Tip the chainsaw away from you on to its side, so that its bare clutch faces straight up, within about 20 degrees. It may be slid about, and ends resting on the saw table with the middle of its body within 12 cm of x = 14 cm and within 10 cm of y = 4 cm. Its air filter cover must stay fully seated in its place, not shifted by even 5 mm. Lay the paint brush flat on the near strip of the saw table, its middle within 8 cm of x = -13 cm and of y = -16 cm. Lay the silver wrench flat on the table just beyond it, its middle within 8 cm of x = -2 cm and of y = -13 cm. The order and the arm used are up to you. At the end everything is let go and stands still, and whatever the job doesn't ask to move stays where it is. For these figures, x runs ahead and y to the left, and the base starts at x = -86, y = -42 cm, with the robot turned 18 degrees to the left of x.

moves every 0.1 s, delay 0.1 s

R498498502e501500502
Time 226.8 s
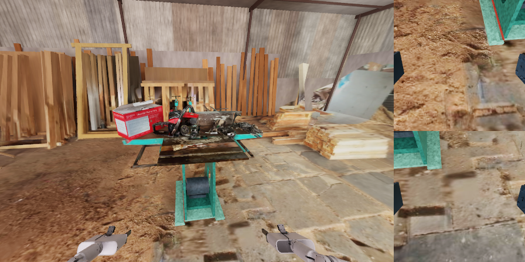C522 R609698371500568574600499500094e611644244 L399700370499568573600499502094e396644242 E500523

R491492510501499503500e502499508 L498500501
R481483518502497506500e504498515
R471473526503496508500e506497523
R463464531503495509500e509495530
R456456533503493510500e512492536
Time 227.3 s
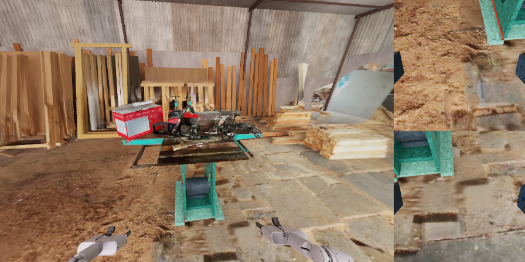C522 R597689380489565575599509506094e614642252 L399700370499568573600499502094e396644242 E500523

R450449533503491511500e514488541
R447443530502489511500e516484545
R446438524500488510500e517479548
R447436516499487509500e519474550
R450436508498486508500e521468550
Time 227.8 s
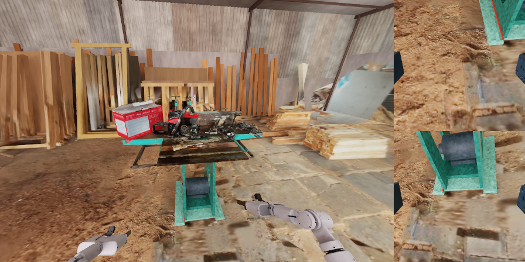C522 R569660392462560570593528526094e622633275 L399700370499568573600499502094e396644242 E500523

R457439499496487505500e523461549
R465443491494487502500e524455547
R476447484492488499500e524449544
R488451478491490497500e525444539
R500457473490492494500e526440533
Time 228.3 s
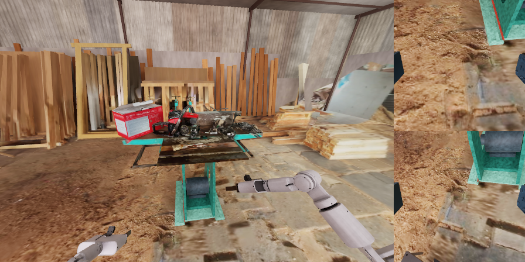C522 R552633385447568551584536540094e635609297 L399700370499568573600499502094e396644242 E500523

R513462469488495492500e526436526
R525464467488498490500e525434519
R536466466488501488500e525434511
R544467465488504488500e524435503
R550466463488506488500e524437495
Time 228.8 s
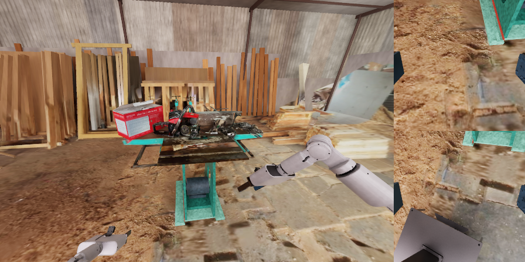C522 R567617366462587531590528533094e648577305 L399700370499568573600499502094e396644242 E500523

R554466461488508488500e523440489
R555466460489511489500e522445483
R554466458490512490500e521450478
R551467457490512491500e519456475
R547468457491512493500e517462473
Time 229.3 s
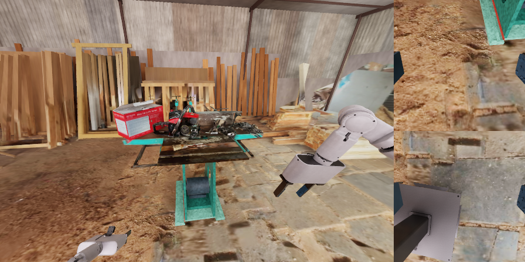C522 R597602343487598516599512508094e660550297 L399700370499568573600499502094e396644242 E500523

R542470458492512494500e516468472
R538473460492512495500e513473473
R531475462493511496500e511478474
R525478466495509497500e510483476
R520482471496507498500e508487479
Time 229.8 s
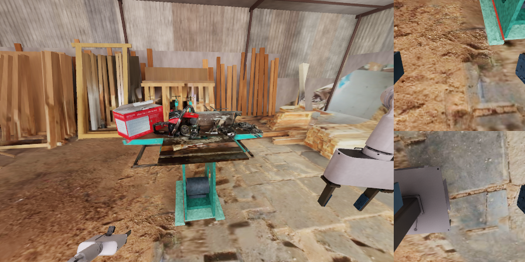C522 R617590322499600503599502485094e667537284 L399700370499568573600499502094e396644242 E500523

R515486477497506499500e506491483
R509489484498504500500e504494488
R504493491e502496494
R500496498e500498498
R498497501
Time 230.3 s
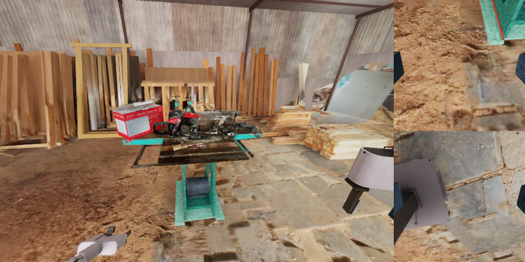C522 R622586314501600499598499478094e669534278 L399700370499568573600499502094e396644242 E500523

R498497501
R498498500
R498498501
R499498501
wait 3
B504497505
B509494509
B513492512
B516490513
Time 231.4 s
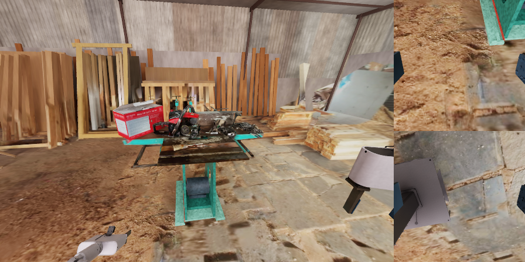C522 R622586316500600499598500479094e670533280 L398700370499568573600499503094e396644243 E500523

B516490514
B516489514
B516489514
B516489514
B516489514
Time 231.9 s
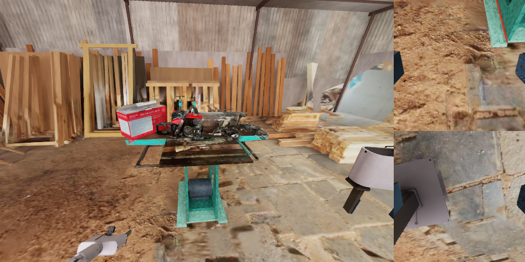C522 R619587314500600499598500479094e666535278 L395702368499568573600499503094e393646240 E500523

B516489515
B516489515
B516489515
B516490514
B516490514
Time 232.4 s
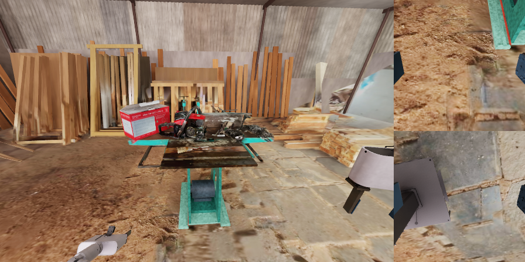C522 R618585314500600499597500478094e665533278 L395700372500568573600499501094e391644244 E500523

B516490514
B516489514
B516489515
B516489515
B516489514
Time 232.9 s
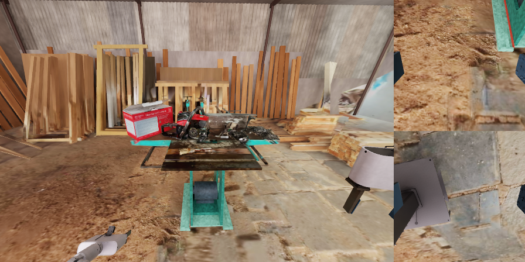C522 R623589313500600499598500480094e671537277 L399704366498568573600499503094e397648239 E500523

B516489514
B516489514
B516489514
B516489515
B516489515
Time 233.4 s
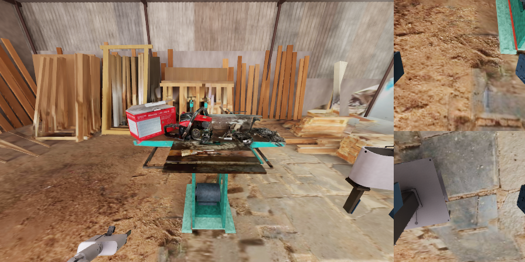C523 R618589313500600499598500479094e665537277 L394704367499568573600499503094e392648240 E500523

B516489514
B516489514
B516489514
B516489514
B516490515
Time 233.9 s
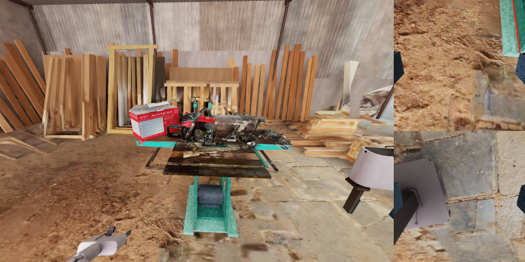C522 R619587316500600499598500480094e667535280 L394702367498568573600499504094e394646240 E500523

B516490515
B516489515
B516489514
B516489514
B516489514
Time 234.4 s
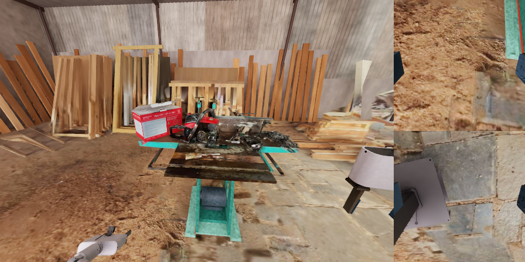C523 R619589314500600499598500479094e666536278 L395703369499568573600499503094e393647241 E500523

B516489515
B516489515
B516489514
B516489514
B516489514
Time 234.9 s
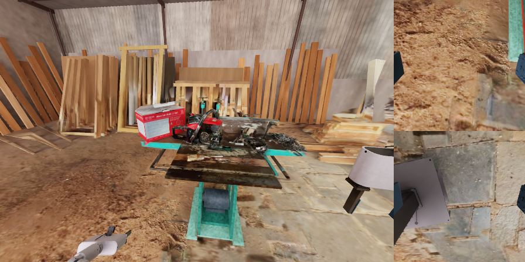C522 R620587316500600499598500480094e668535281 L396701368498568573600499504094e395646240 E500523

B516489514
B516489515
B516489515
B516489515
B516489514
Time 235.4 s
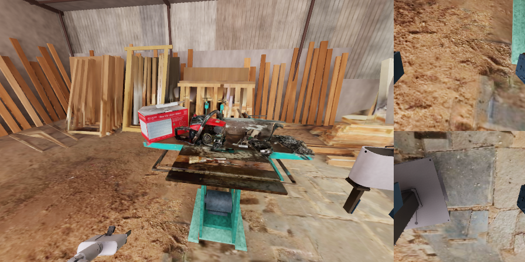C522 R619585317500600499598500479094e667533280 L395700370499568573600499503094e393644243 E500523

B516489514
B516489514
B516489514
B516489514
B516489515
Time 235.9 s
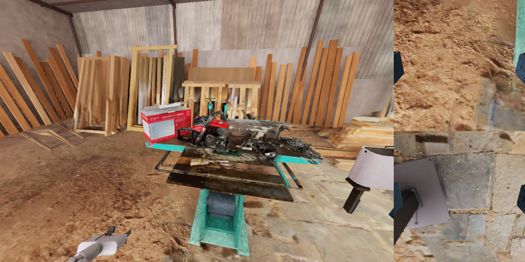C523 R623587316500600499598500480094e671535281 L399702368498568573600499504094e398646240 E500523

B516489515
B516489515
B516489514
B516490514
B516490514
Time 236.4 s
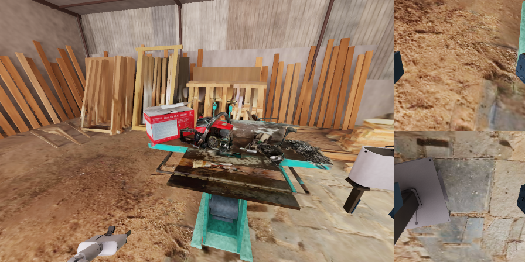C523 R617584314500600499598500479094e664532278 L393699369499568573600499503094e391643241 E500523

B515489514
B515489515
B515489515
B516489515
B516489514
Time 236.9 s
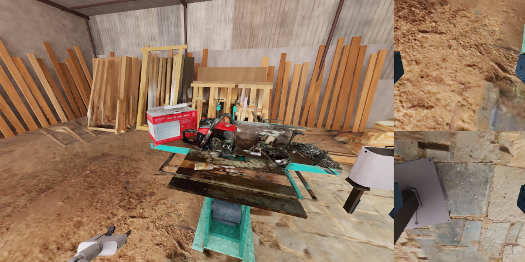C523 R617588315500600499598500479094e664536279 L393702369499568573600499503094e391647241 E500523

B516489514
B516489514
B516489514
B516489515
B516489515
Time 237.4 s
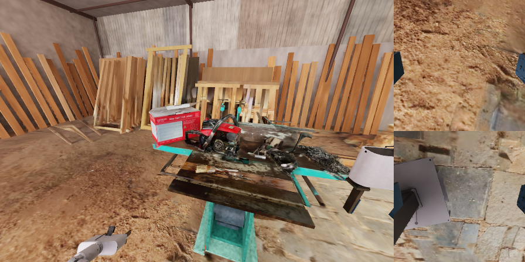C523 R618589317500600499598500480094e666536281 L394703369498568573600499503094e393647242 E500523

B515489514
B515489514
B515489514
B516489514
B516489514
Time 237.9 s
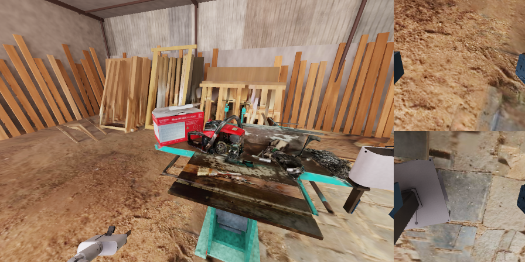C523 R619586311500600499598500480094e667534276 L395700363498568573600499504094e394645235 E500523

B516489514
B516489515
B516489515
B515489514
B515489514
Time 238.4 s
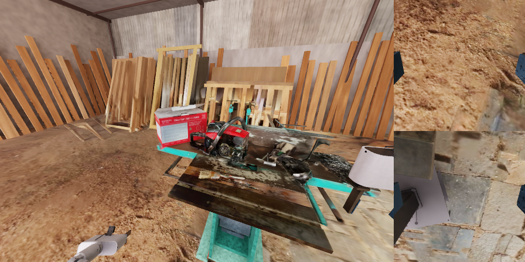C523 R622591312500600499598500479094e670539275 L399705367499568573600499503094e396650239 E500523

B515489514
B516489514
B516489515
B516489515
B516489515
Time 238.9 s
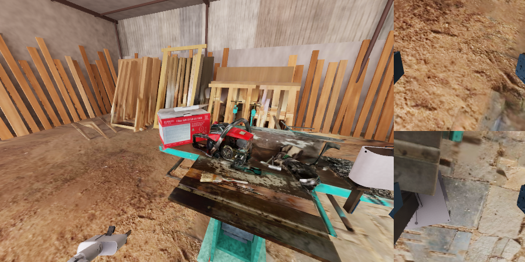C523 R622588316500600499598500480094e669536280 L398703369498568573600499504094e396647241 E500523

B515489514
B515489514
B515489514
B515489514
B516489515
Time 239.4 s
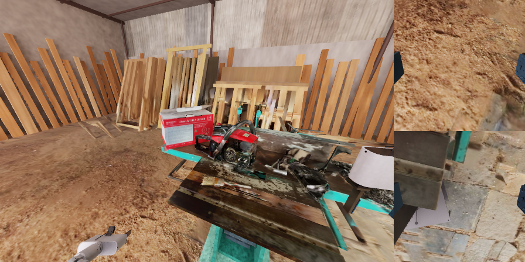C523 R621588316500600499598500479094e669536280 L397703369499568573600499503094e395647242 E500523

B516489514
B516489514
B516489515
B515489515
B515489514
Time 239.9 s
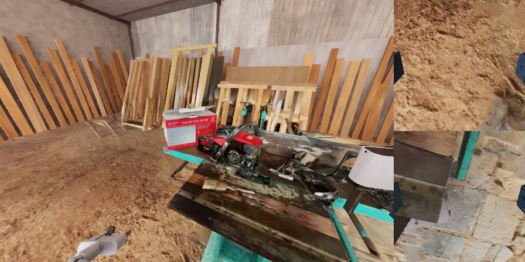C523 R619587315500600499598500479094e666535278 L395702368499568573600499503094e393646241 E500523

B515490514
B516490514
B516489514
B516489515
B516490515
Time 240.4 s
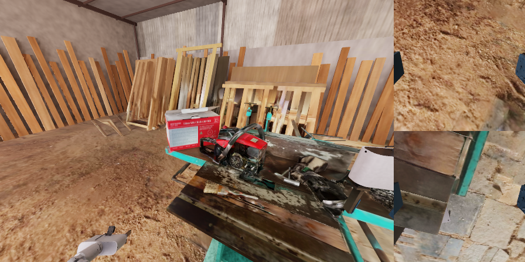C523 R616585313500600499598500479094e664533277 L392700366499568573600499503094e390644239 E500523

B516490515
B516490514
B517490514
B517490514
B517491514
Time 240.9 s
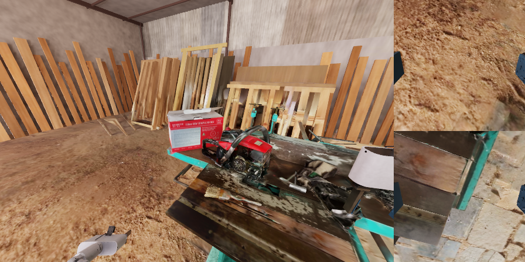C523 R620588316500600499598500479094e667536280 L396702369499568573600499503094e394647241 E500523

B517491515
B517491514
B516491514
B516491514
B516491515
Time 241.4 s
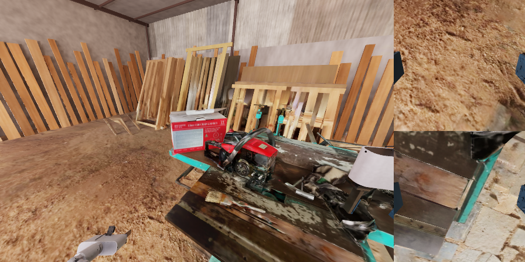C522 R616583318500600499598500479094e663531282 L392697372499568573600499503094e390642244 E500523

B517490515
B517490515
B517490514
B517490514
B517491514
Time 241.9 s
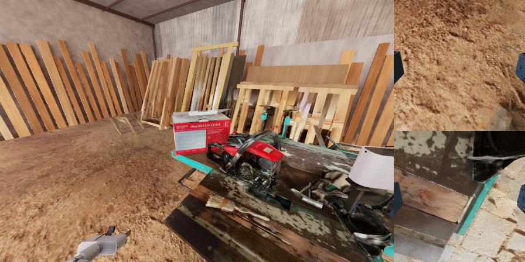C523 R619589314500600499598500480094e666537279 L394703366498568573600499504094e393648238 E500523

B517491514
B517491515
B517491515
B512493511
B508496506
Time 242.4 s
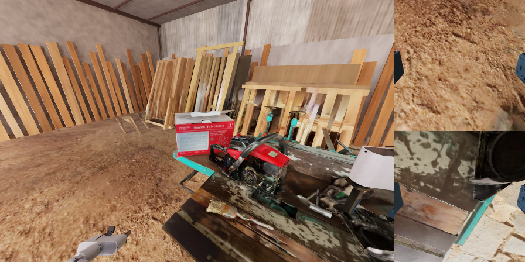C521 R617586317500600499598500480094e664534279 L393700369498568573600499504094e391645241 E500523

hold
hold
hold
hold
hold
E343587
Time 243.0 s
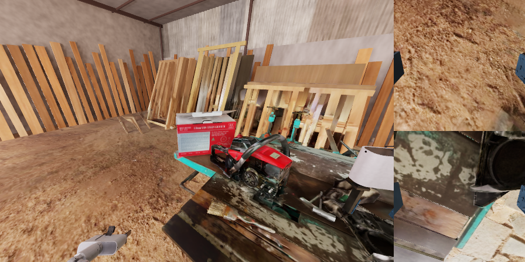C522 R621582316500600499598500479094e668530280 L397696370499568573600499503094e395641243 E494526

E343587
E386544
E455508
E492501
hold
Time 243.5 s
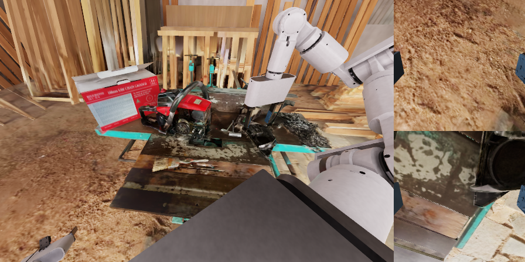C540 R564582362501600500594500533094e622530356 L345697291461568562584499555094e410641181 E469540

hold
R487497494500496499462
R475494489500491500462
R462492483500485500472
R454490480500481500485
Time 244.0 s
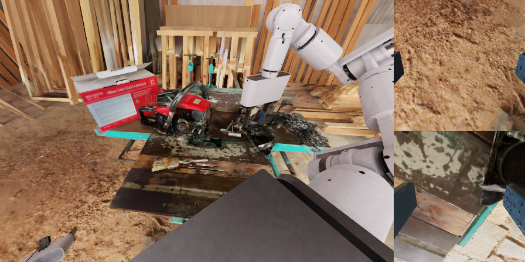C540 R555579358501600500590499545061e613527359 L345697291460568562584499555094e410641181 E469540

R449493479500478500495
R448497480500478500500
R448504482500476500500
R448508484500474500500
R448513486499474499500
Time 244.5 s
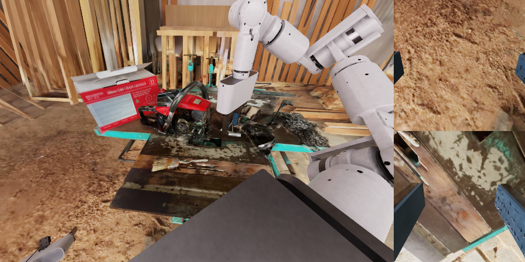C540 R527579348501600500561499579057e587523362 L345697291460568562584499555094e410641181 E469540

R449516487500474499500
R449518487500473500500
R449519488500473500500
R451519489500474500500
R452519489500475500500
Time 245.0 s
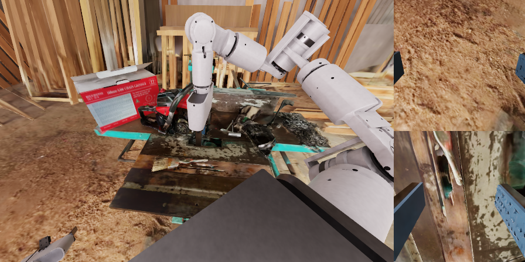C540 R501588342501600500515499599057e562526361 L345697290460568562584499555094e410641181 E469540

R460516490500479500500
R467513492500483500500
R482507496500491500500
R496503498
hold
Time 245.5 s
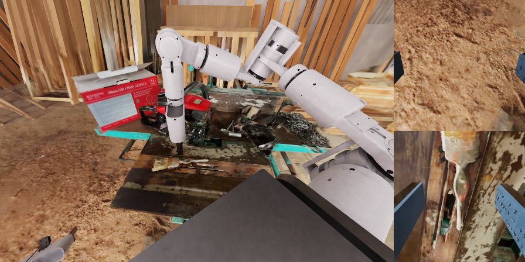C540 R486593338500600500490500599057e549532358 L345697290460568562584499555094e410641181 E469540

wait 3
R505512500
R509524501
R511533503499501500500
R512538503
R508533501
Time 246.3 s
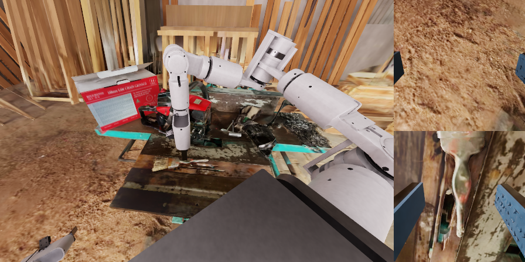C540 R491606339501600500491500600057e552536361 L345697291460568562584499555094e410641181 E469540

R503527500
R501521500
R501517500
R500509500
R500503500
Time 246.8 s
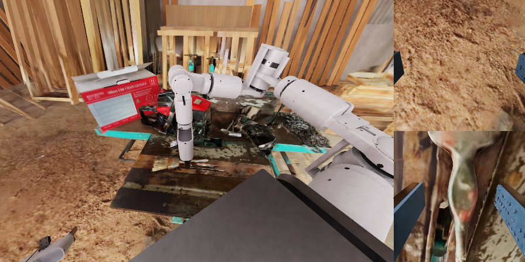C540 R492616339501600500491500600057e554543363 L345697291460568562584499555094e410641181 E469540

hold
hold
R500500500500500500460
R500500500500500500460
R500500500500500500460
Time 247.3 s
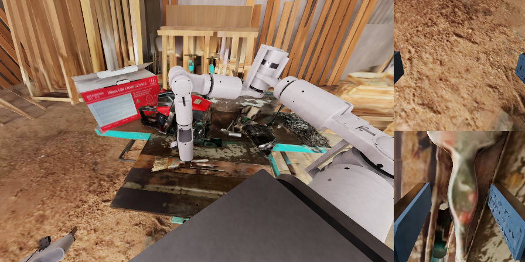C540 R492616339501600500491500600033e554543363 L345697291460568562584499555094e410641181 E469540

R500500500500500500467
R500500500500500500479
R500500500500500500479
R500500500500500500479
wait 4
R500490500
R500481500
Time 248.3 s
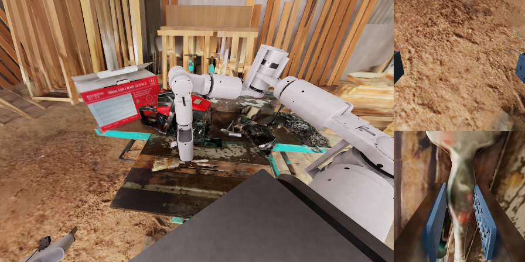C540 R492614339501600499491501600021e553541362 L345697291460568562584499555094e410641181 E469540

R500472486501502500490
R500466472501504500490
R499479457500504500490
R500495448500506500490
R501501444500506500490
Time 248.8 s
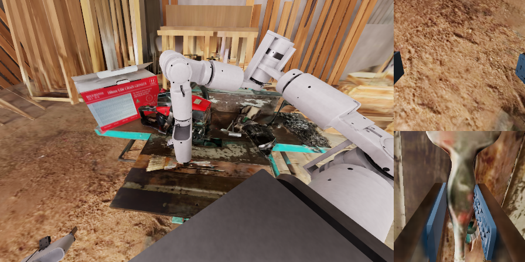C540 R493604323501600500501500600021e547534358 L345697291460568562584499555094e410641181 E469540

R501502444500506500490
R500505448500505500490
R500509452500504500490
R500518470
R501525486501501500490
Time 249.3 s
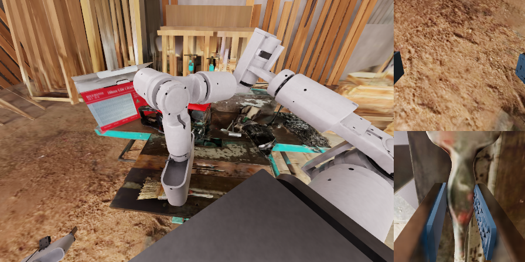C540 R492608298500600500509500600021e536534350 L345697291460568562584499555094e410641181 E469540

R500523496
R500519499
R500510500
R501502499
R500500499
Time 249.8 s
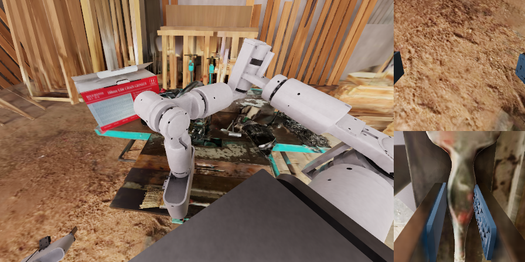C540 R493616297500600501511499599021e533537350 L345697291460568562584499555094e410641181 E469540

hold
hold
R500500500500499500535
R500500500499499500535
R500500500500500500529
R500500500500500500515
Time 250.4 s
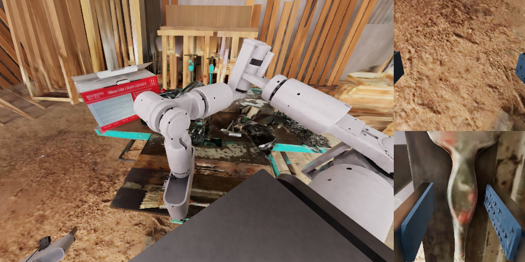C540 R493616297500600501511499599053e533537350 L345697291460568562584499555094e410641181 E469540

hold
hold
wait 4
R500487500
R500473501
R511470516
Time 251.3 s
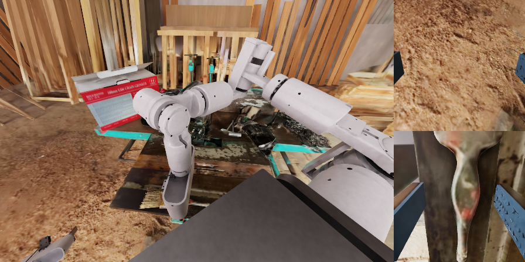C540 R493611297500600500511500599055e537536351 L345697291460568562584499555094e410641181 E469540

R521473530
R527483540500502500500
R530491543
R531494544
R531494544500502500500
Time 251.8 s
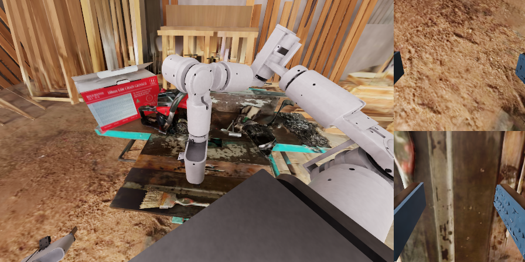C540 R506602317500600501511499599055e555532360 L345697291460568562584499555094e410641181 E469540

R531494545
R531494545
R531494544499502500500e553500508
R532494544e552500504
R532494544500503500500
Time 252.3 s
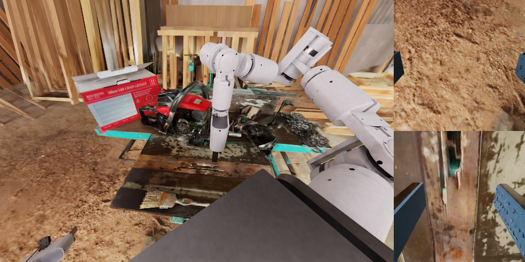C540 R522599340501600499513501599055e581533367 L345697291460568562584499555094e410641181 E469540

R531494544
R531494545
R532494545500502500500
R532494544
R531495544500503500500
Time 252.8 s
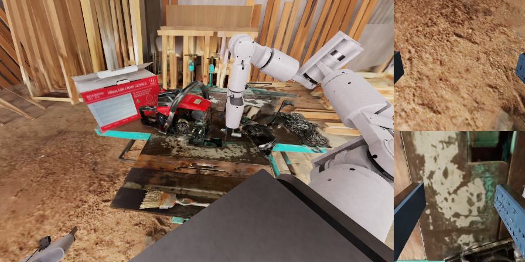C540 R540596366501600500515500599055e602536366 L345697291460568562584499555094e410641181 E469540

R531495543
R530494541
R525495535
R521496529500502501500
R511498515
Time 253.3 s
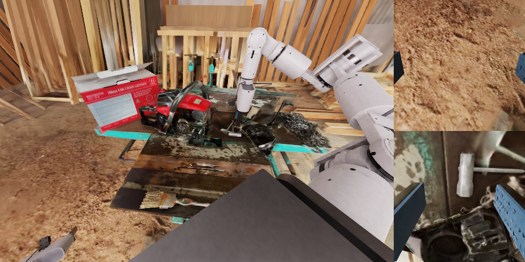C540 R552593384500600500517500599055e610537364 L345697290460568562584499555094e410641181 E469540

R503500503
hold
hold
hold
R503513498500501499500
R505525495500502499500
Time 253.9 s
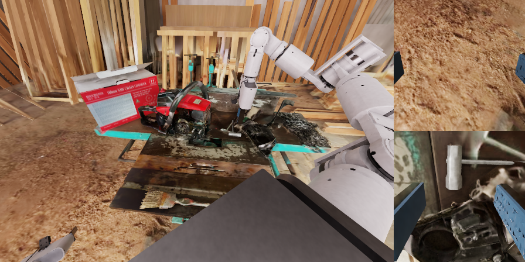C540 R553595385501600500518500598055e613539364 L345697290460568562584499555094e410641181 E469540

R507535494
R507540494500502500500
R505535496
R503529498
R501522499
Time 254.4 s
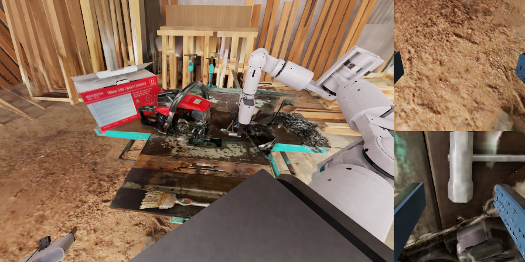C540 R556612383501600500520500598055e618545363 L345697291460568562584499555094e410641181 E469540

R501517499
R500509500
R500503500
hold
hold
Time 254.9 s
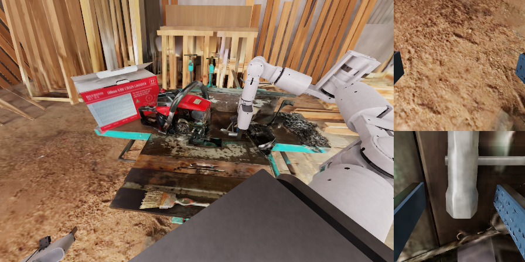C540 R556616382501600500520500598055e619547363 L345697291460568562584499555094e410641181 E469540

R500500500500500500460
R500500500500500500460
R500500500500500500460
R500500501500500500468
R500500500500500500476
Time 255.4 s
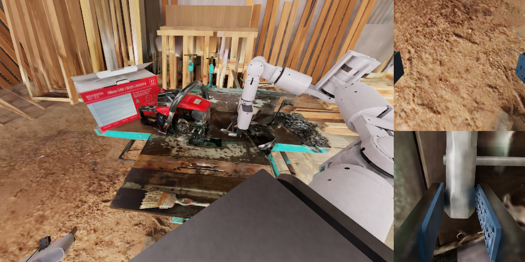C540 R556616382501600500520500598024e619546362 L345697290460568562584499555094e410641181 E469540

R500500500500500500476
R500500500500500500476
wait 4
R505492497
R509485495
R514470487500499500490
R518459480500497500490
R504464468500490500490
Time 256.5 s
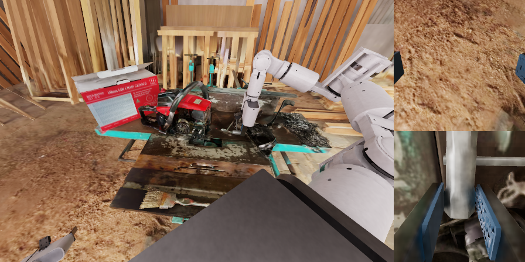C540 R562606377501600500518500598024e621543361 L345697291460568562584499555094e410641181 E469540

R488473458500484500490
R480480454500480500490
R477483454500479501490
R476484454500479501490
R475485454500478500490
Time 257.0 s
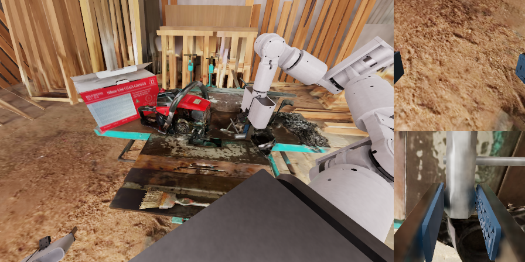C540 R553594353501600499484501599024e613536362 L345697290460568562584499555094e410641181 E469540

R471489456500475500490
R467493457500472500490e457477504
R464501464500469500490e454481503
R463506470500468500490
R463512477500468500490
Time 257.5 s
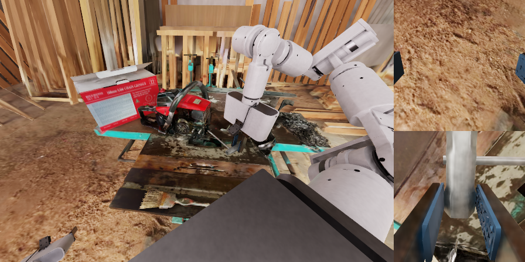C540 R536592333501600500436501577024e592529365 L345697291460568562584499555094e410641181 E469540

R462516482500468500490
R461519485500468500490
R461520486500468500490
R465523487500471500490e461512497
R467527488500473500490e465513496
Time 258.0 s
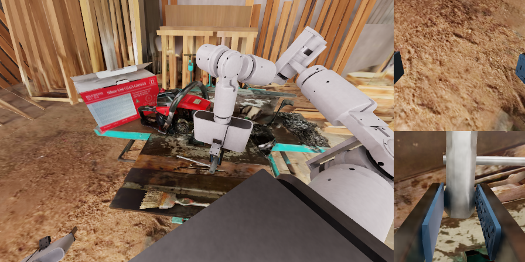C540 R515602325500600500404500528024e569534366 L345697290460568562584499555094e410641181 E469540

R480528493500484500490
R493528497500494500490
R498523499
R500519500
R500510500
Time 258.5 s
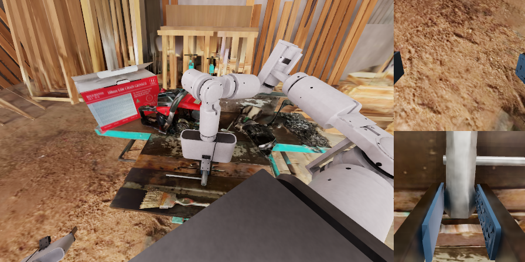C540 R510615323500600500401500513024e561540366 L345697291460568562584499555094e410641181 E469540

R500503500
hold
hold
R500500500500500500532
R500500500500500500532
R500500500500500500526
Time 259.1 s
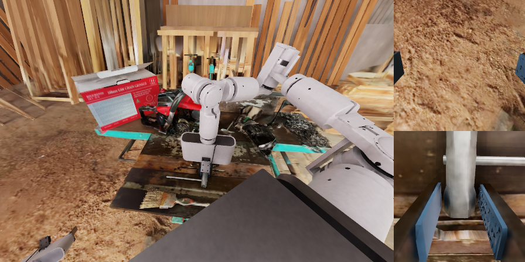C540 R510616323500600500401500513042e561541366 L345697291460568562584499555094e410641181 E469540

R500500500500500500513
hold
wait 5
R500486500
R500471500
R496464506501516503500
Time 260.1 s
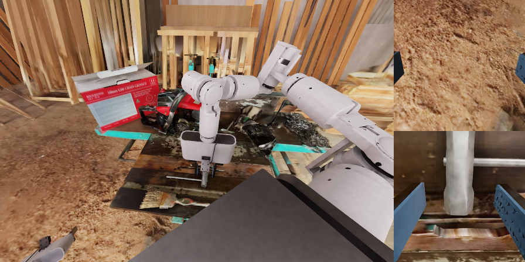C540 R510610323500600500401500513055e562538365 L345697291460568562584499555094e410641181 E469540

R493463512502532505500
R491470516502538506500
R490477516502541507500
R491479517502542507500e512474492
R491479517503542507500e509473490
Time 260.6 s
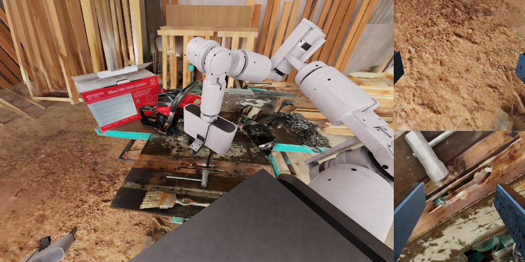C540 R505594331491599508441488580055e567525362 L345697291460568562584499555094e410641181 E469540

R491479517503542508500
R490479517502542508500
R490479518502541509500
R490479518502541511500
R490478518501540514500
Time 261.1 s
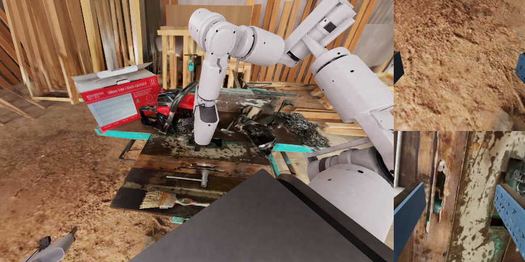C540 R500583340484596521519482596055e570513357 L345697291460568562584499555094e410641181 E469540

R490477518502539515500
R489476519502539517500
R489476519502538519500
R489476520503536522500
R489476520504535524500
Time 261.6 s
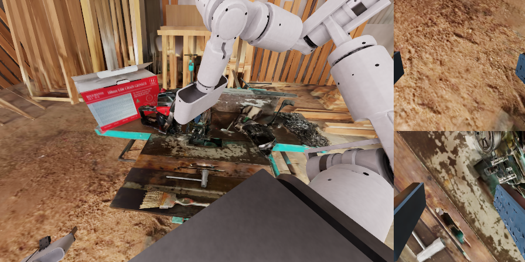C540 R494572350474589538579497562055e573505351 L345697291460568562584499555094e410641181 E469540

R489475520505534525500
R489475520506533525500
R489475520506533526500
R489475519506533526500
R490476518506531525500
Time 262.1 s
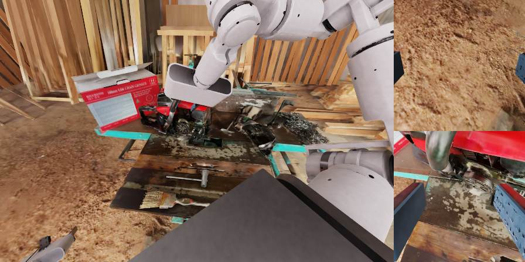C540 R487558361468567567590544499055e571496342 L345697291460568562584499555094e410641181 E469540

R491477518506530523500
R495487510504517512500e483492484
R498497502502503502500
hold
hold
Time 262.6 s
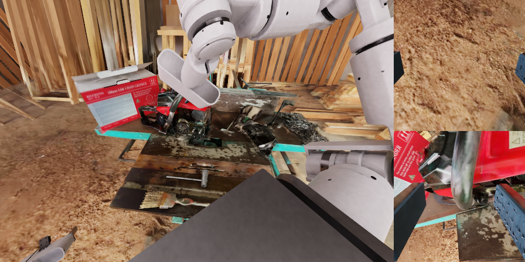C540 R486553365474559576580558483055e564493337 L345697291460568562584499555094e410641181 E469540

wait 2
R496508502500499501494
R492516505499498501494
R492518511
R493517517
R494515517
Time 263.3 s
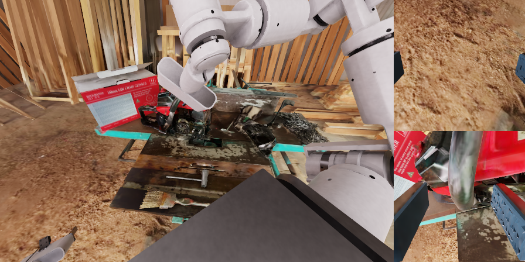C540 R482560370471559576580558485050e563496340 L345697291460568562584499555094e410641181 E469540

R495512514
R496509511
R497508510
R498504505
hold
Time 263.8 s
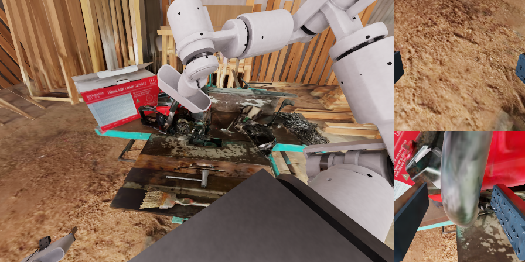C540 R481564374472559576580558484050e562499342 L345697291460568562584499555094e410641181 E469540

hold
hold
R500500500501499500460
R499500501501499499460
R499500501501500499460
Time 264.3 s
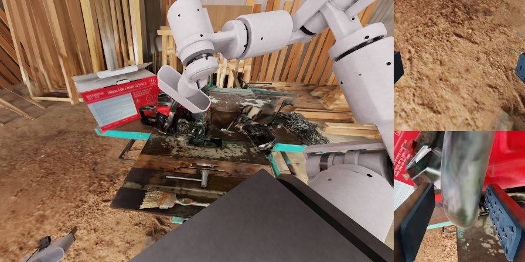C540 R481564374472559576581557485028e562499343 L345697291460568562584499555094e410641181 E469540

R499500500500500500472
R500500500500500501472
R500500500500500501472
R501497502499500501490
R502495505497500501490
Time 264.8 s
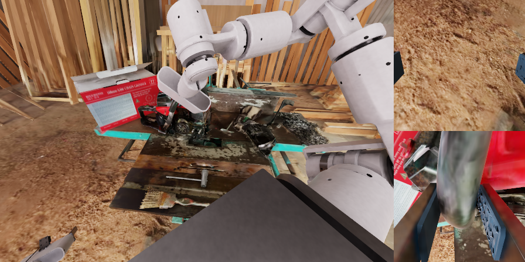C540 R481564374471559575581557487028e563500343 L345697290460568562584499555094e410641181 E469540

R503493508494501503490
R504492511493501504490
R505491513491501505490
R505492514490502505490
R503495509494502504490
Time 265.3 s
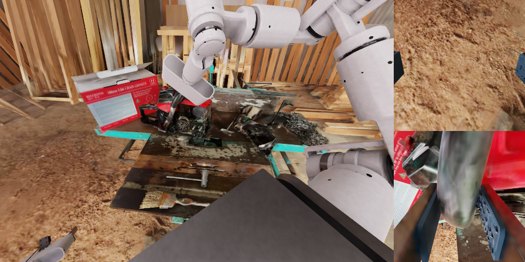C540 R483560380469568567580557480027e570501347 L345697290460568562584499555094e410641181 E469540

R501499502498502502490
hold
hold
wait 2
R499499499498502502490
R499497497496502503490
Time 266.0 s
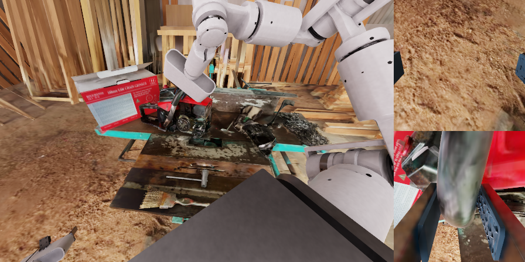C540 R483560381469569565578558476028e572502348 L345697290460568562584499555094e410641181 E469540

R499498496498501502490
R498499495500501501490
R498500494501502501490
R497499493
R497499492501502500490
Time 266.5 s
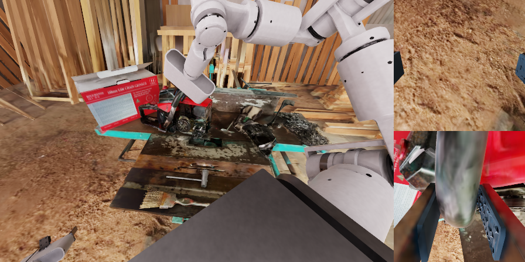C540 R483561378470569565577558474028e571501348 L345697290460568562584499555094e410641181 E469540

R492489487502502502490e489493490
R494498486503501500490
R489491481505502501490e480490484
R494499484505501498490
R485488474509501499490e469487477
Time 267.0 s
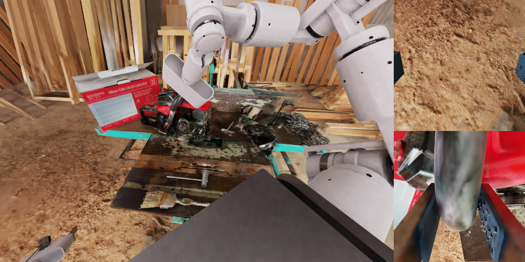C540 R483563374474568569576559471026e568501346 L345697291460568562584499555094e410641181 E469540

R491498480507499496490e476493483
R485486471511500497490e465487472
R479484465511496497490e468487472
R479481465511495497490e469486469
R477485462513497494490e455487464
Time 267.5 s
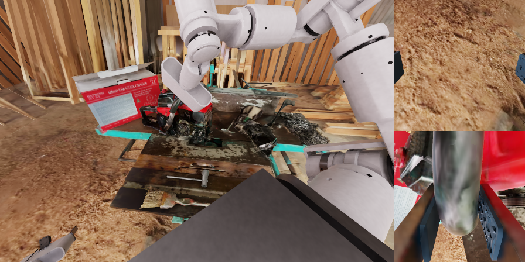C540 R483563370478564574575560471025e563499343 L345696291461568562584498555094e410641181 E469540

R487497478507497495490e475496481
R482485471512497492477e463491470
R477481465511491492477e469491472
R481479469512494489477e462492468
R480482473507492492490e476495478
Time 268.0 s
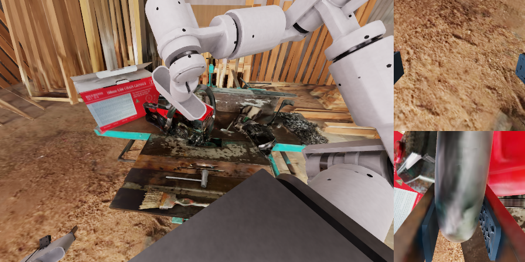C540 R480565369474563573567566466024e556498339 L345696290460567562583498555094e410641181 E468540

R483471471513492485490e464491468
R481472467511489483490e468492470
R500500500500500500490
R500500500500500500490 B500500500
R500503500501499498476
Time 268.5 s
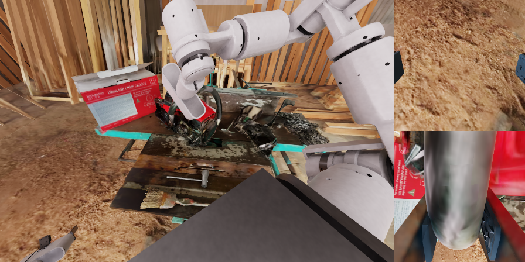C540 R481566372475561575558572461024e560499342 L345696291461567562584498555094e410641181 E468540

R501501503501499499476
R500499501500499499476
R501499500
hold
hold
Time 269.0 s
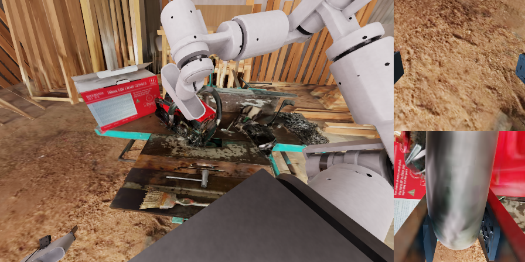C540 R481566372474561575558572462024e559499341 L345696291461567562583498555094e410641181 E468540

R502495502501499495490
R504489506501498491490
R505489506502498488490
R504491504503498487490
R503482501506496480490e482497487
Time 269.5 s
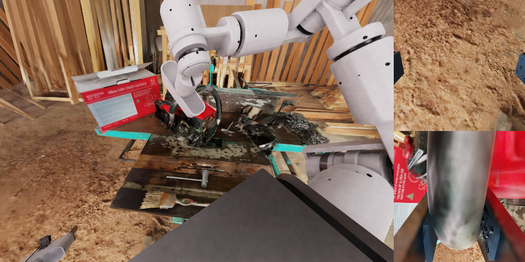C540 R483564375481563575562567460024e559499341 L345696291461567562584498555094e410641181 E468540

R504484497506496478490e476498485
R500478489508492474490e473495479
R499484480509493467490e459496472
R497494484505495481490e475499483
R495484480508491475490e468496476
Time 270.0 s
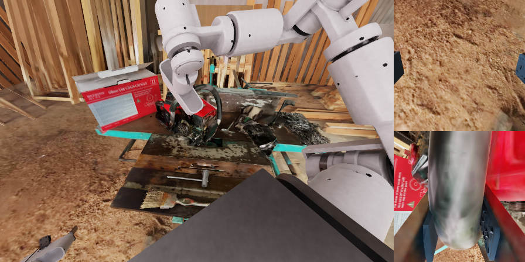C540 R483564377482560578558570459024e557499341 L345696291461567562583498555094e410641181 E468540

R492482473508489474490e467495473
R500500500500500500490 B500500500
R500500500500500500490
R501501500
R501500503
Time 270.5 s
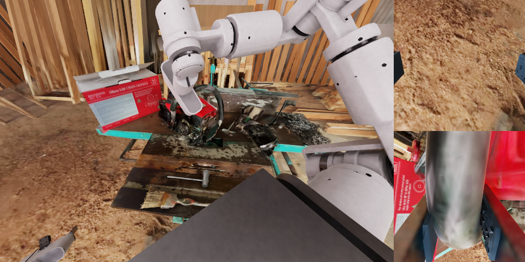C540 R483564378482559579554573458024e558499341 L345696291461568562583498555094e410641181 E468540

R501500502
hold
R500500500500499499533
R500501500500499499533
R501501500500499498527
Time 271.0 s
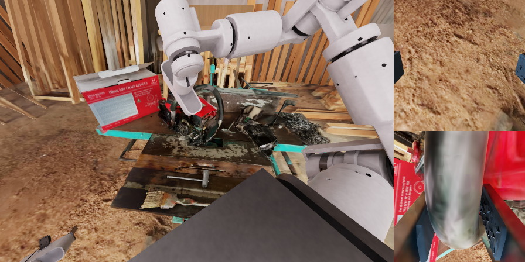C540 R483564378481559578553573457042e557499341 L345696291461568562583498555094e410641181 E468540

R500500500500499499513
hold
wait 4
R502496493
R503491486
R505483477501500494500
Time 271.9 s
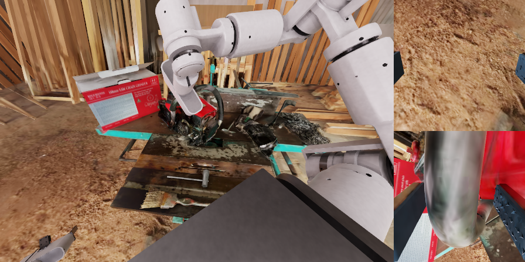C540 R484563376482560578554572457055e556499339 L345696291461568562583498555094e410641181 E468540

R504476469502500490500
R500478472503500483500e471495474
R498482478504500477500e461502472
R498492488502500486500
R498499496500500497500
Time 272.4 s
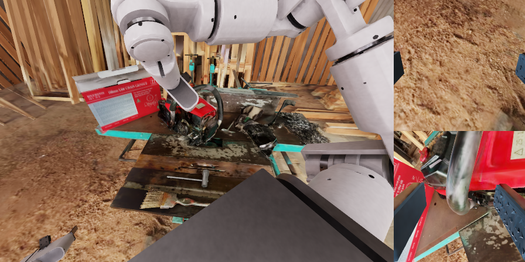C540 R484553364498558581571558460055e546496329 L345696291460568562583498555094e410641181 E468540

hold
hold
hold
R494506501500503499495
R488513503501507500495
R490518510501505500500
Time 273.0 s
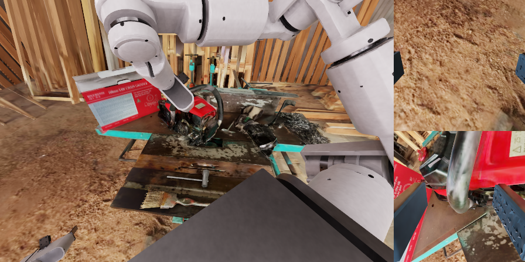C540 R482555365503558581568558456051e542498328 L345696291461568562583498555094e410641181 E468540

R495519517500503499500
R499516519e496516517
R501513517e500514518
R502511513
R501509511
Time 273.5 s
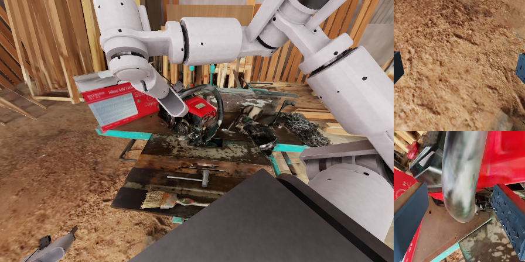C540 R481563373506558581567558454051e538504332 L345696291461568562583498555094e410641181 E468540

R500504506
R500501502
hold
hold
R500500500500500500460
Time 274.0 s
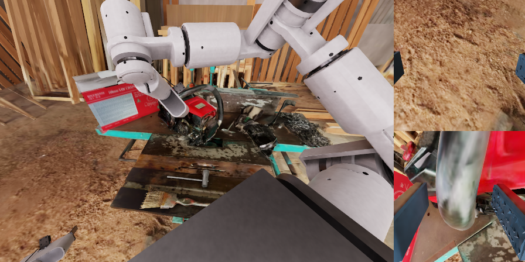C540 R481564374506558581567558454051e538505333 L345696291461568562583498555094e410641181 E468540

R500501500499500501460
R500501500499500501460
R500500500500500500472
R500500500500500500473
R500500500500500500473
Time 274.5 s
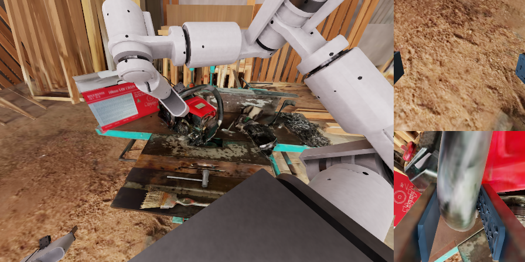C540 R481564375505558581567558454027e538506334 L345696291461568562583498555094e410641181 E468540

hold
R500499500
Re500504505
Re500505505
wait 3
R500497499
R500493499
R499495498
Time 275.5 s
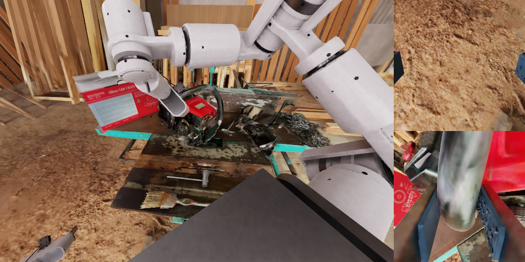C540 R481564374506559581568557454027e538507334 L345696291461568562583498555094e410641181 E468540

R499498496
R498499494500500502490
R498500493e497507504
R498499492e496508504
R497500492
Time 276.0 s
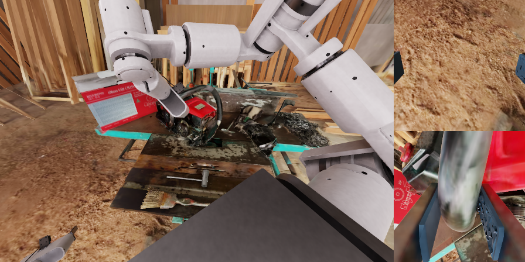C540 R481563372505559580568557454027e537507335 L345696291461568562583498555094e410641181 E468540

R498499494500499501490
R498497495
R498497495
R498497495
R497497494e495507502
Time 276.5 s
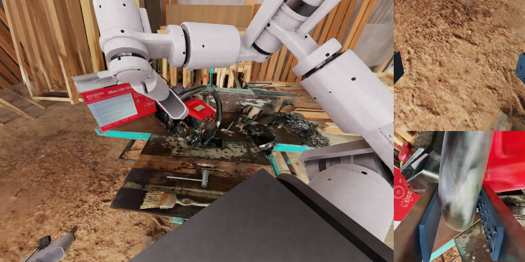C540 R481563369505560580568557454026e536508334 L345696291461568562583498555094e410641181 E468540

R497498493e494508503
R497500492500499500490
R498499492
R498499493
R498499493
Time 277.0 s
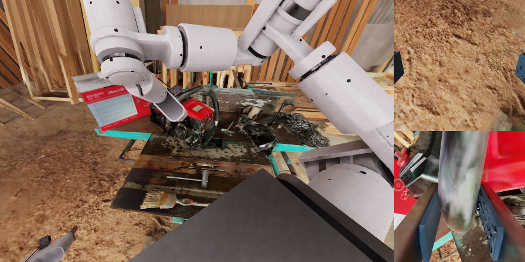C540 R479563365503560580570556455026e534510333 L345696291461568562583498555094e410641181 E468540

R498499493501500502490
R498498493e497505502
R498498494e496506501
R497499493
R498499493500500501490
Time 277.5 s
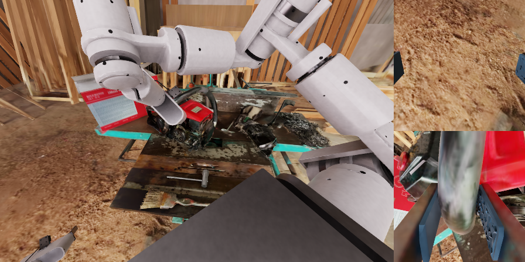C540 R479562361503559581570556456027e532511332 L345696291461568562583498555094e410641181 E468540

R498498493
R498498493
R497499492
R497499492500499501490
R498499493
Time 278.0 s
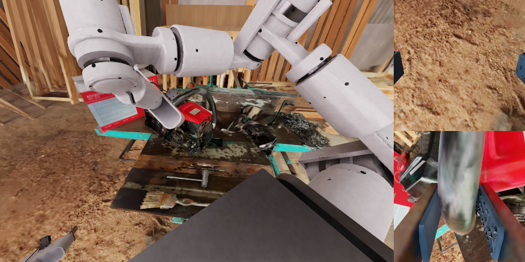C540 R477562357502560580570557457027e531510330 L345696291461568562583498555094e410641181 E468540

R498499493
R498499492
R498499492
R498499493
R498499493501500501490
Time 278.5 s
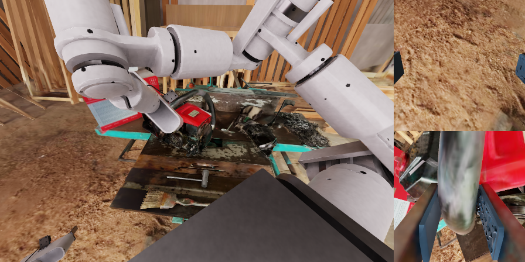C540 R476562353501560580571556457027e529510328 L345696291461568562583498555094e410641181 E468540

R498499492
R498499492
R498498493500499501490
R498498493
R497499492
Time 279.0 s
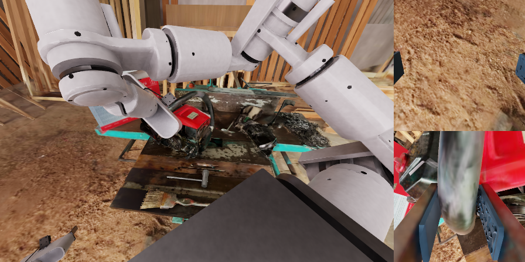C540 R476562349499560580571557459027e528510326 L345696291461568562583498555094e410641181 E468540

R497499492
R498499492
R498499493
R498499493500500501490
R498498492
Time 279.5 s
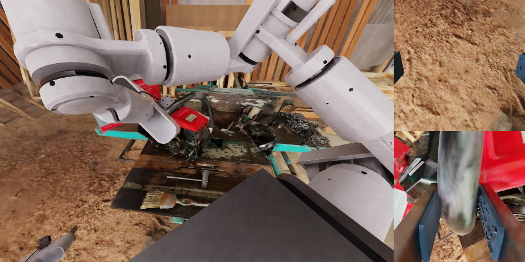C540 R474562345499560580571557459027e526510323 L345696291461568562583498555094e410641181 E468540

R498498492
R498499493500499501490
R498499493
R498499493
R498499492
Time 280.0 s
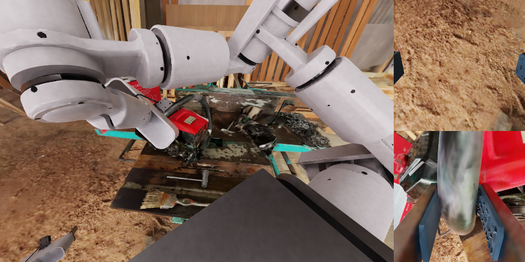C540 R474562341498560580572557460027e525510321 L345696291461568562583498555094e410641181 E468540

R498499492
R498499492501499501490
R498499493
R498499493
R498499493
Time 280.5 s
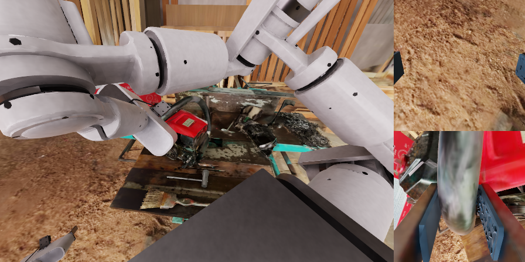C540 R473562337497559580572557461027e523510318 L345696291461568562583498555094e410641181 E468540

R498499492
R498498493499500501490
R499497494
R502494497496500504490e510490504
R505491500494499507490e517487512
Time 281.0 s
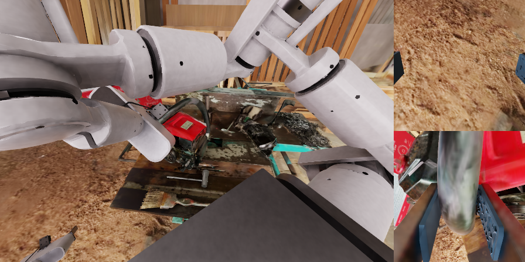C540 R473561333494563578572557460026e525509318 L345696291461568562583498555094e410641181 E468540

R507489501492500508490
R507489502492501508490
R507490502492501508490
R506492502492500507490
R506492503493501507490
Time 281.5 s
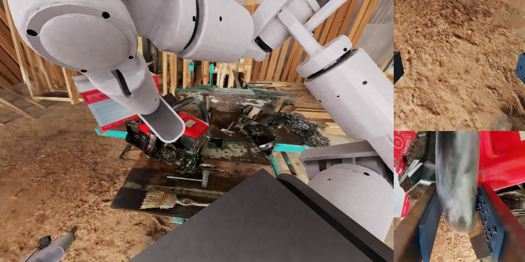C540 R476557334486572568566558452026e533505326 L345696291461568562583498555094e410641181 E468540

R507493503494501506490
R504495500497501504490
R501497499499501503490e507494500
R500498498e506494499
R500498499
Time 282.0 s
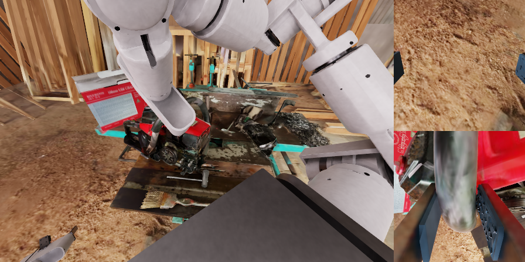C540 R478556333483575564565558450027e537503330 L345696291461568562583498555094e410641181 E468540

hold
hold
hold
R500500500500500500490
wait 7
R502499504497500502490
R503497507495500503490
R505496509493501504490
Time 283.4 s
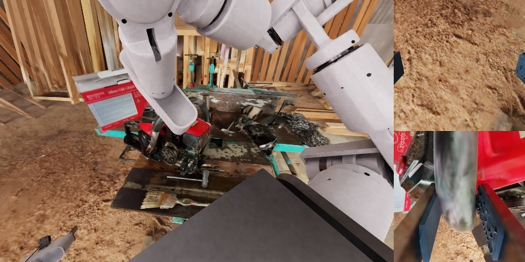C540 R479555335481576562564558449027e540503332 L345696291461568562583498555094e410641181 E468540

R506497510492501504490
R507496514491501504490
R509495517490501505490
R509494522489501504490
R509494525488501503490
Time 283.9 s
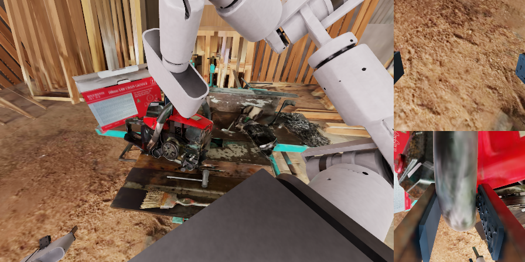C540 R483552343477584549560552439026e550505343 L345696291461568562583498555094e410641181 E468540

R507493529486500503490
R506492533486501503490
R507494535486501502490
R507496534486501502490
R506498535491501503490
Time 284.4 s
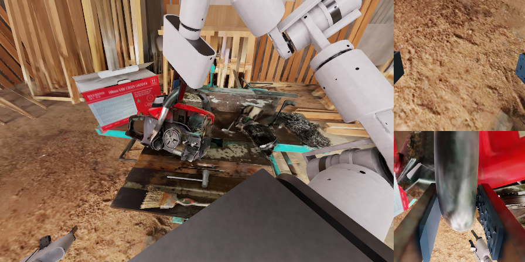C540 R485548359473592527558538428026e561510352 L345696291461568562583498555094e410641181 E468540

R506499537497502503490
R506501539503502503490
R505502539507501503490
R505504539508502503490
R505505540508502502490
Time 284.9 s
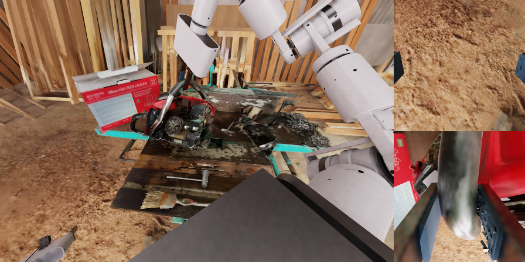C540 R488548379469589532552545427026e568514357 L345696291461568562583498555094e410641181 E468540

R504507539507502502490
R504509538507502502490
R505511537507502502490
R505512536508501501490
R504514534508500499490
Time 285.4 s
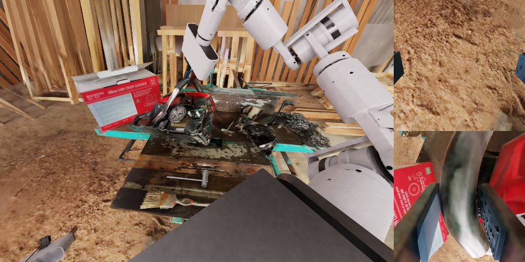C540 R491555402468583546543556429030e575521362 L345696291461568562583498555094e410641181 E468540

R504517534508500499471
R503518534507500498470
R502518534507500497470
R501517530506500496490
R500516527504500496490
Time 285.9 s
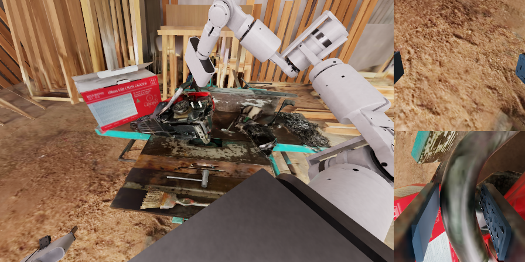C540 R492564417471579555543562434033e576526364 L345696291461568562583498555094e410641181 E468540

R500516523500499497490
R500517520496498498490
R499515516496498499490
R498513513496498499490
R499511511496498499490
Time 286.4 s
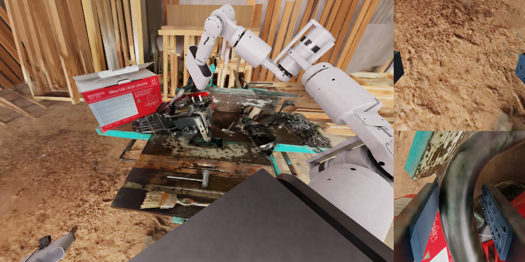C540 R492572426473582550543557430033e573530365 L345696291461568562583498555094e410641181 E468540

R499510509496498499490
R499507506497498499490
R499504503
R499502501
hold
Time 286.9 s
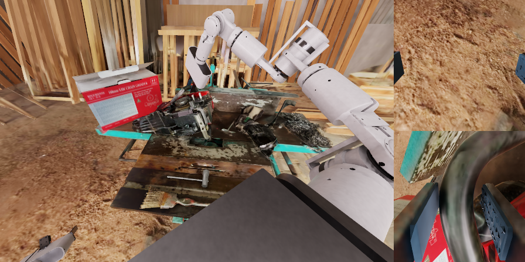C540 R492573429473584547544554428033e570531365 L345696291461568562583498555094e410641181 E468540

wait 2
R499500500500499499525
R499500500500499499525
R500501501501499499521
R500501500501499499507
hold
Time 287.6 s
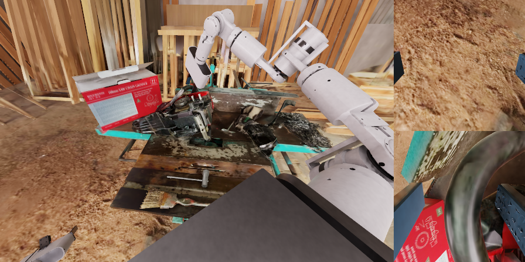C540 R492573430473584547544554429058e570531365 L345696291461568562583498555094e410641181 E468540

hold
hold
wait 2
R503493496
R505485492
R509470484
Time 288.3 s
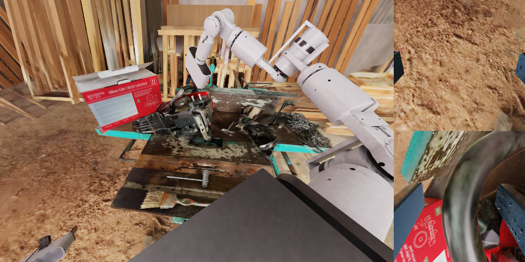C540 R493569427474584547546554429058e572528364 L345696291460568562583498555094e410641181 E468540

R513458477
R517460470
R520467466
R521479468
R520489469
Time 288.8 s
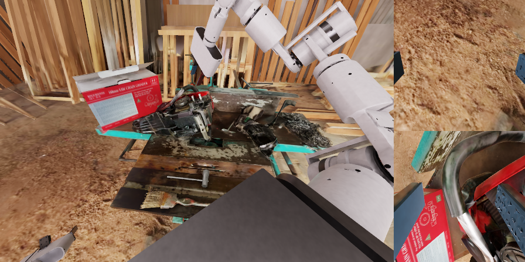C540 R502553413473584548545555429058e578521362 L345696291461568562583498555094e410641181 E468540

R517494475
R513495481
R507497490
R502499498
hold
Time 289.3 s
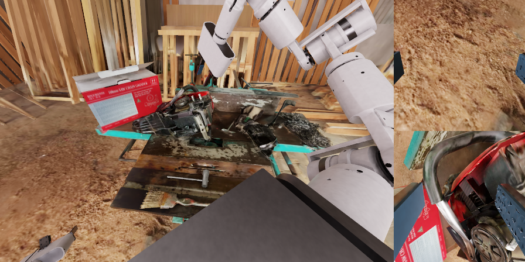C540 R507552405474584547545554429058e585519362 L345696291461568562583498555094e410641181 E468540

hold
hold
hold
hold
hold
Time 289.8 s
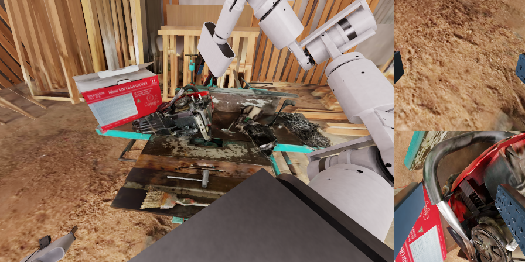C540 R507552405474584547545554429058e585519362 L345696291461568562583498555094e410641181 E468540

hold
hold
hold
hold
hold
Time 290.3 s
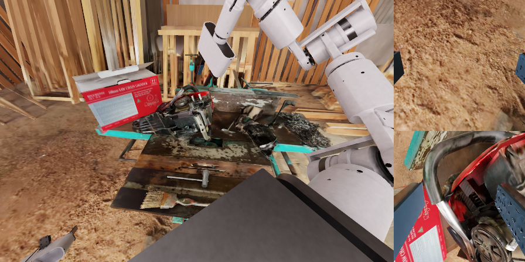C540 R507552405474584547545554429058e585519362 L345696291461568562583498555094e410641181 E468540

hold
hold
hold
hold
hold
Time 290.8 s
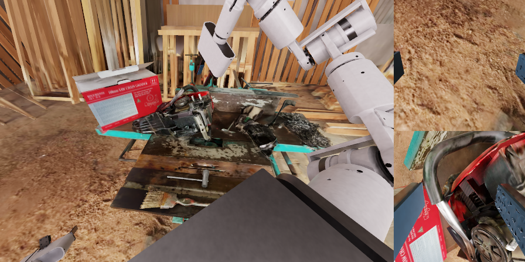C540 R507552405474584547545554429058e585519362 L345696291461568562583498555094e410641181 E468540

done
